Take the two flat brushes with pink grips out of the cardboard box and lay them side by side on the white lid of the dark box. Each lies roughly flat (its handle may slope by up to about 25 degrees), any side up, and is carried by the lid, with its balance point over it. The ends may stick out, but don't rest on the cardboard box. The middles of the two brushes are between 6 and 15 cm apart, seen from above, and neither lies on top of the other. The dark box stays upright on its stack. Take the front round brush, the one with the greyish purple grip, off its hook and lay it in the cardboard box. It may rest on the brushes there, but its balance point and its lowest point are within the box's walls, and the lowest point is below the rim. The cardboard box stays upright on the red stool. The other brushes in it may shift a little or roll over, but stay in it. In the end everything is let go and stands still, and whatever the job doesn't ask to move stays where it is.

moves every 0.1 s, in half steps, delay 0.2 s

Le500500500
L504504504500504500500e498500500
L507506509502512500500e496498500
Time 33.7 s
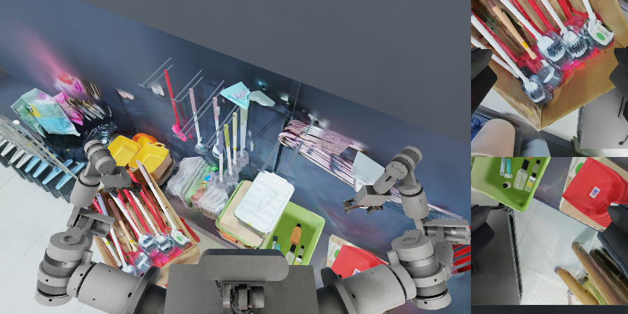C557 R622783365500600502600500497076e664746332 L384782383500600500600500499076e356751345

L509508511502516500500e492496499
L511510513502520500500e490494499
L513512515502526500500e488492499
L514516517502530500500e486492499
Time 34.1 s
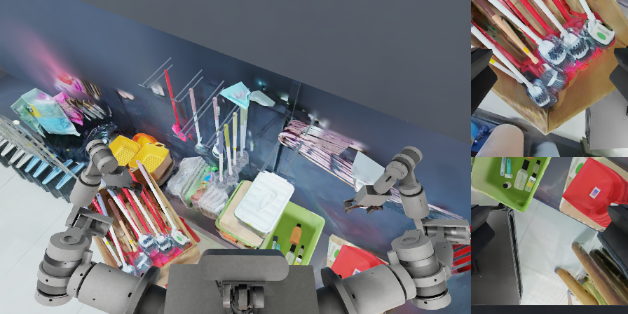C557 R622783365500600502600500497075e664746332 L385783385500600501599500489076e355750346

L516518520504534500500e484490499
L518522522504536500500e484490499
L518526522502540500500e482488498
L518530522502542500500e480486498
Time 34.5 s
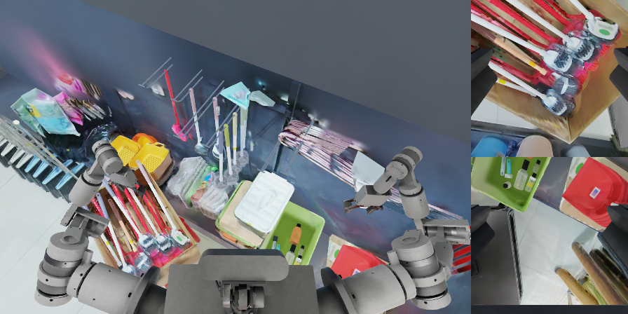C557 R622783365500600502600500497075e664746332 L389787390500600503592501461076e351747346

L516532520504544502500e478486498
L516536520504546502500e478486498
L514540519502548500500e478484498
L510544517502550502500e478484496
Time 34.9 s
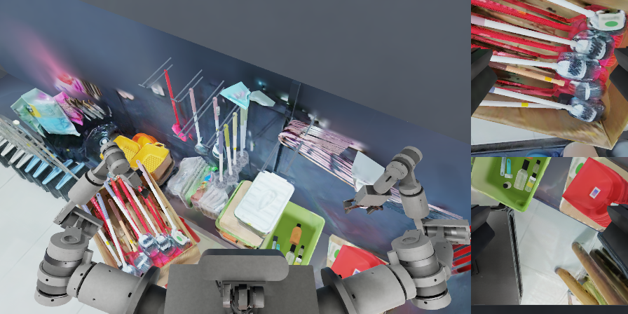C557 R622783365500600502600500497075e664746332 L392793394500600505576503435076e347745345

L511546515504550502500e478484496
L507548513502550502500e476482496
L503552512502552502500e478482498
L499554510502552502500e478482496
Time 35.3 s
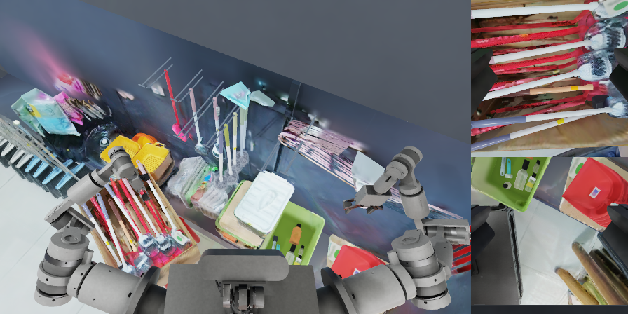C557 R622783365500600502600500497075e664746332 L395803398501600506545505411076e343741345

L495554508502550502500e478482496
L491556505502548502500e478482496
L486556503502548502500e480482496
L484554502502548504500e480482496
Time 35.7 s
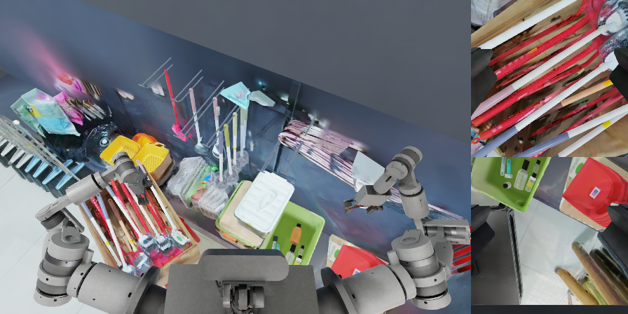C557 R622783365500600502600500497075e664746332 L395815400502600507505507400076e338737344

L480554502502546504500e484482497
L478552500502546502500e482484494
L476550500502542502500e483484492
L472548497502540504500e484484495
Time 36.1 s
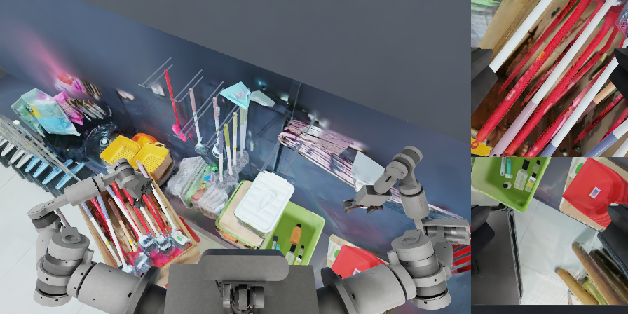C557 R622783365500600502600500497075e664746332 L390828400502600507463508407076e333732343

L470544495502538502500e484484495
L470542495502534502500e485486493
L468538495504532504500e488488495
L472534495502530502500e488488495
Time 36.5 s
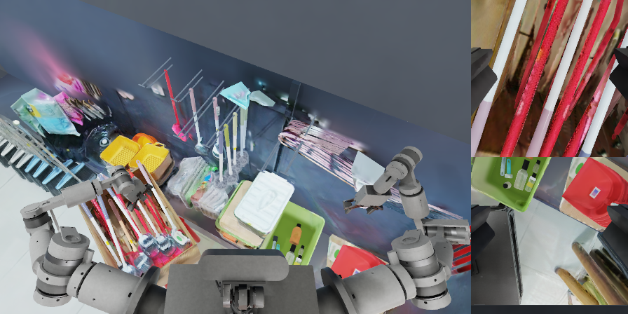C557 R622783365500600502600500497075e664746332 L384836400502600508440508420076e330729342

L474530496502526502500e490490497
L476524496502522502500e492492495
L478520496502520502500e494494497
L482516496502514502500e496496498
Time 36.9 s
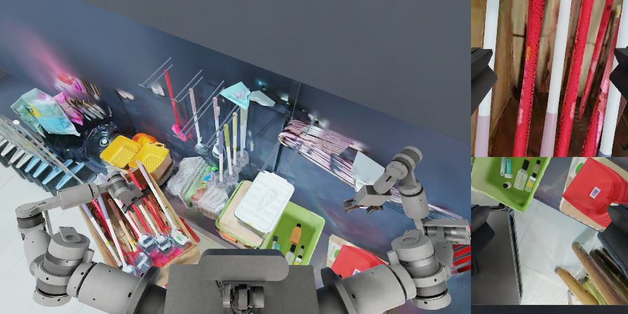C557 R622783365500600502600500497075e664746332 L378844399502600509422507437076e328727341

L488512497500510502500e498498500
L494508497e500498500
Le500500500
hold
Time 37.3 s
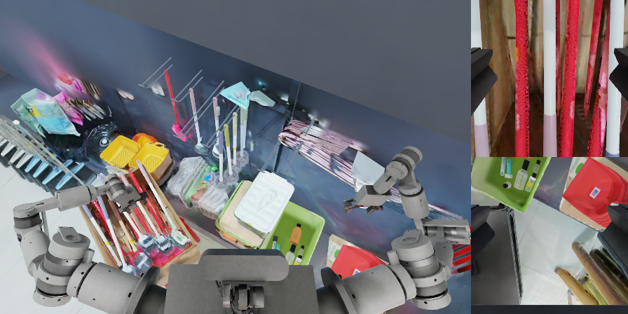C557 R622783365500600502600500497075e664746332 L374847398501600509418506443076e327726341

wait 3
L502508502500500500492
L504516502500500500492
L504522502500500500485
L504526502500500500491
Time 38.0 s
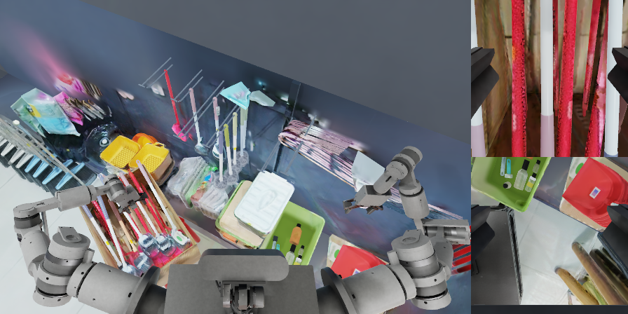C557 R622783365500600502600500497075e664746332 L374848398501600509418506443070e327726341

L504526502500500500485
L504526500498502498491
L502528502498502498485
L504528502500498500491
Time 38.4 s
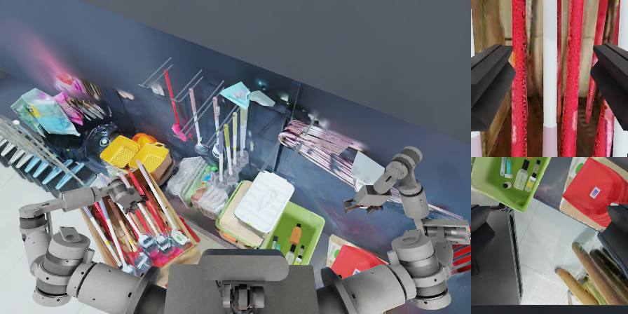C557 R622783365500600502600500497075e664746332 L375853399502600509418506443051e330729341

L504526502500500500487
L504526500500500500494
L502516500
L500514500
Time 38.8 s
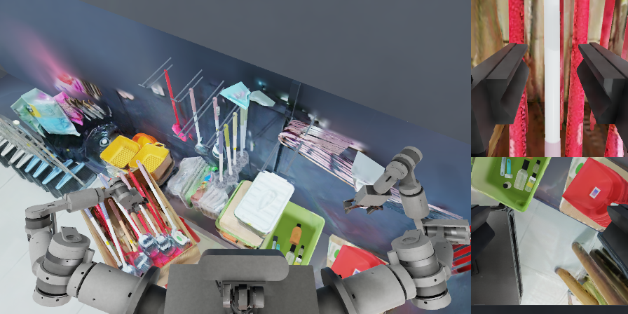C557 R622783365500600502600500497075e664746332 L375859400502600509418507443031e333732342

L500516502
L502518500
L502516500
L502516500
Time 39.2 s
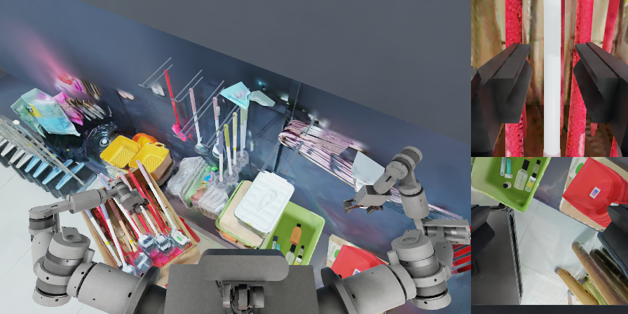C557 R622783365500600502600500497075e664746332 L375863400502600509418507443031e334734342

L502514500
L502512500
L502506500
L502506500
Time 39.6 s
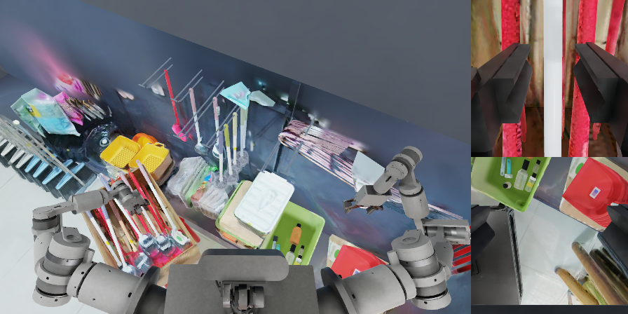C557 R622783365500600502600500497075e664746332 L375865401502600509418507443031e336736342

L500510500
L500510500
L502508500
L502508498
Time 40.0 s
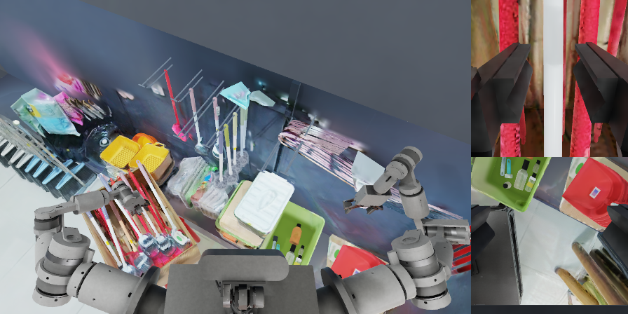C557 R622783365500600502600500497075e664746332 L375867401502600509418507443031e337736342

L502508498
L500506500
hold
L500504500
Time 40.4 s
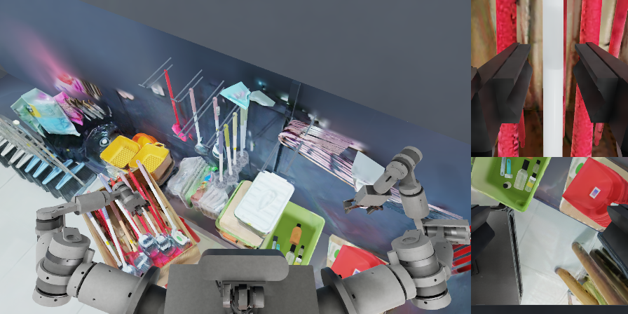C557 R622783365500600502600500497075e664746332 L375868401502600509418507443031e338737343

L502506498
L502506498
L502504500
L500504500
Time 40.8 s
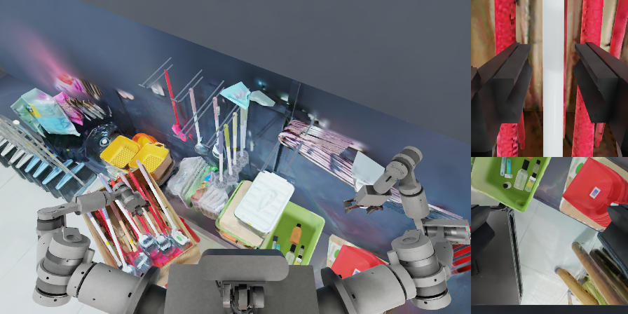C557 R622783365500600502600500497075e664746332 L375869401502600509418507443031e338738343

L500506500
L500506500
L502504500
hold
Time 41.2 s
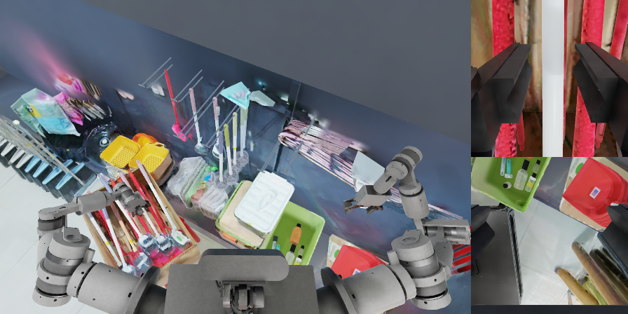C557 R622783365500600502600500497075e664746332 L375870401502600509418507443031e339738343

L502504498500500500470
L500506500500500500470
L500504500500500500482
L500502498498500500486
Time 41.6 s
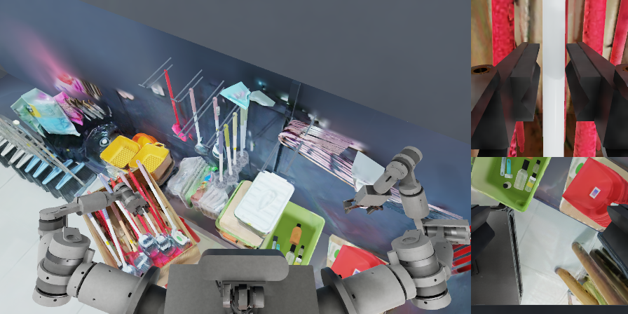C557 R622783365500600502600500497075e664746332 L376871401502600509418507443017e339739343

L502498498500500500486
L500500498500500500486
hold
hold
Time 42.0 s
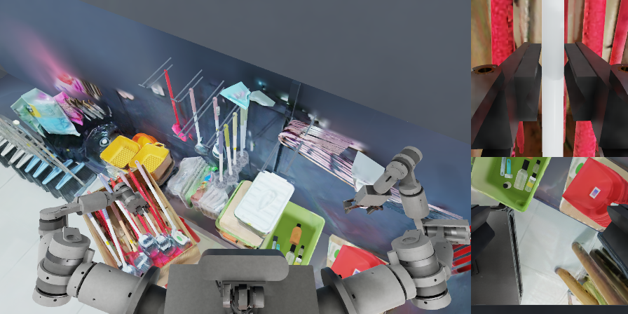C557 R622783365500600502600500497075e664746332 L376871401502600509418506443016e339739343

hold
hold
L502478502498498498490e491486505
L506420505490494495490e472454515
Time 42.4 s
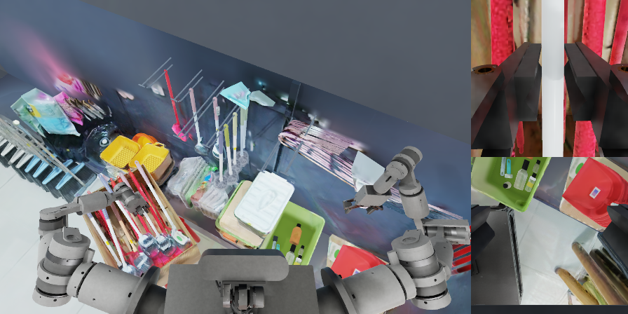C557 R622783365500600502600500497075e664746332 L376871401502600508418507443016e339738343

L512360497483490492490e456420524
L518326482481492490490e446402519
L513336467483498490490e449408507
L507388471489500493490e466438501
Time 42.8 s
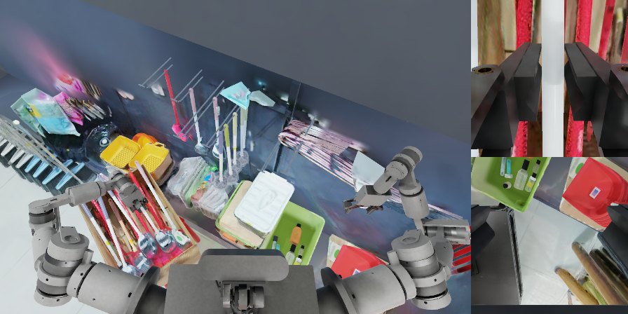C557 R622783365500600502600500497075e664746332 L379846398507600497421504439016e333727346

L501456492e488476501
L500490500
hold
hold
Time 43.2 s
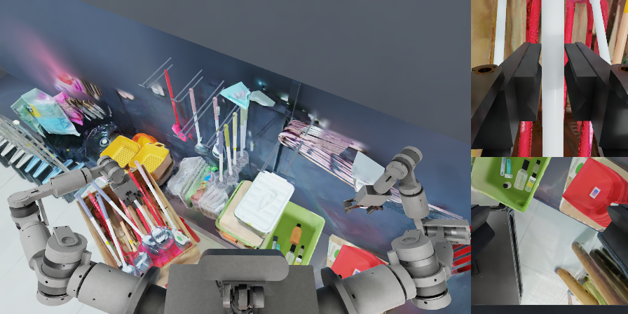C557 R622783365500600502600500497075e664746332 L379831395510599493421504438016e327716346

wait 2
L504500500e504502502
L514500495498498502490e508508505
L527500492498494502490e513512507
L541500488496492500490e515518507
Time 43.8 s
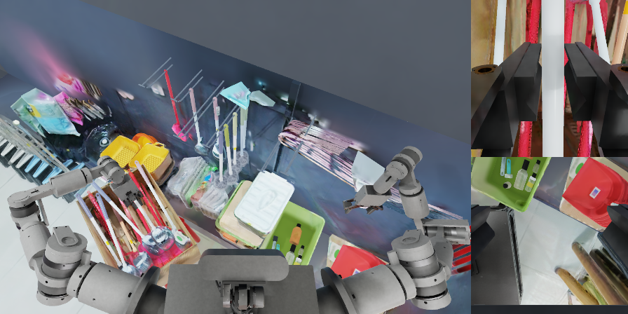C557 R622783365500600502600500497075e664746332 L380832394509599492422502437016e328717347

L554498485496490500490e521524510
L562496482496486502490e525528510
L568494478496484502490e531532511
L576490479496484500490e533534511
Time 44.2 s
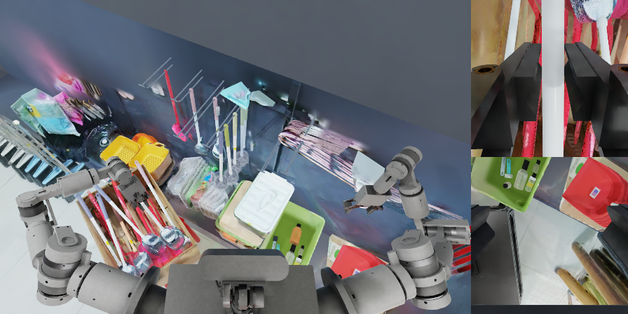C557 R622783365500600502600500497075e664746332 L391831391510599490428500430016e332722349

L580488477496482502490e539538512
L581486475496478502490e543540510
L583482476498476502490e543540508
L582480478498474502490e548542506
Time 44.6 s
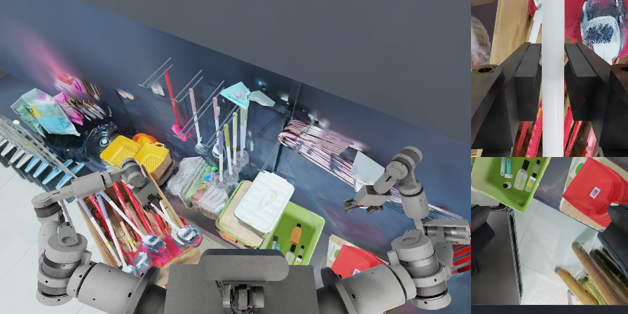C557 R622783365500600502600500497075e664746332 L408828386511599488441497420016e340730351

L582478478498472500490e548542504
L578474477500472500490e548540500
L574472479500472500490e550538501
L572470481500470500490e552538499
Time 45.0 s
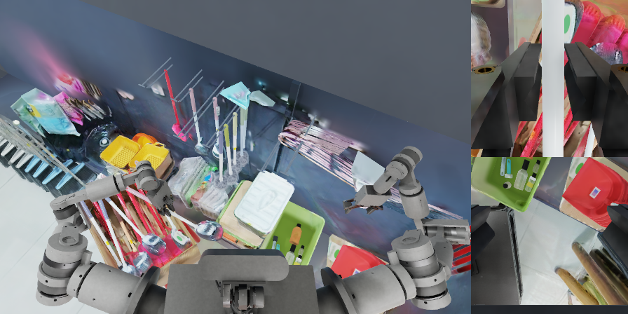C557 R622783365500600502600500497075e664746332 L423824382512599489458495410016e349737352

L566470482500470498490e549536497
L560470484500470498490e547532494
L552472485500470498490e545528494
L545474486500474498490e541526494
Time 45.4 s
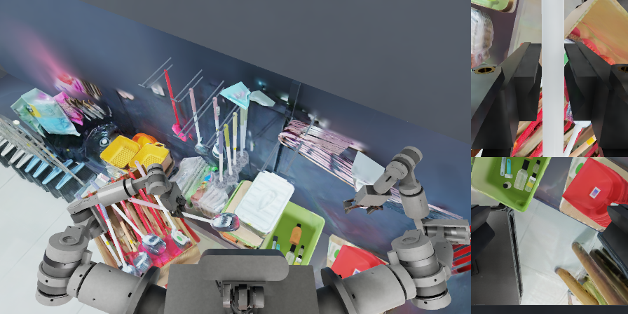C557 R622783365500600502600500497075e664746332 L439817377514599493484495401016e361746352

L539476490500476498490e537522493
L533478491500478498490e531518495
L527482492500484498490e525514494
L519488494500488498490e516510496
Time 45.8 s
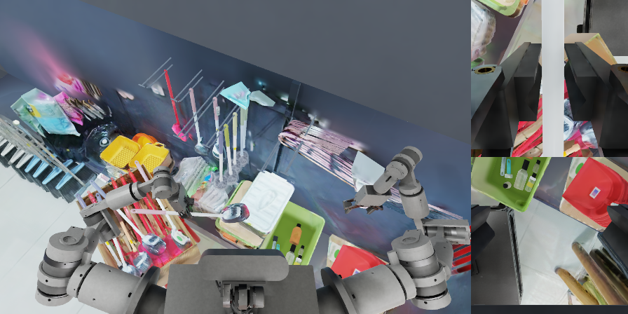C557 R622783365500600502600500497075e664746332 L448811375517598496503496400016e369750351

L510492497500492498490e508506497
Le502502498
hold
hold
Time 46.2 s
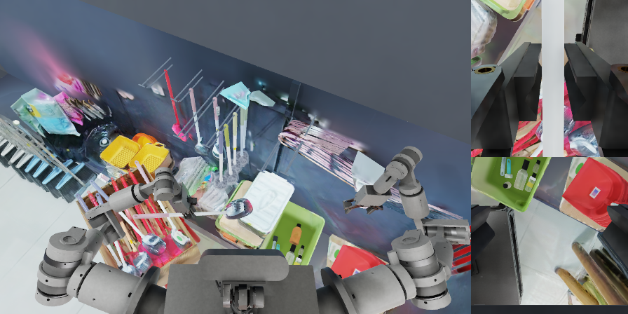C557 R622783365500600502600500497075e664746332 L451810374518598497509496401016e372752350

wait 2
L506506501500498500490e504502500
L524520502498490500490e514506497
L546538504496480498490e531512495
L566556506496474498490e543518492
L580574505496468500490e557520489
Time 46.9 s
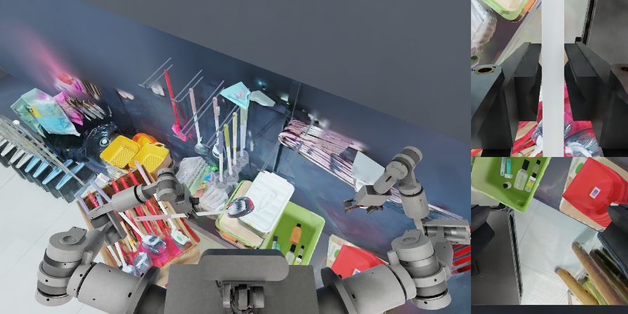C557 R622783365500600502600500497075e664746332 L454812375519598498516495401016e374753350

L592586503498462498490e568522484
L600592499500460498490e574524479
L603596498502460498490e583522474
L605594494504462496490e585518470
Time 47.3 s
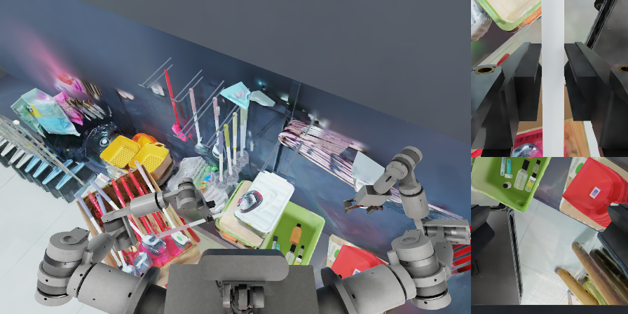C557 R622783365500600502600500497075e664746332 L475832376520598502546492411016e389758346

L603590490508466497490e588514466
L606578488511470493490e586512462
L600566485511474491490e582508459
L598552481511478491490e578502461
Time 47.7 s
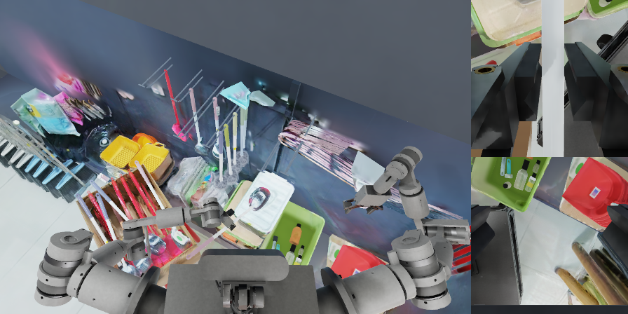C557 R622783365500600502600500497075e664746332 L495849375521597512567494426016e405761340

L592540481511484489490e572500463
L578530483511488489490e557498465
L566518482509492491490e549496470
L549508487505494492490e536496477
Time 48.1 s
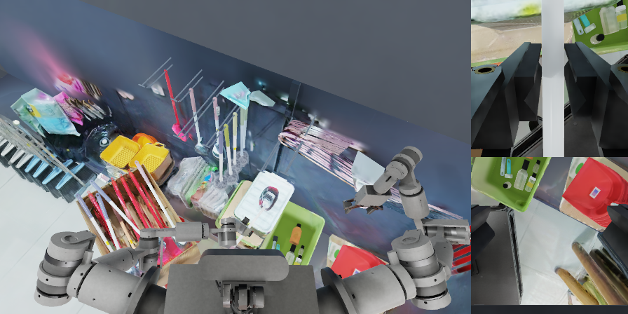C557 R622783365500600502600500497075e664746332 L516861372526593525578494438016e421762332

L527506494e519498486
L510502499e507498495
hold
hold
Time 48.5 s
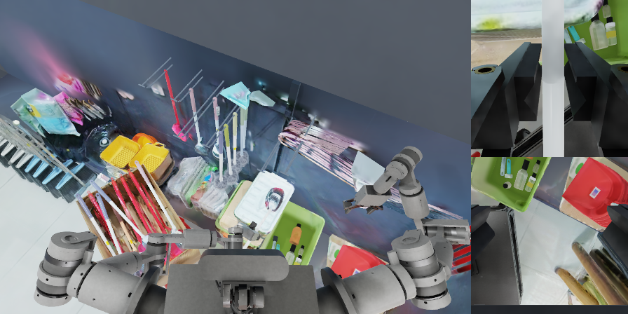C557 R622783365500600502600500497075e664746332 L523863370528592528580493440016e427761328

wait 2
L500506500
L502512502
L504518504
L505522507
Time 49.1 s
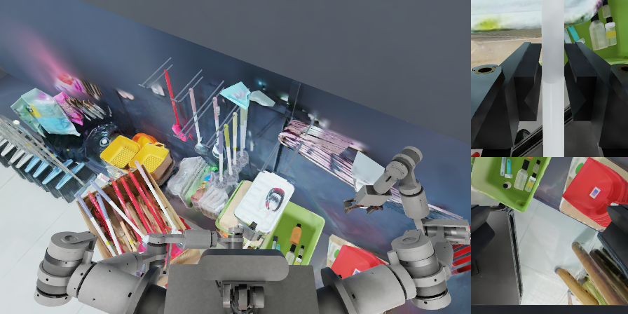C557 R622783365500600502600500497075e664746332 L523864370528592528580493440016e428761328

L503522506e513486515
L503520506e512484517
L504518504
L502516502
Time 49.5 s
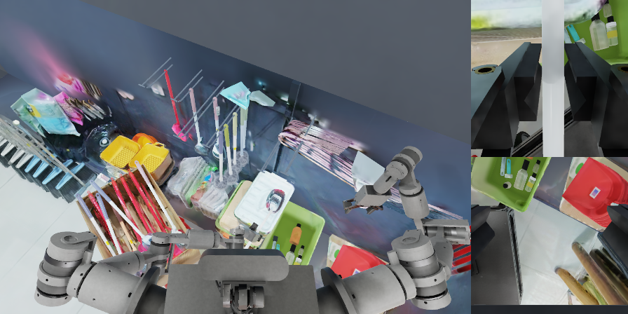C557 R622783365500600502600500497075e664746332 L524868370528592527580493440016e431759328

L502512500
L500508498e503492510
L500504500502500500522e499494512
L500500502502500500522
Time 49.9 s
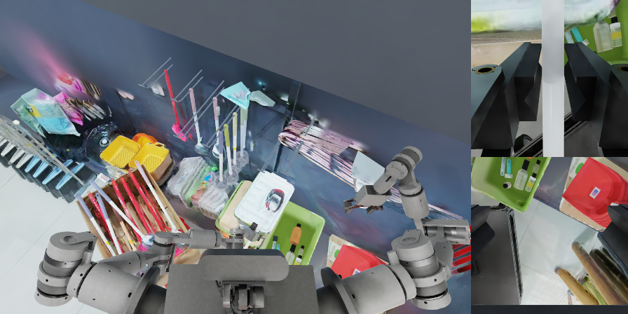C557 R622783365500600502600500497075e664746332 L525871371529592527580493440016e433758328

L500500502500500500519
hold
hold
hold
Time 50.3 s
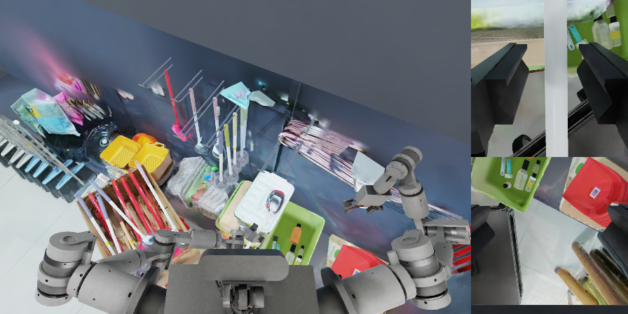C557 R622783365500600502600500497075e664746332 L525871371528592528580494440036e434757329

hold
L500492498500500500507
L498486498500500500507
L498480498500500500514
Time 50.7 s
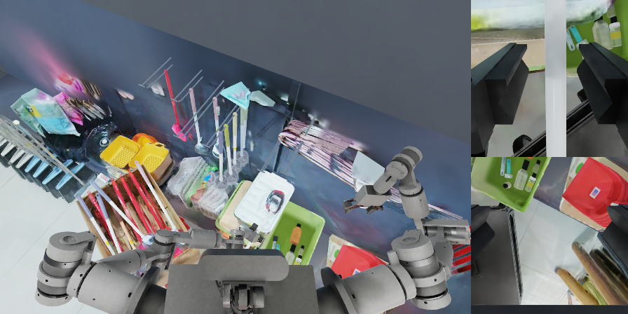C557 R622783365500600502600500497075e664746332 L525871371529592528580494440037e433757329

L496476500500500500510
L498474498500500500516e483488533
L496474500500500500511e485486535
L496474502500500500516
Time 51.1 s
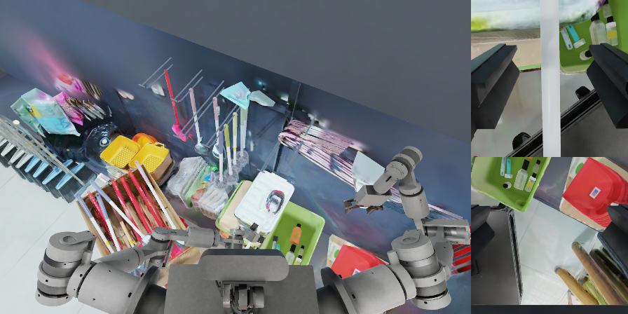C557 R622783365500600502600500497075e664746332 L525866370529592528580493440052e430757333

L496476500500500500511
L496480500500500500513
L498482500500500500509
L500490500500500500506e498488518
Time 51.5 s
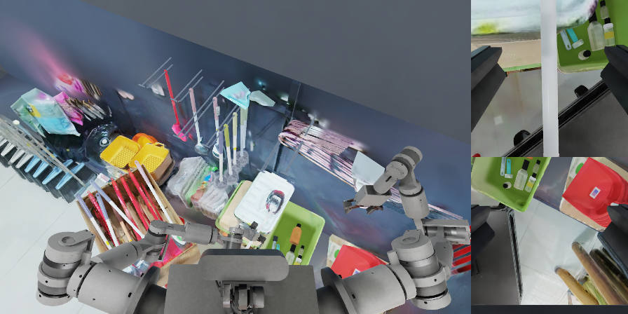C557 R622783365500600502600500497075e664746332 L524861370529592528580493440069e428755338

Le501490514
hold
hold
hold
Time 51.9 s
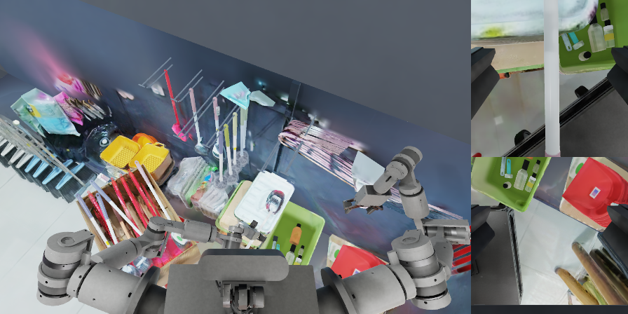C557 R622783365500600502600500497075e664746332 L524859370529592528580493440073e427754340

L498500500e498500500
L494500501e494502501
L488502503498504502500e490504501
L482502504498506504500e486506501
L478502504498504504500e482508500
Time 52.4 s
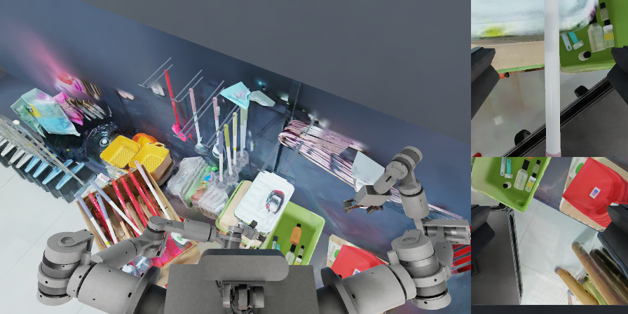C557 R622783365500600502600500497075e664746332 L523859371529592528579493439073e426754340

L471502505496506504500e476510502
L465502507494508503500e470512501
L461502508494510503500e468512501
L457500510494512503500e464512501
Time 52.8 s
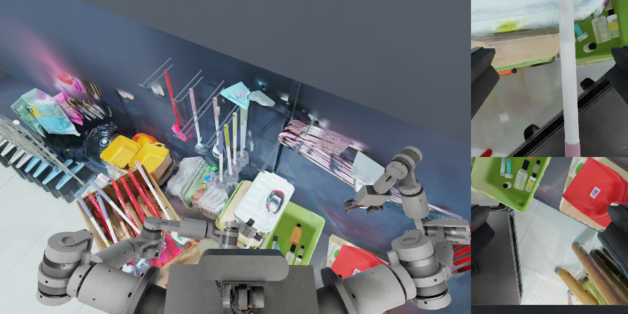C557 R622783365500600502600500497075e664746332 L518859372528593524576494435073e422756340

L453500514494512503500e462514498
L448498515494512503500e460514498
L444496517494514503500e456514498
L440496518496516502500e452516496
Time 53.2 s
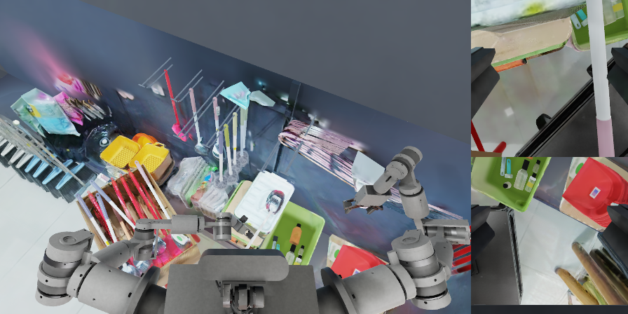C557 R622783365500600502600500497075e664746332 L509859374527595517569493428073e413759340

L436494520496516500500e446516493
L431492524496516500500e447514491
L429488528496518498500e447514491
L425486529496518498500e445512489
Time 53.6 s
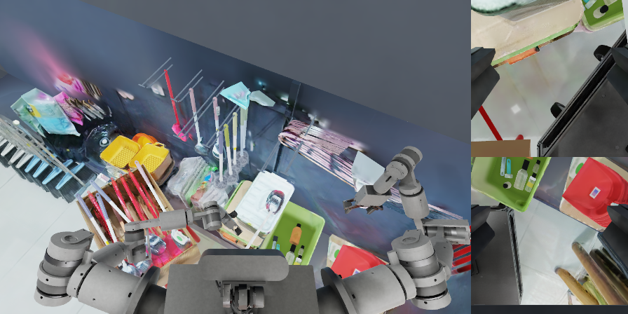C557 R622783365500600502600500497075e664746332 L496857379528595510558491419073e403762339

L421486529498516498500e445512487
L419482529502518496500e441512484
L415482530503520494500e441510482
L413480532503518494500e444508481
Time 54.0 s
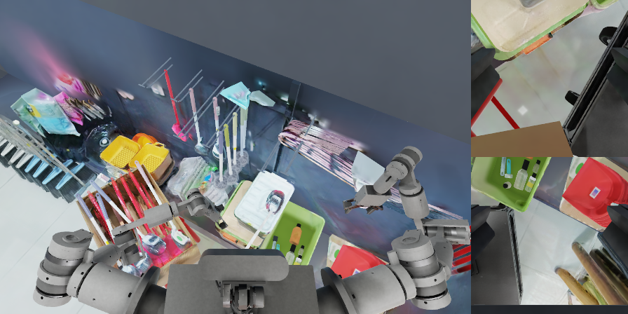C557 R622783365500600502600500497075e664746332 L480854385531595505545489411073e392765337

L411478532507518495500e446506481
L411476530509518495500e446506479
L409476528509516495500e450504479
L411474528509516495500e452502479
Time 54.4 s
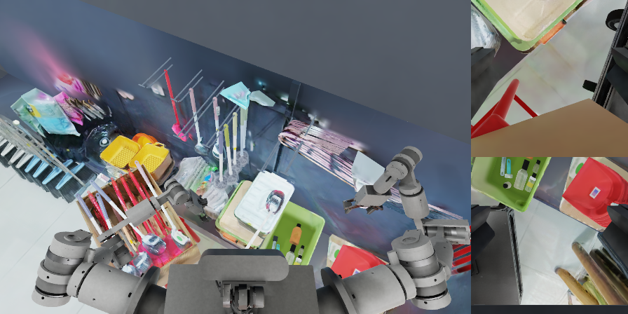C557 R622783365500600502600500497075e664746332 L461849392536593503530492405073e380766333

L413472526510516497500e456500482
L416472522512516497500e458500480
L418474520510516497500e462500480
L422476519510514497500e465498483
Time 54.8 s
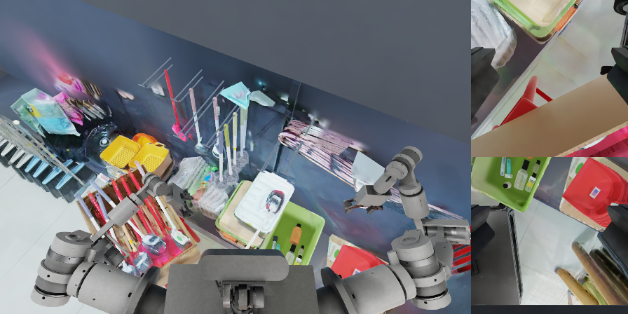C557 R622783365500600502600500497075e664746332 L443843397540592505516499401073e370767329

L430474518512512497500e465498483
L437478512510510499500e469498483
L443480511508508501500e477498488
L453482508508508501500e481498490
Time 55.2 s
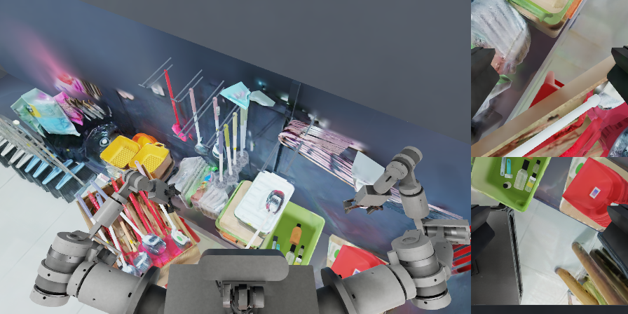C557 R622783365500600502600500497075e664746332 L425837402543590509504508400073e362766324

L463486507506506501500e483498490
L471490505504504500500e487498493
L484494502e492500495
L494498499e496500496
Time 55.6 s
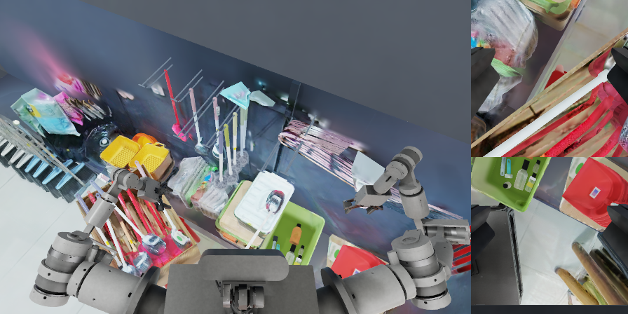C557 R622783365500600502600500497075e664746332 L418834403543590511499512401073e358766323

hold
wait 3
L498500502502502500500e496500498
L498502502504508500500e492498499
L496506504508514501500e488494499
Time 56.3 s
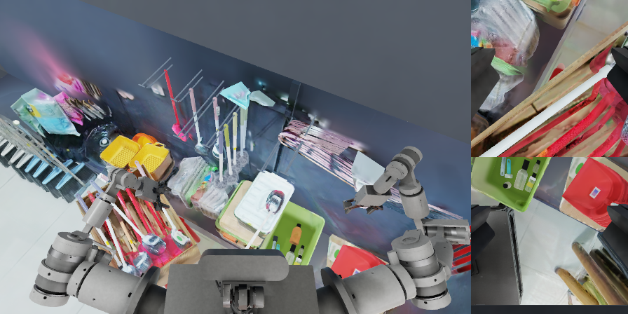C557 R622783365500600502600500497075e664746332 L416833403543590511498513401073e357766322

L491510505512518501500e480492498
L487514505514522501500e476488500
L485516507516528501500e474486502
L481516508518532504500e472484503
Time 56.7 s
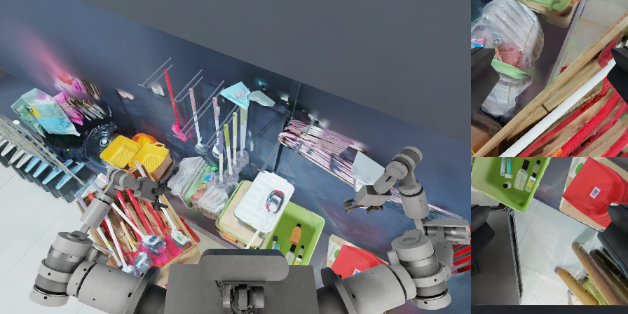C557 R622783365500600502600500497075e664746332 L415835404544589513487520403073e354764322

L477518510518532504500e468480503
L471520509520532504500e466480501
L467522509522534504500e464478497
L463524509522534506500e464476499
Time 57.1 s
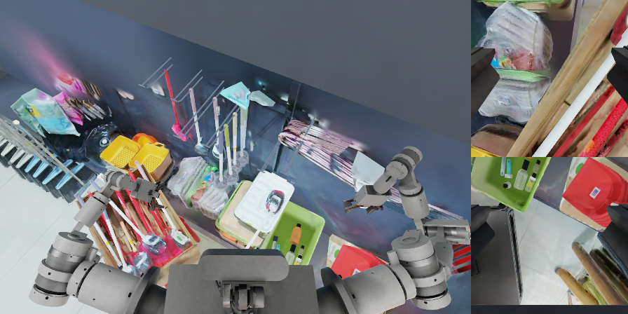C557 R622783365500600502600500497075e664746332 L411839406545588514463533413073e348761322

L459522510524532506500e464476499
L455520512524532506500e466476497
L453520510521530508500e470476499
L453518512519526510500e470476499
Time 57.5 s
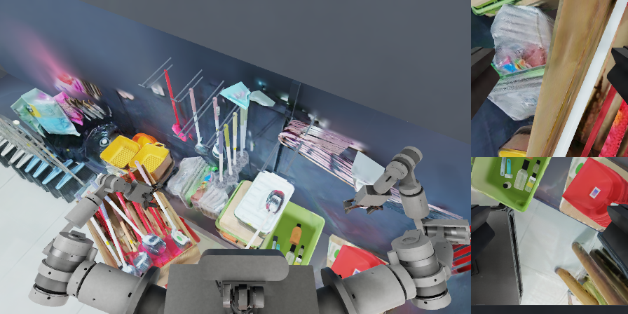C557 R622783365500600502600500497075e664746332 L402844408545587518438545436073e340755322

L453516512517524510500e474476500
L455514510517522508500e476480498
L459512508515518507500e478482496
L465510507511514507500e482484498
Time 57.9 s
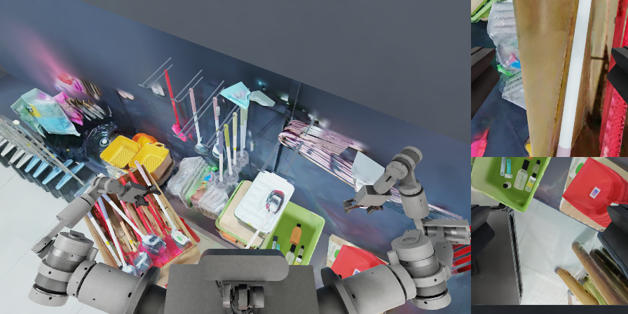C557 R622783365500600502600500497075e664746332 L393847410543588521425548454073e334751322

L473506506510510505500e488488499
L486502505506506503500e492494497
L494502501e498498500
hold
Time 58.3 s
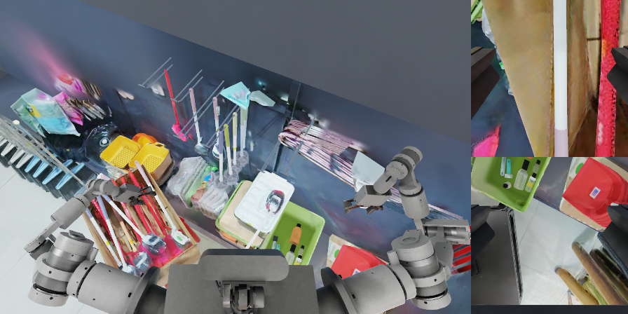C557 R622783365500600502600500497075e664746332 L387849411542588524419548465073e331748321

hold
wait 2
L502506500500500500494
L506512501500498500494
L508518501500498500484
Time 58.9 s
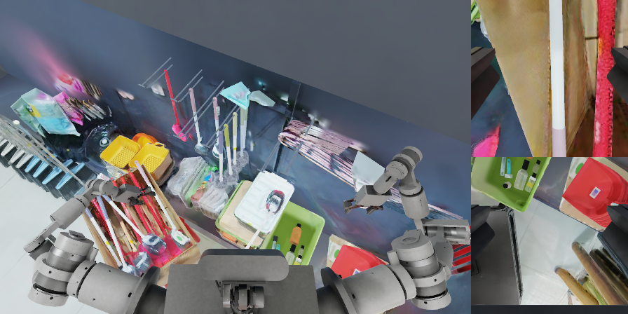C557 R622783365500600502600500497075e664746332 L386850411542588524419548466073e331748321

L508522501498500500489
L508524503498500500483
L510522503500498498490
L510522501500498498482
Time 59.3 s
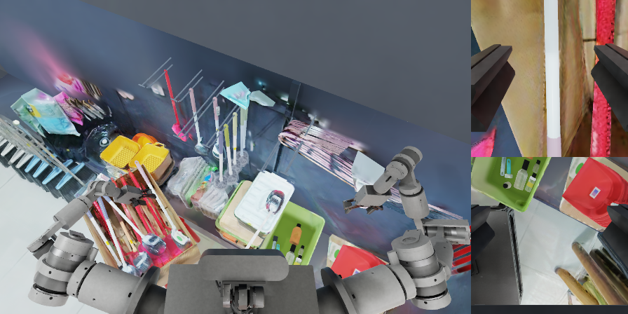C557 R622783365500600502600500497075e664746332 L387854412541588524419547465054e333750322

L510522501498498500490
L510522505500498500490
L510520505
L508512501
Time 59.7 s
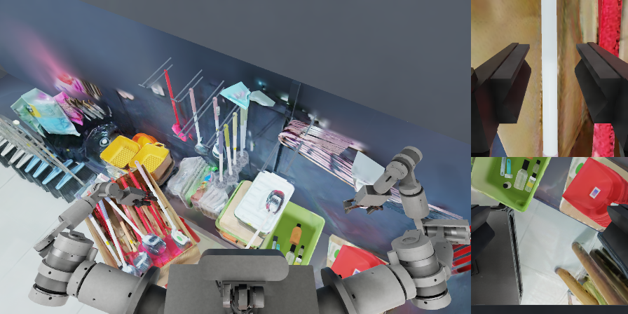C557 R622783365500600502600500497075e664746332 L389859412542588524420548463032e336752323

L506512503
L508514505
L508512505
L506512505
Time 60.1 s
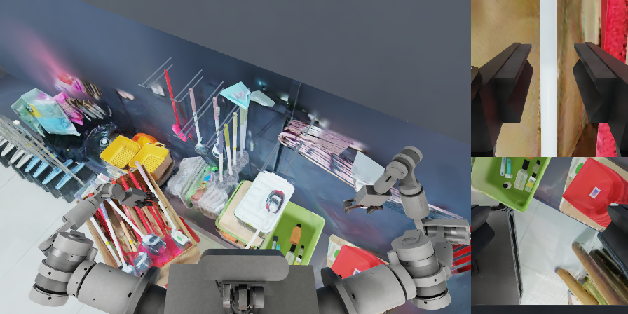C557 R622783365500600502600500497075e664746332 L390862413541588524420548463030e339754324

L506512505
L508510503
L506510503
L504506502e501494510
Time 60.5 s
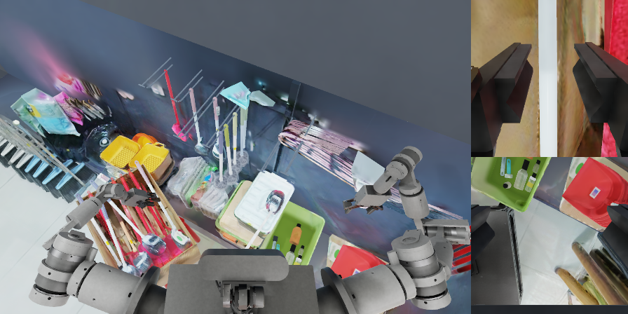C557 R622783365500600502600500497075e664746332 L392865413541588524420548463030e341755325

L504504502e499494510
L502506502
L502506502
L504506502
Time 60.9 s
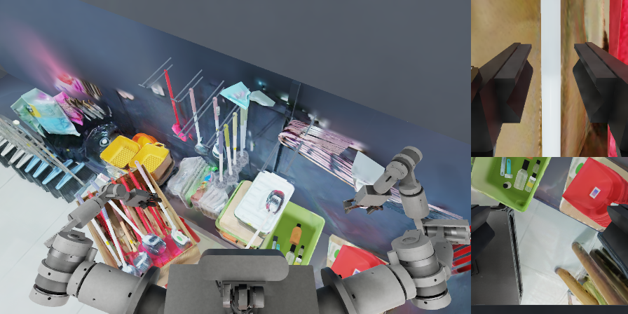C557 R622783365500600502600500497075e664746332 L393866414542588524420548463030e342754326

L506506503
L504504502
L502504500
hold
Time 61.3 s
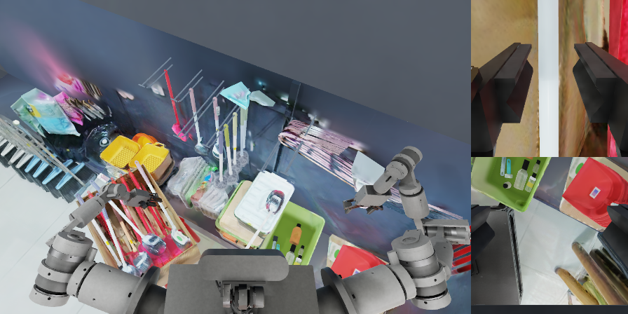C557 R622783365500600502600500497075e664746332 L393867414541588524420548463030e343755327

L502502500
L502504502
L502504502
L504504500
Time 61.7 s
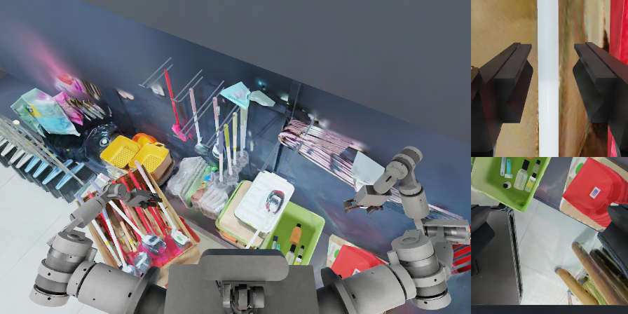C557 R622783365500600502600500497075e664746332 L393868414541588524420548463030e344755327

L504504500
L502504502e501494510
L502504502e501494510
hold
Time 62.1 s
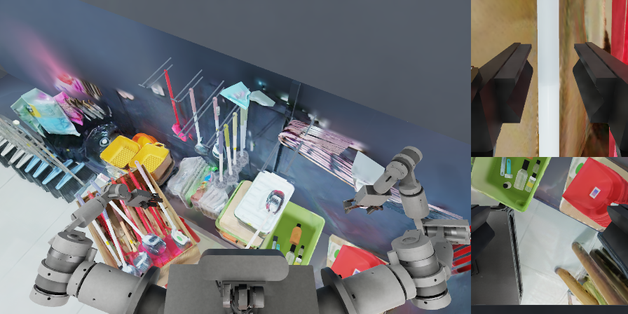C557 R622783365500600502600500497075e664746332 L394869414542588524420548463030e345755328

L500502500500500500471
L502504500500500500471
L502504502500500500484
L500502502500500500486
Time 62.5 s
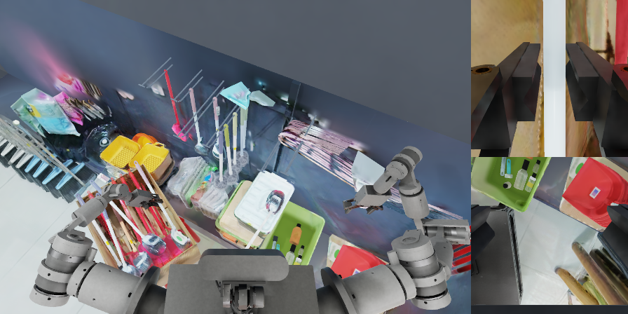C557 R622783365500600502600500497075e664746332 L395870415542587524421548463016e345755329

L500500500500500500486
L500500500500500500486
hold
L500482502498500500490e491492505
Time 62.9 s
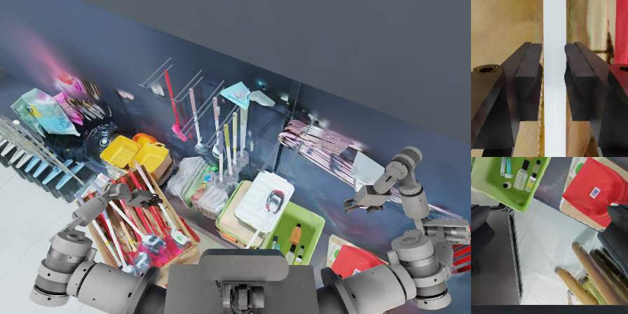C557 R622783365500600502600500497075e664746332 L395870415542587524421548463015e345754330

L498436500490500497490e469470513
L491388489480500496490e444444521
L479362470474500500490e430424522
L469360449473500506490e428418515
L467384441477500510490e441428509
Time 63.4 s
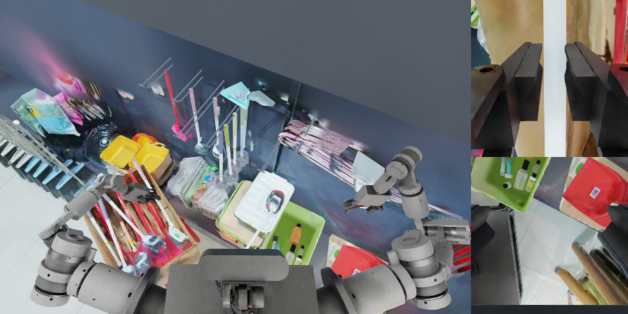C557 R622783365500600502600500497075e664746332 L393849411543589512422544456015e336745332

L474428455485502509490e465452505
L487474485494502503490e488482503
L494496499
hold
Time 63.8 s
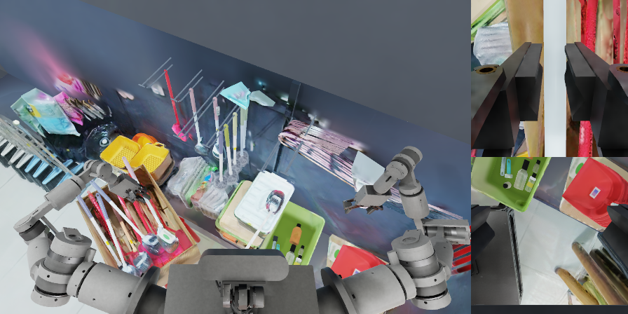C557 R622783365500600502600500497075e664746332 L388833403539592502419535452015e327734334

hold
hold
L504500496e500502498
L517500490498498500490e506508499
L536502481494498497490e514518501
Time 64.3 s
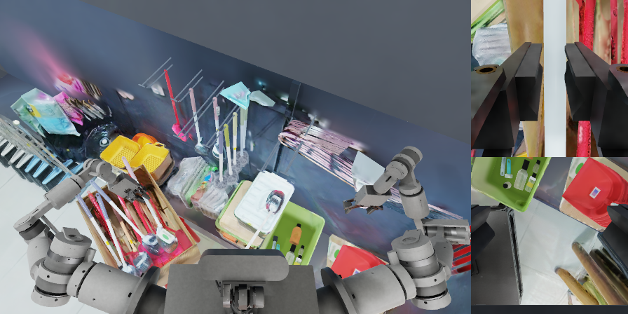C557 R622783365500600502600500497075e664746332 L388832403538592501419534452015e327734334

L553500475490498497490e524526504
L565498468488494499490e530532505
L574494461486494499490e536538501
L580492457486492499490e542544500
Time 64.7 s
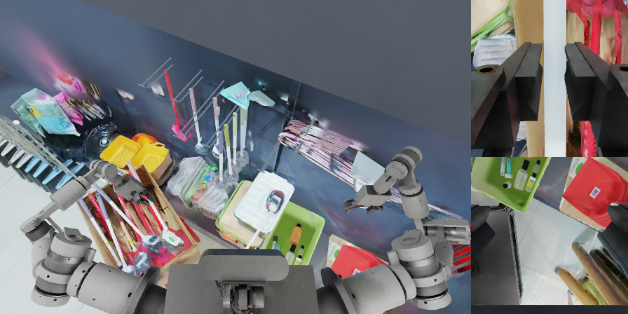C557 R622783365500600502600500497075e664746332 L396833398539592497421532448015e330738334

L585488456486490501490e548546499
L587484454484488500490e554550499
L586480456486484503490e561552496
L586474456486482503490e567552492
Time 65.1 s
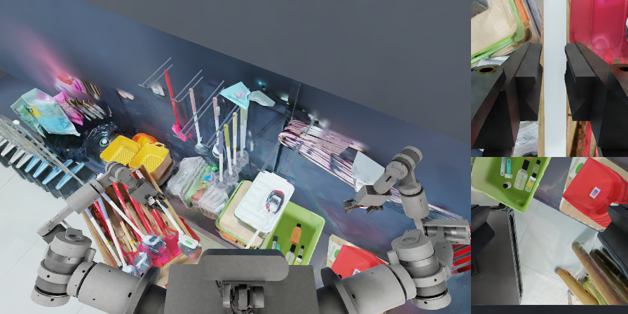C557 R622783365500600502600500497075e664746332 L414830389540591489426526438015e340747334

L578470459488480503490e569550490
L574468459487476505490e574550487
L566466464487472505490e578546485
L561464468487468505490e578542481
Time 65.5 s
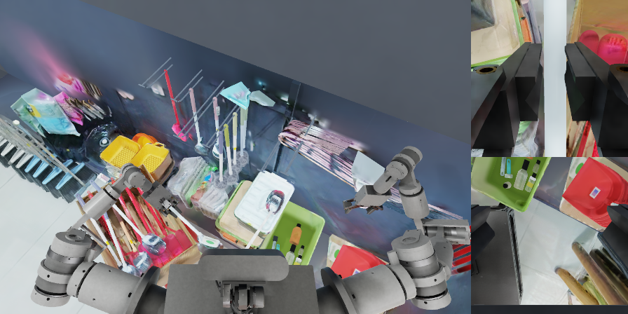C557 R622783365500600502600500497075e664746332 L432824380540591486437516424015e354758332

L551464471487464507490e580538479
L545464472487464505490e578534477
L537466469487462505490e575530473
L531466473488462503490e573526473
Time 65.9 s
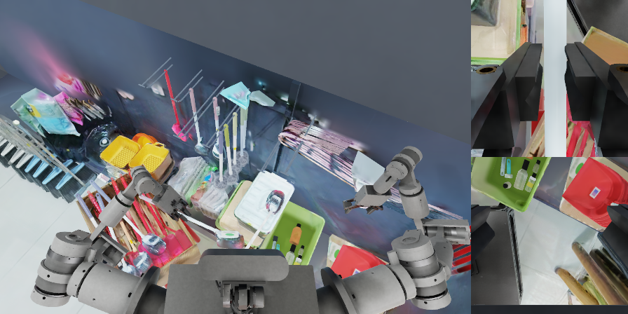C557 R622783365500600502600500497075e664746332 L445815372540591487462504408015e373768327

L525468472486462503490e571520472
L521472472486462503490e567516474
L515476473486466503490e559512475
L512480475488468501490e552508477
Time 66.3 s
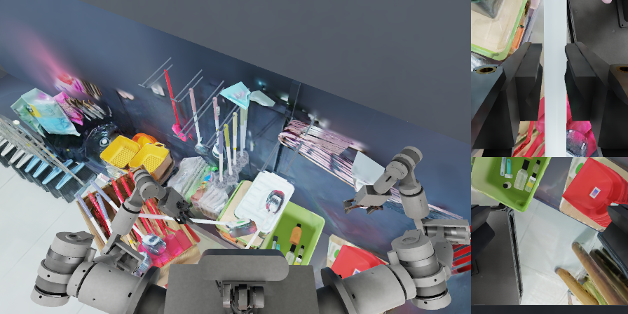C557 R622783365500600502600500497075e664746332 L450809367540591490488494401015e386772322

L508484479490472501490e542506478
L506486482490478501490e536504485
L503492486492486501490e525502490
L503496492496492502490e513500495
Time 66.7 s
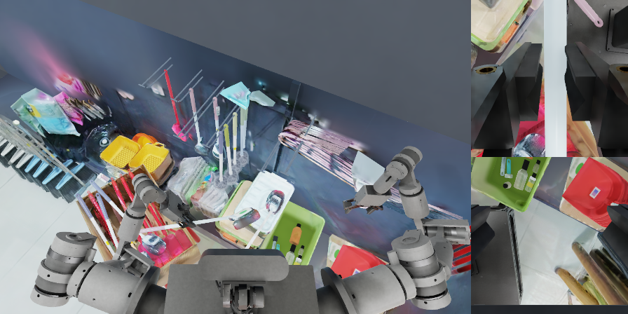C557 R622783365500600502600500497075e664746332 L452805361541591491511485402015e396774318

L500498496e504500496
hold
hold
hold
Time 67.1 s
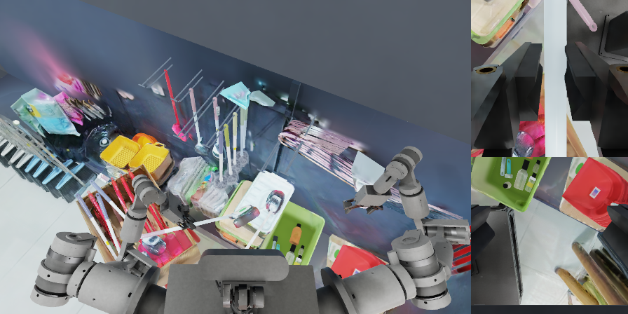C557 R622783365500600502600500497075e664746332 L452804360541591490517482403015e399775316

hold
L504502502e500500500
L513510509498492502490e502500500
L527522517496484504490e506500499
L538536522493478505490e510500497
L548548527493472507490e512498497
L555556531495468510490e514498497
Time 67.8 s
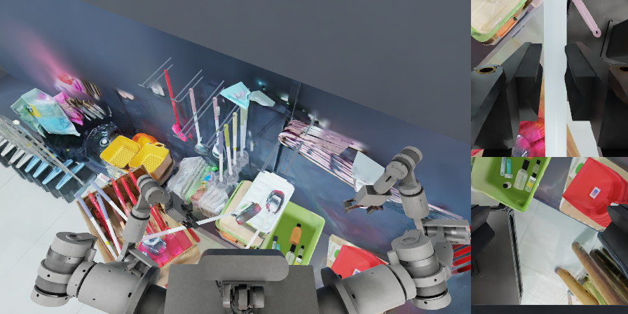C557 R622783365500600502600500497075e664746332 L456808362540591492526480406015e400775316

L559566536497464512490e518498498
L559576536499462512490e520498496
L559582538503462512490e520496496
L557586537507462513490e522496496
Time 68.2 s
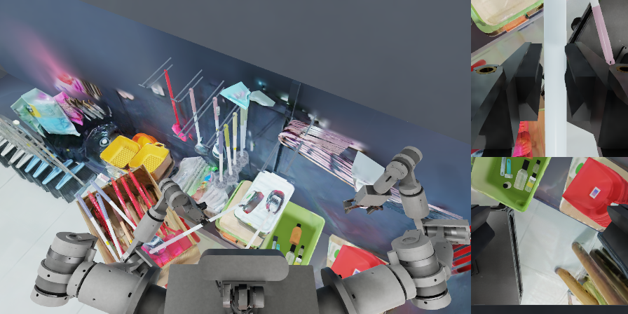C557 R622783365500600502600500497075e664746332 L468821370534594498552480417015e404774316

L555588535511464511490e525496494
L553584535513468509490e525496494
L551578533516472505490e526494496
L552570529520476502490e523496494
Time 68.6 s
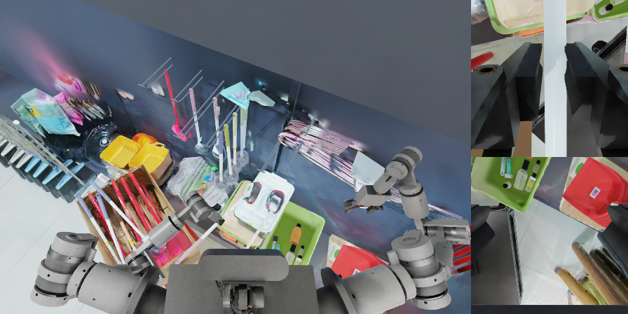C557 R622783365500600502600500497075e664746332 L482843378523596514577491437015e409773315

L550564523520482502490e523496494
L551556517520488500490e525494494
L547546512518490496490e521496494
L543538508515494493490e517496494
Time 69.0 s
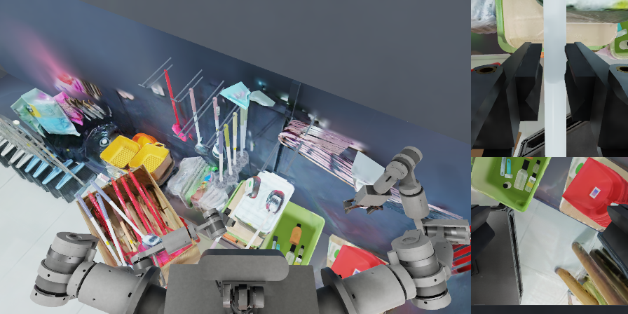C557 R622783365500600502600500497075e664746332 L491855383519594529586499449015e414772314

L536532503513498495490e516496496
L532524499511498495490e513496495
L524518498506500497490e510498497
L514508499e506498499
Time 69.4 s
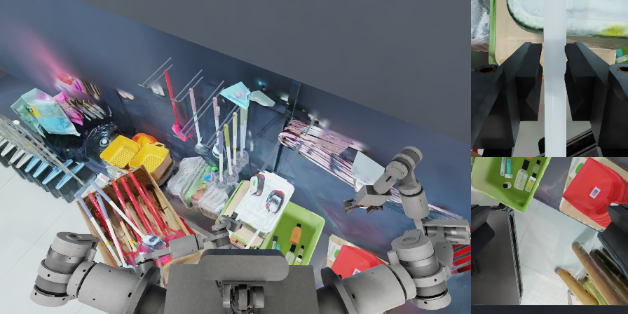C557 R622783365500600502600500497075e664746332 L501864385521589541589501454015e418771313

L504502500e500500498
hold
hold
hold
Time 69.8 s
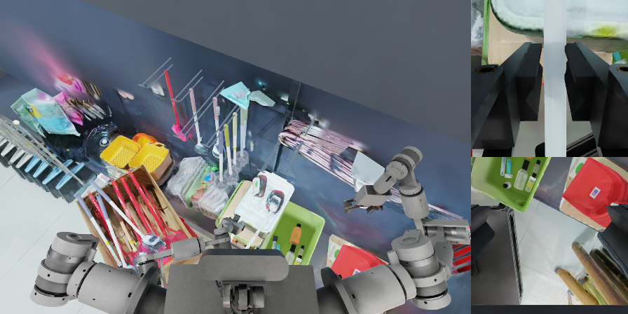C557 R622783365500600502600500497075e664746332 L502865385522588542588501453015e419771312

hold
L500506502
L500512504
L499518506
L499522506e491492531
L501520506e490490537
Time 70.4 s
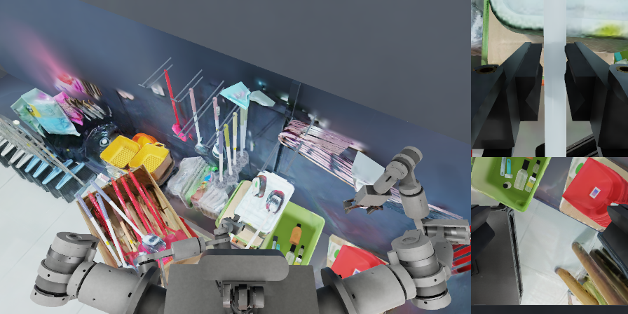C557 R622783365500600502600500497075e664746332 L502867385522588542588501453015e419771313

L501520506
L497518506
L500514502
L500512500e496494520
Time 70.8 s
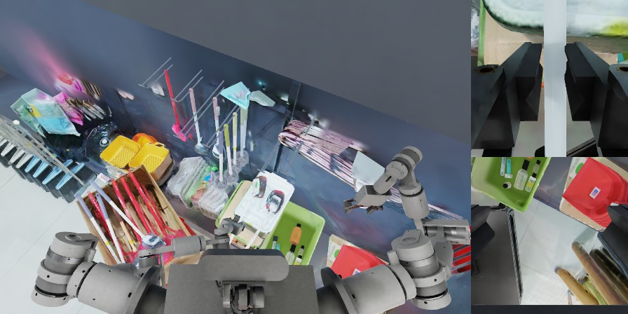C557 R622783365500600502600500497075e664746332 L502872387522588542588501453015e419769318

L500510500e494492524
L500506502502500500522
L500500502500500498522
L500500498500500500520
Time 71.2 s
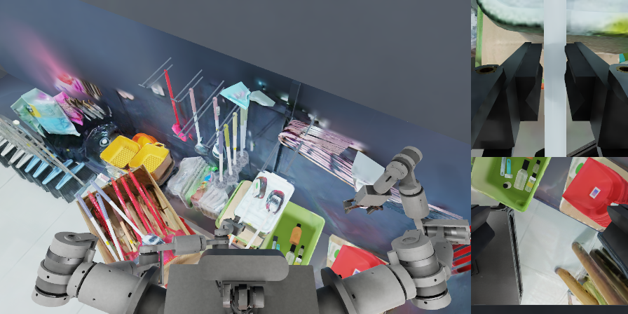C557 R622783365500600502600500497075e664746332 L503874387522588543588500453016e419768320

L498502500500500500505
hold
hold
hold
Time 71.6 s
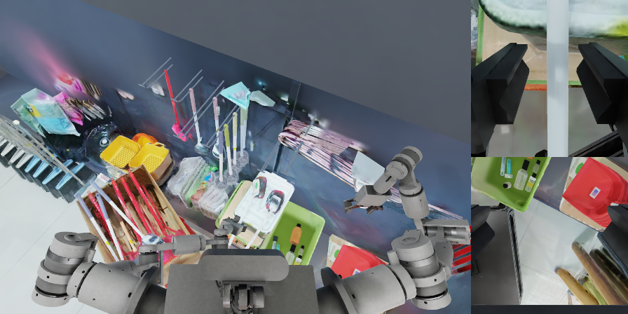C557 R622783365500600502600500497075e664746332 L503873387523587543588500453035e419768321

L500492498500500500507
L498484498500500500507
L498480498500500500514
L496478498500500500511e482496524
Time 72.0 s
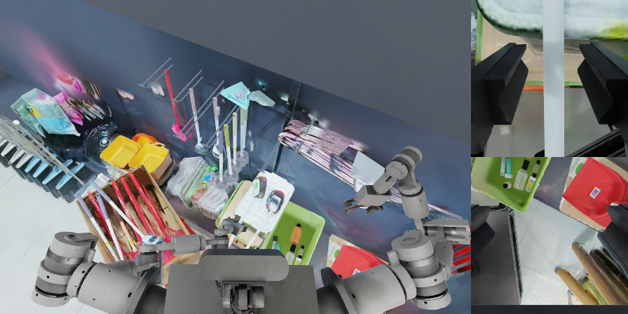C557 R622783365500600502600500497075e664746332 L504872387523587543588500453039e418768321

L496476496500500500516e481494530
L498476496500500502511
L498476498500500500516
L498474498500500500511
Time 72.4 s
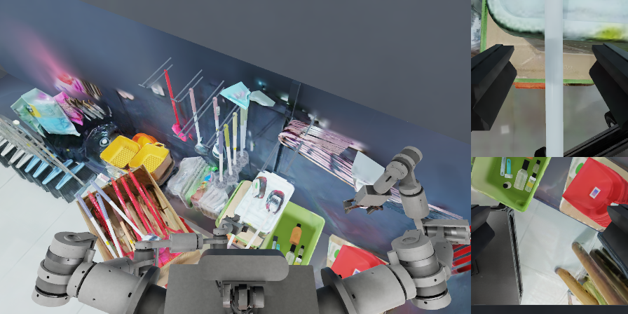C557 R622783365500600502600500497075e664746332 L503867386522587543588501453058e414768324

L496478498500500500514
L498482498500500500509e486492525
L498490498500500500506e492492523
L498498502
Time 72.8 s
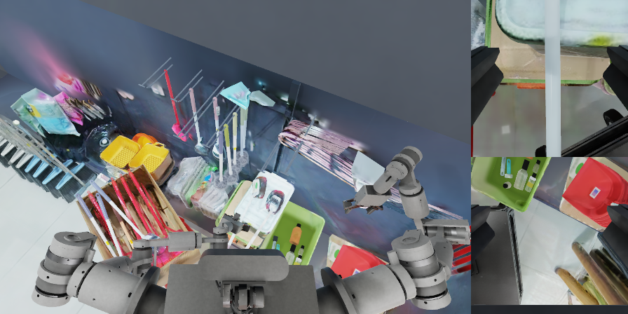C557 R622783365500600502600500497075e664746332 L503862385523587543588500453071e413768325

hold
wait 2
L511496495498502496500e498502496
L540480484499508488500e494510483
L572456477500512476500e487518467
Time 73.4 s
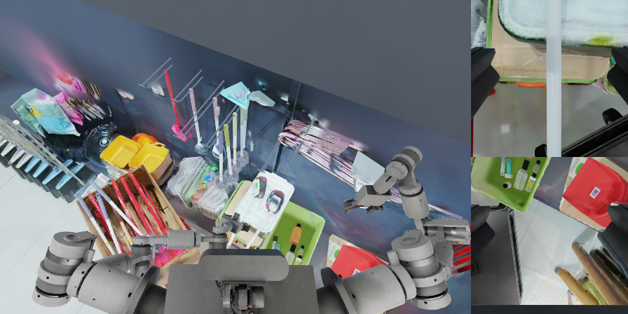C557 R622783365500600502600500497075e664746332 L503861385524587543588499452073e411768326

L590428480503514464500e481526450
L591394492510514455500e472530433
L567366518519510452500e467532421
L527344553528504454500e468530411
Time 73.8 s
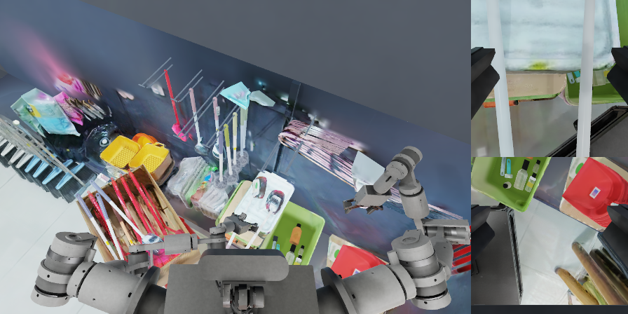C557 R622783365500600502600500497075e664746332 L518849382545579542581483444073e408771319

L476332582538494461500e471524405
L416336603543484468500e469520399
L370352606548480480500e471512401
L334368601549474491500e475506405
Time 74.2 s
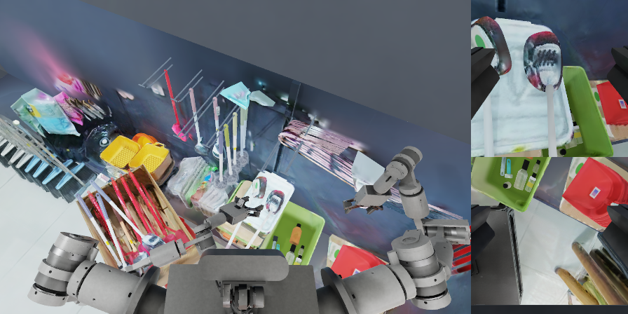C557 R622783365500600502600500497075e664746332 L518809399567544560573475437073e401777298

L324392578544474500500e478500416
L336416553537476508500e482498430
L370442532527480509500e489496447
L420468517515488507500e495496469
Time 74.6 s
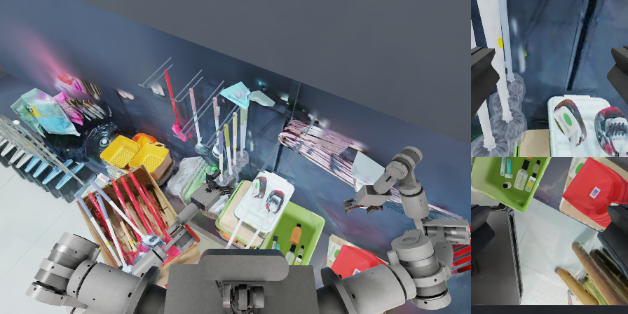C557 R622783365500600502600500497075e664746332 L486786415556520580583492444073e397778282

L474490504e499498488
L496500502
hold
hold
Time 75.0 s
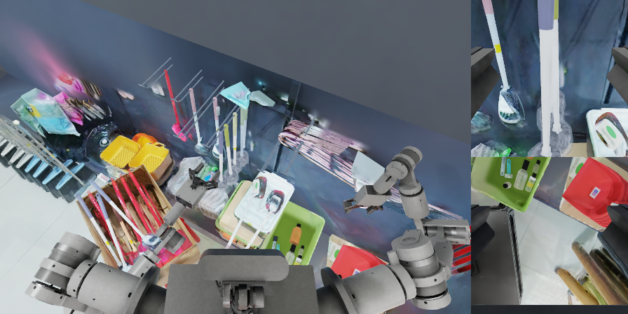C557 R622783365500600502600500497075e664746332 L472780419549514586587501451073e395778276

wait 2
L503502506500500500496
L505504513
L508506519500500500491
L510508523502502500494
L510506525502502500490e497504530
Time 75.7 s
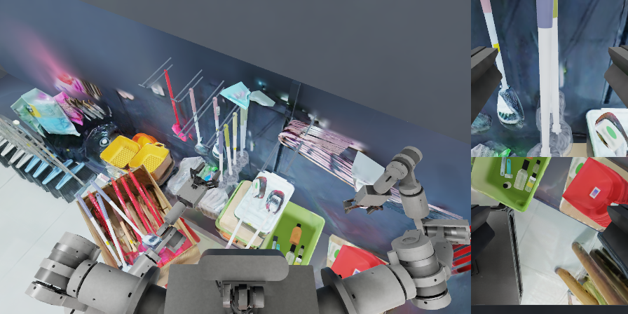C557 R622783365500600502600500497075e664746332 L473781420549514586587501450069e396778277

L510504525500500500494
L510506525502500502489
L510508523502500502494
L510506523500500502490
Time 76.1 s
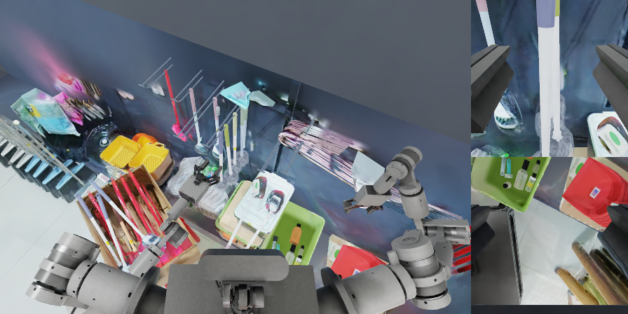C557 R622783365500600502600500497075e664746332 L475783425550514586586501450056e397778283

L510504523500500500494e499502528
L505504514
L505504513502500504494
L507504515502500502495
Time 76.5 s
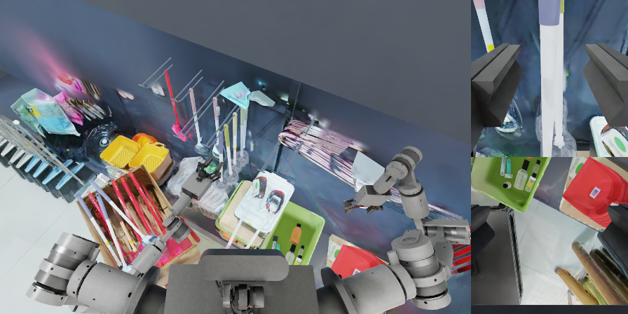C557 R622783365500600502600500497075e664746332 L477785430549514586587501450044e399779287

L507502515
L507502513
L507502513e496500518
L507502513e496500518
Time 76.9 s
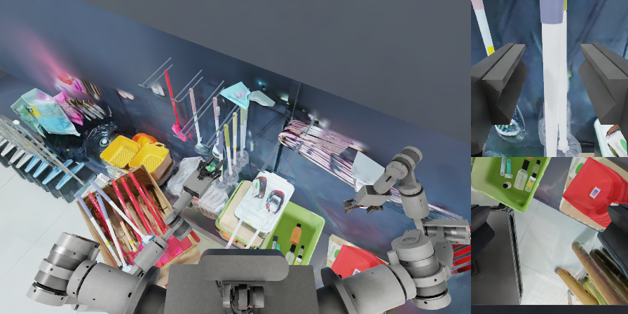C557 R622783365500600502600500497075e664746332 L478786433549514586587503450038e400778290

L505502513
L503500506
L501500506500500500495
L503502506500500500495
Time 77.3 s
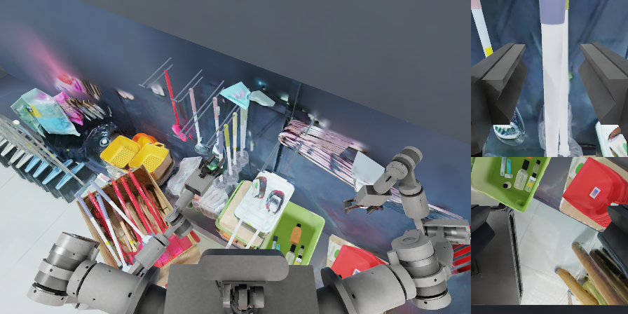C557 R622783365500600502600500497075e664746332 L479786435549514586587503450038e400778293

L505500507
L505500507
L503500506e495500512
L501502506e493500511
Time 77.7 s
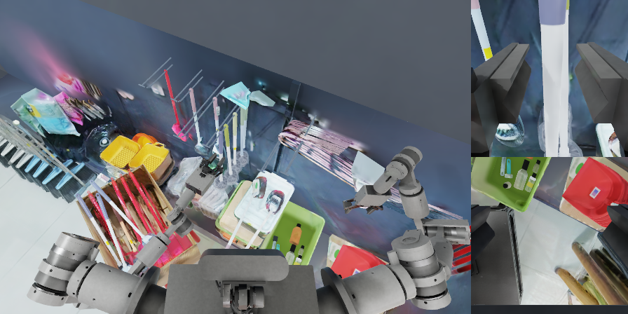C557 R622783365500600502600500497075e664746332 L480787437549514586587503450033e401778294

L501502506
L502500504
L502500504
L504500504
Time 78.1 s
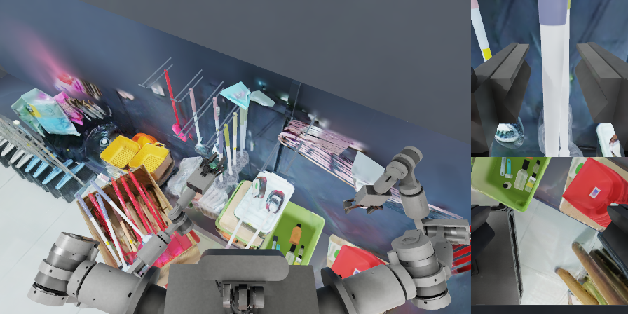C557 R622783365500600502600500497075e664746332 L481787438549514586587503450033e401778295

L504500504
hold
L502500504e491500509
L502500504e491500511
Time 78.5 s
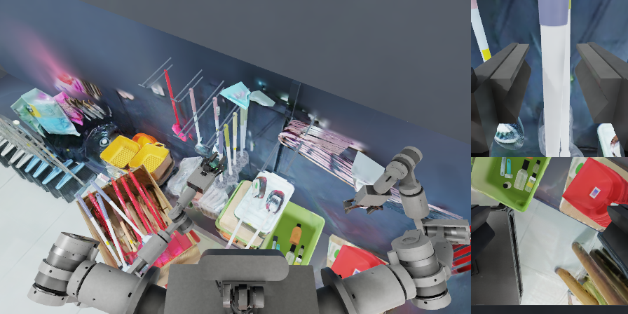C557 R622783365500600502600500497075e664746332 L481787439549514586587503450033e402778296

L502500504
L504502504
hold
L502500502500500500468
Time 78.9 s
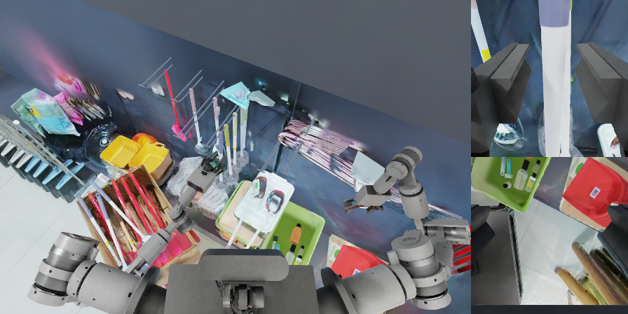C557 R622783365500600502600500497075e664746332 L481787439549514586587503450033e401778297

L502500504500500500468
L500500502500500500480
L500500500500500500490e489500507
L500500500500500500490e489500507
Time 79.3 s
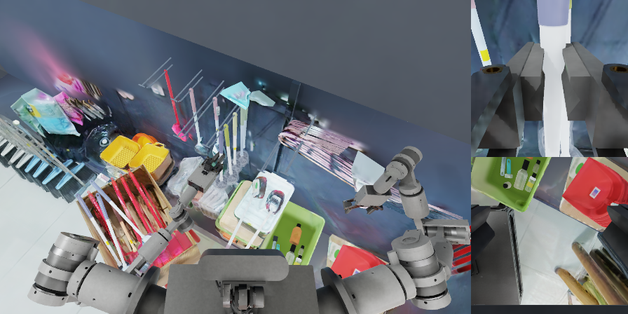C557 R622783365500600502600500497075e664746332 L482787440549514586587503450011e401778298

L500500502502500502490
hold
hold
hold
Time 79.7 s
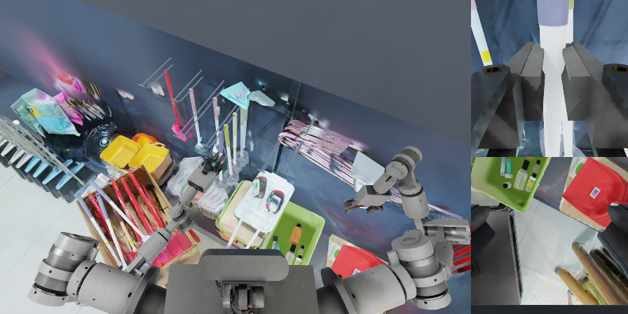C557 R622783365500600502600500497075e664746332 L482787440549514586587503450011e401778298

hold
hold
L497496494
L493494487
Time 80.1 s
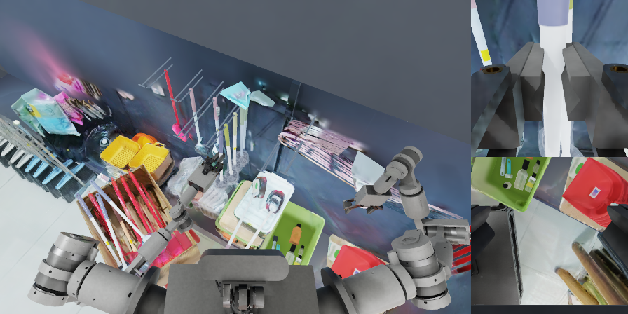C557 R622783365500600502600500497075e664746332 L482787440549514586587503450011e400778298

L490494483
L486498479e467502493
L486500477e467502491
L488502475
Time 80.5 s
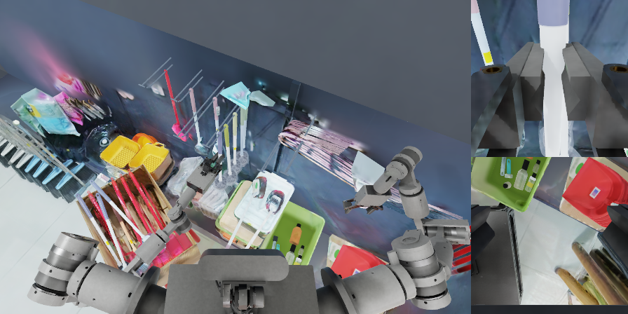C557 R622783365500600502600500497075e664746332 L480786437549513586587502450011e398778297

L486502477
L486502479
L486502479
L486504477
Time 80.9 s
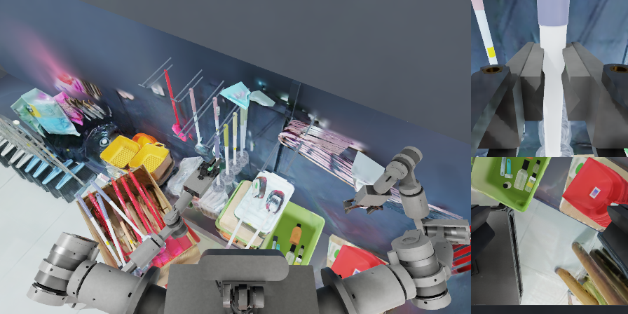C557 R622783365500600502600500497075e664746332 L478786432549513586587503450011e392779294

L488500477e471498489
L486498477e464498495
L486494479
L488492481
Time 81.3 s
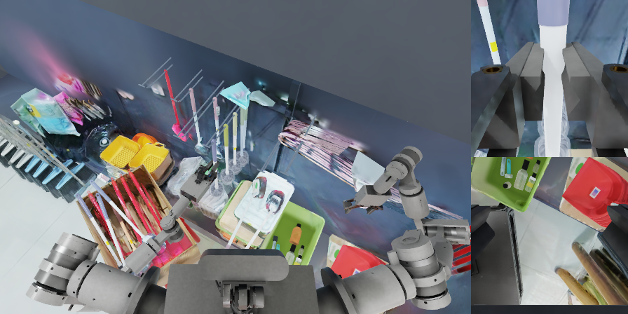C557 R622783365500600502600500497075e664746332 L474785427549513586587503450011e387778290

L493496489
L493498489
L491494485
L491496487e474496502
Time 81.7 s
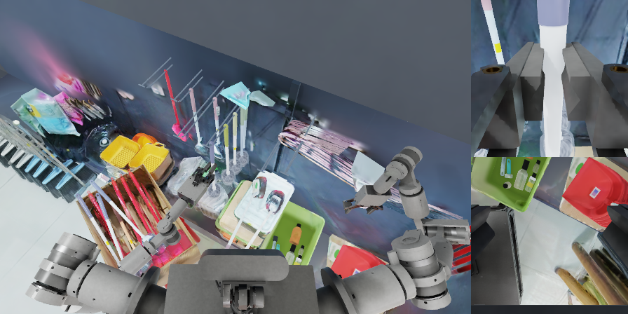C557 R622783365500600502600500497075e664746332 L473784424549513586587503450011e383778288

L493498489e476496502
L493498487
L493500487
L493500491
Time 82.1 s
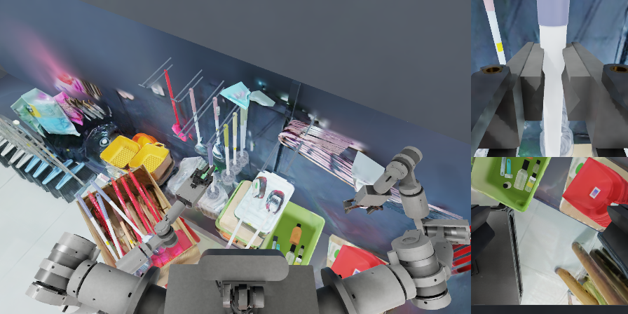C557 R622783365500600502600500497075e664746332 L471783421549514586587503450011e380778288

L497500494
L497500494
L497500494e486498503
L497500494e484498502
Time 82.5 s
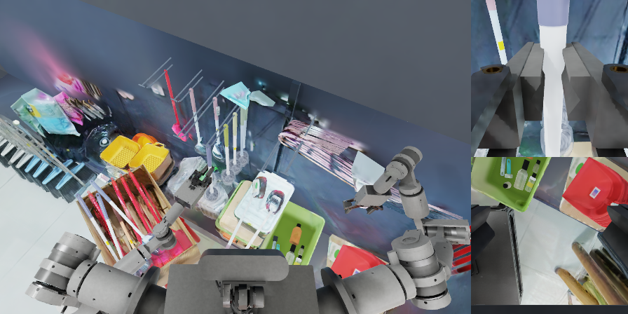C557 R622783365500600502600500497075e664746332 L470783419549514586587503450011e378777286

L495500493
L496500496
L496500496
L496498496
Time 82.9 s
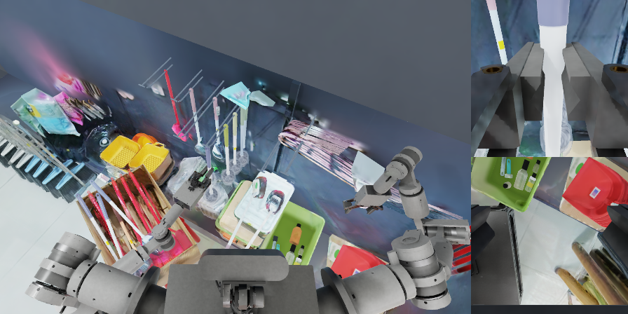C557 R622783365500600502600500497075e664746332 L469783418549514586587503450011e376777286

L496500496
hold
L498500496
L498498496e489498505
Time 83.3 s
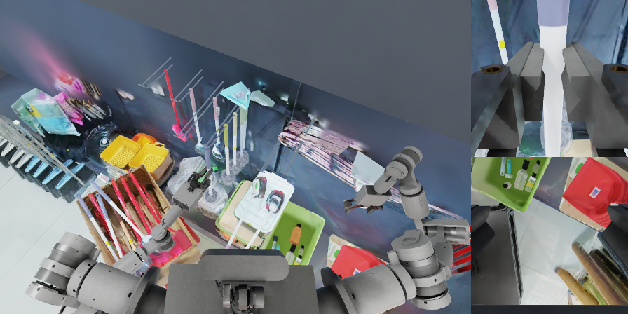C557 R622783365500600502600500497075e664746332 L469783417549514586587503450011e375777285

L498500496e487498505
L498500498
L498500496
L496498496
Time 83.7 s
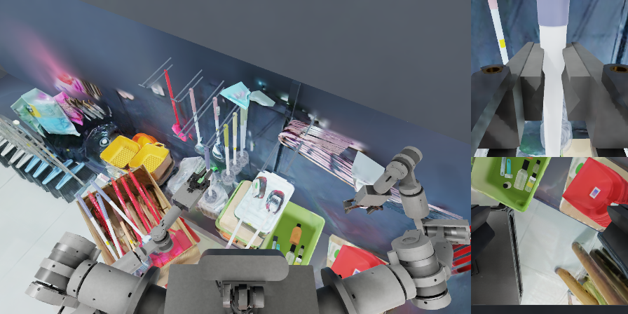C557 R622783365500600502600500497075e664746332 L468783416549514586587503450011e374777285

L496498496
L498500496
hold
hold
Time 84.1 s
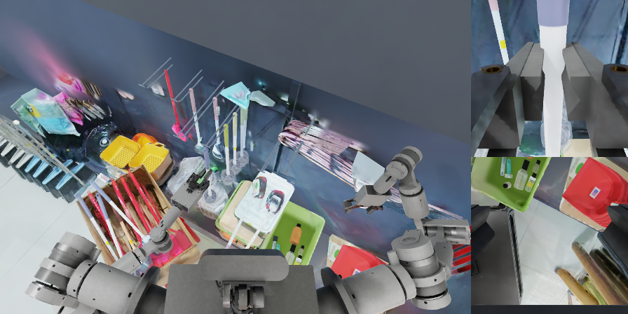C557 R622783365500600502600500497075e664746332 L468782416549514586587503450011e373776284

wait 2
L496502504e496500504
L483508512496496498490e493498507
L466516523490492495490e491498507
L451526532487490493490e491498509
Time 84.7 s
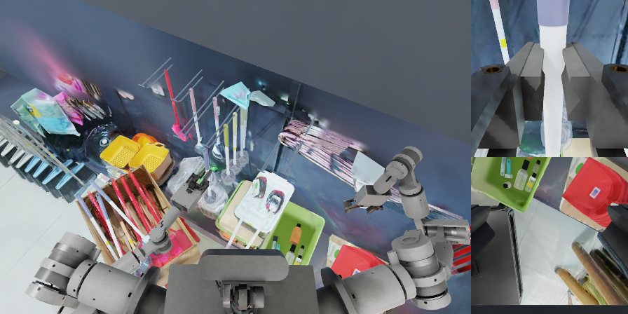C557 R622783365500600502600500497075e664746332 L467783416549514586587502451011e373776284

L436532538485486491490e487498511
L423538545481482490490e485498515
L411544548479480488490e484496519
L403550549477478484490e480496518
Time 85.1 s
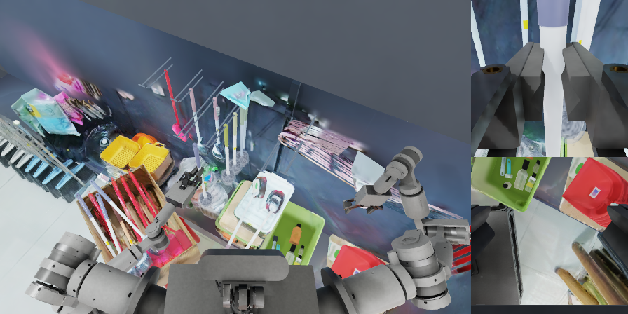C557 R622783365500600502600500497075e664746332 L455789423542521588591493459011e370776287

L395556546473476483490e480496520
L391558544472476481490e478494522
L390560538470474477490e478494524
L391560532470474477490e478492524
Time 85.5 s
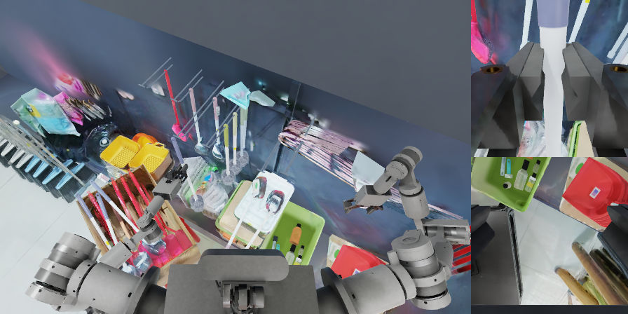C557 R622783365500600502600500497075e664746332 L434801433529533590594476478011e366775291

L397558525470474475490e476492524
L406554517470474473490e476490524
L415550510470476473490e476490524
L425544505471478471490e476490524
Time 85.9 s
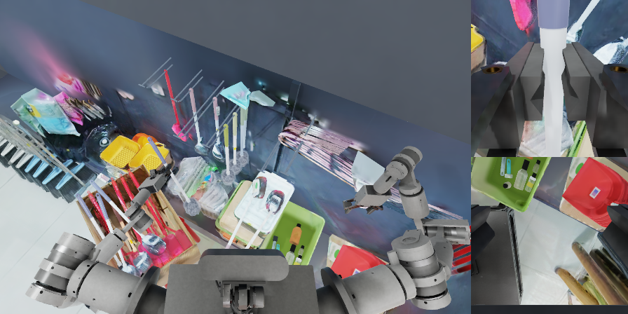C557 R622783365500600502600500497075e664746332 L408816439519551584589455508011e361773296

L440538498473480469490e478490522
L452530496475482468490e478488520
L462522494475484468490e478488522
L474512494477486468490e480488522
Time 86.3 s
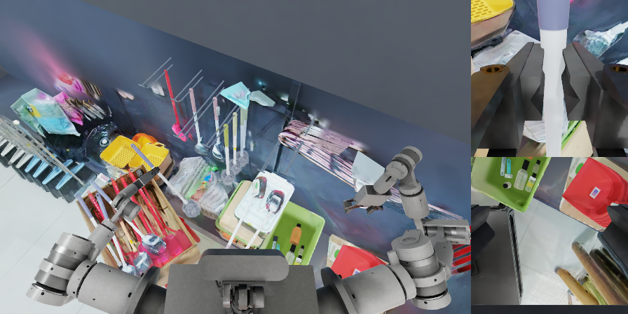C557 R622783365500600502600500497075e664746332 L396823440519563576576442529011e356771301

L484504495481488470490e482490518
L493498493483490472490e484490517
L499492494485492472490e485490515
L502488496488494475490e487492513
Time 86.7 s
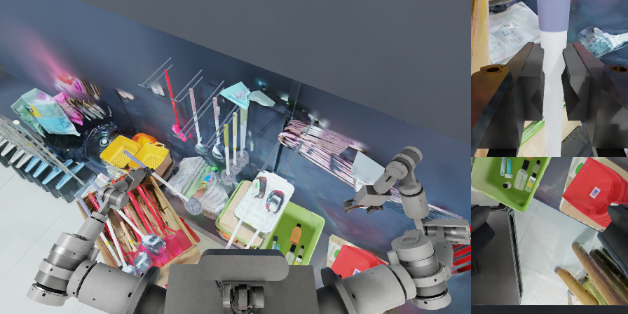C557 R622783365500600502600500497075e664746332 L390826438527569567558433546011e352769305

L506484497490494479490e489492509
L504486498492496483490e491494509
L504490498495498487490e493496505
L502492500499498494490e496498502
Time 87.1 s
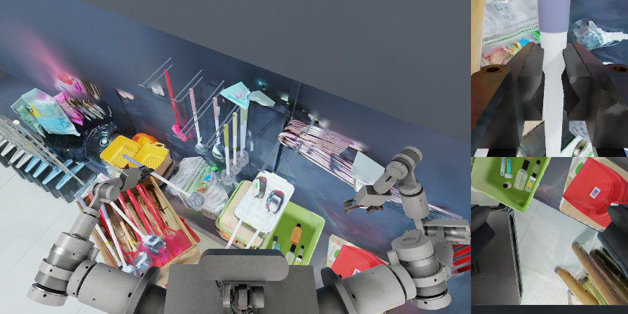C557 R622783365500600502600500497075e664746332 L391823437536569562544428554011e349767307

Le500500500
hold
hold
hold
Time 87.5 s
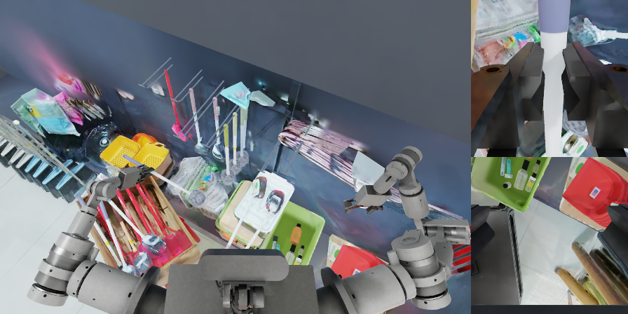C557 R622783365500600502600500497075e664746332 L391822437539569562541427556011e348766309

hold
L494504495496506504490e487490513
L471516483488522517490e458464538
L439520468481538530490e430436560
L408512457477542536490e421416567
L398496456477536530490e429416556
L421490468484522519490e453440534
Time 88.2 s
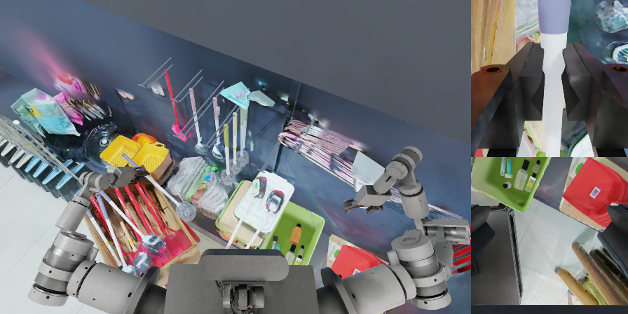C557 R622783365500600502600500497075e664746332 L382825432538580546562441552011e339758316

L469492489493506507490e483476512
L494498499
hold
hold
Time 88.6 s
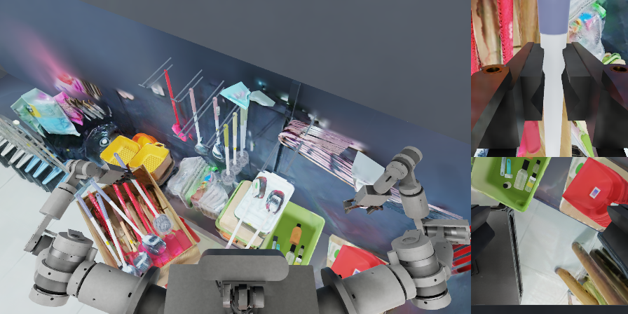C557 R622783365500600502600500497075e664746332 L369824427533589533575454548011e331747323

hold
L498530520508502503490e516516501
L495598556519504510490e556550503
L498648560525508516490e586568504
L507624535519508516490e572552501
L507554511507502507490e532522501
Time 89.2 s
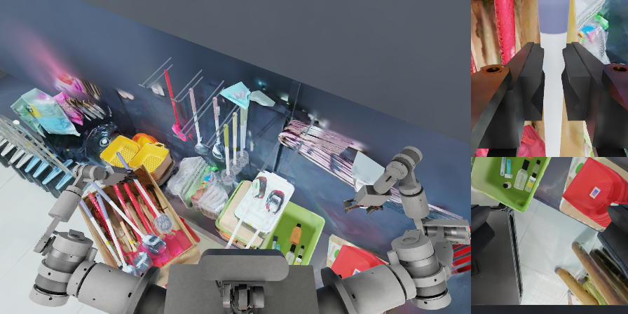C557 R622783365500600502600500497075e664746332 L368838434529587540579455541011e337752323

L504508502
hold
hold
hold
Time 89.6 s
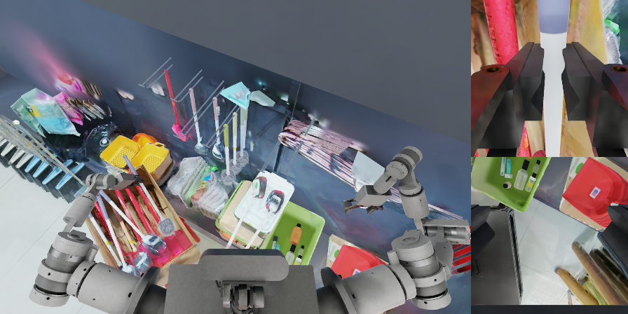C557 R622783365500600502600500497075e664746332 L370850436526586544582456536011e345759324

hold
L504506502
L506512503
L506518505
L509522507
L509522507
L508522505
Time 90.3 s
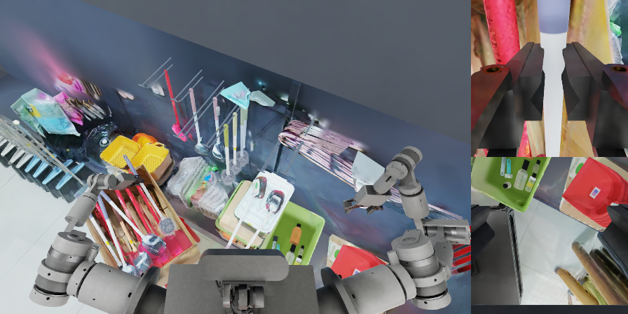C557 R622783365500600502600500497075e664746332 L370852437526586545582456536011e346759324

L506518505
L504514502
L502512500
L502510500
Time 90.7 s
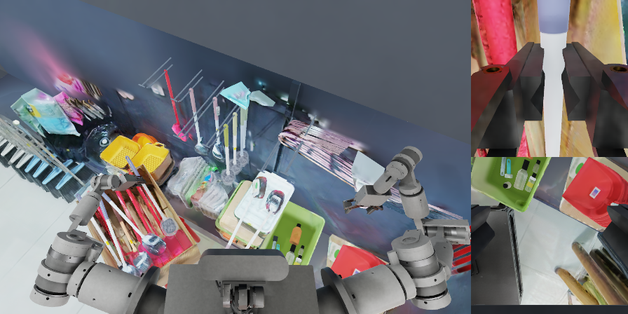C557 R622783365500600502600500497075e664746332 L371856438526586545582456536011e349760326

L502504500500500500522
L500502500500500500522
L500502500500500500519
hold
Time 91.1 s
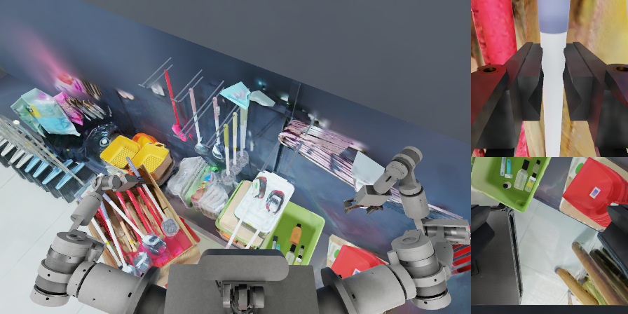C557 R622783365500600502600500497075e664746332 L371858438526586545582456537028e350760327

hold
hold
hold
L496492498
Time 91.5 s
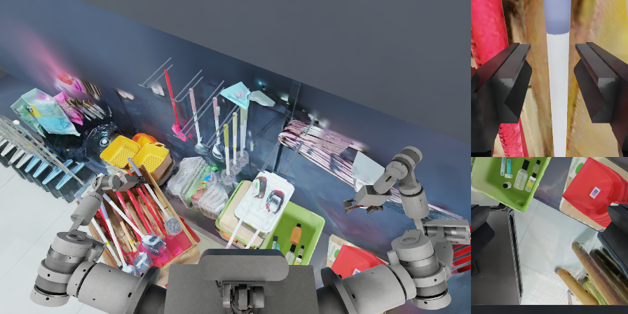C557 R622783365500600502600500497075e664746332 L372858438526586545582456537031e350760327

L497486494
L495484487
L491480487
L491478489
L491480489
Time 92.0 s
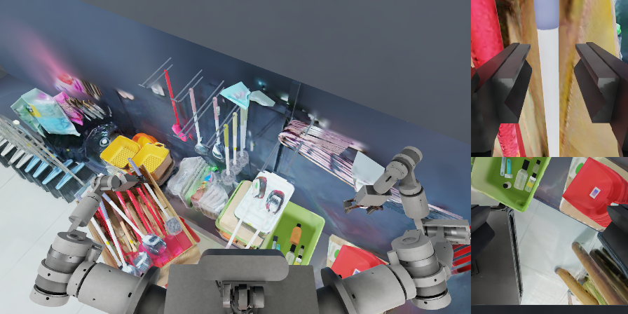C557 R622783365500600502600500497075e664746332 L372855437527585545582455536031e348760325

L493478491500500502507
L495476493498500502507
L497476494500502500511
L496476496500500500508
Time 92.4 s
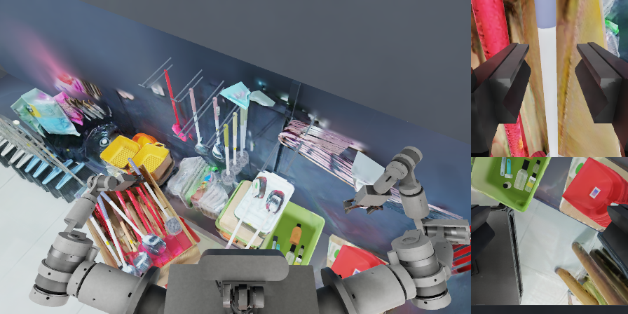C557 R622783365500600502600500497075e664746332 L371850435526585545582456537035e345759322

L496476496500500500512
L498474496500500500508
L496474496500500500511
L496476496500500500508
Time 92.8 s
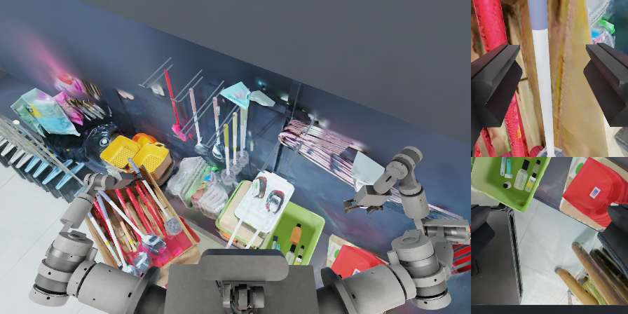C557 R622783365500600502600500497075e664746332 L371844435526585545582456536047e342758321

L496480496500500500510
L498482498500500500506
L498490498
hold
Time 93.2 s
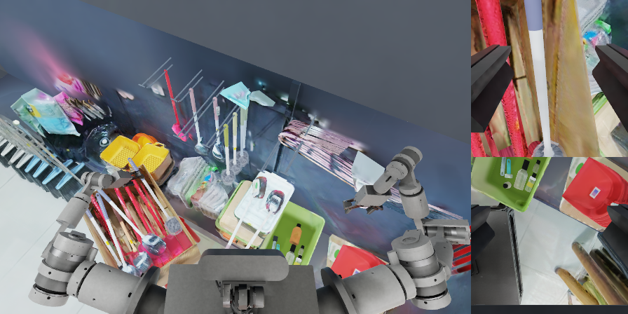C557 R622783365500600502600500497075e664746332 L370839434527585545582456536057e340757320

hold
hold
hold
hold
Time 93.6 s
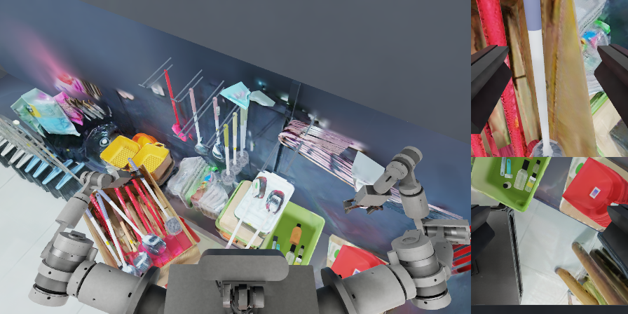C557 R622783365500600502600500497075e664746332 L370838434527585545582456536059e339757320

hold
hold
hold
hold
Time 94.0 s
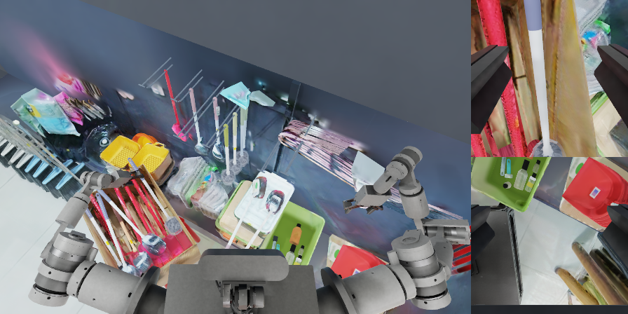C557 R622783365500600502600500497075e664746332 L370838434527585545582456536059e339757319

hold
hold
hold
hold
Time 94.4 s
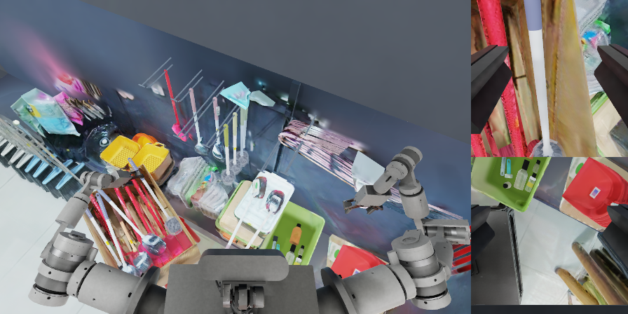C557 R622783365500600502600500497075e664746332 L370838434527585545582456536059e339757319

hold
hold
hold
hold
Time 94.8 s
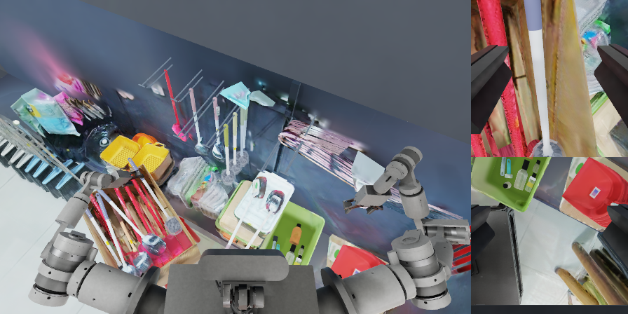C557 R622783365500600502600500497075e664746332 L370838434527585545582456536059e339757319

done
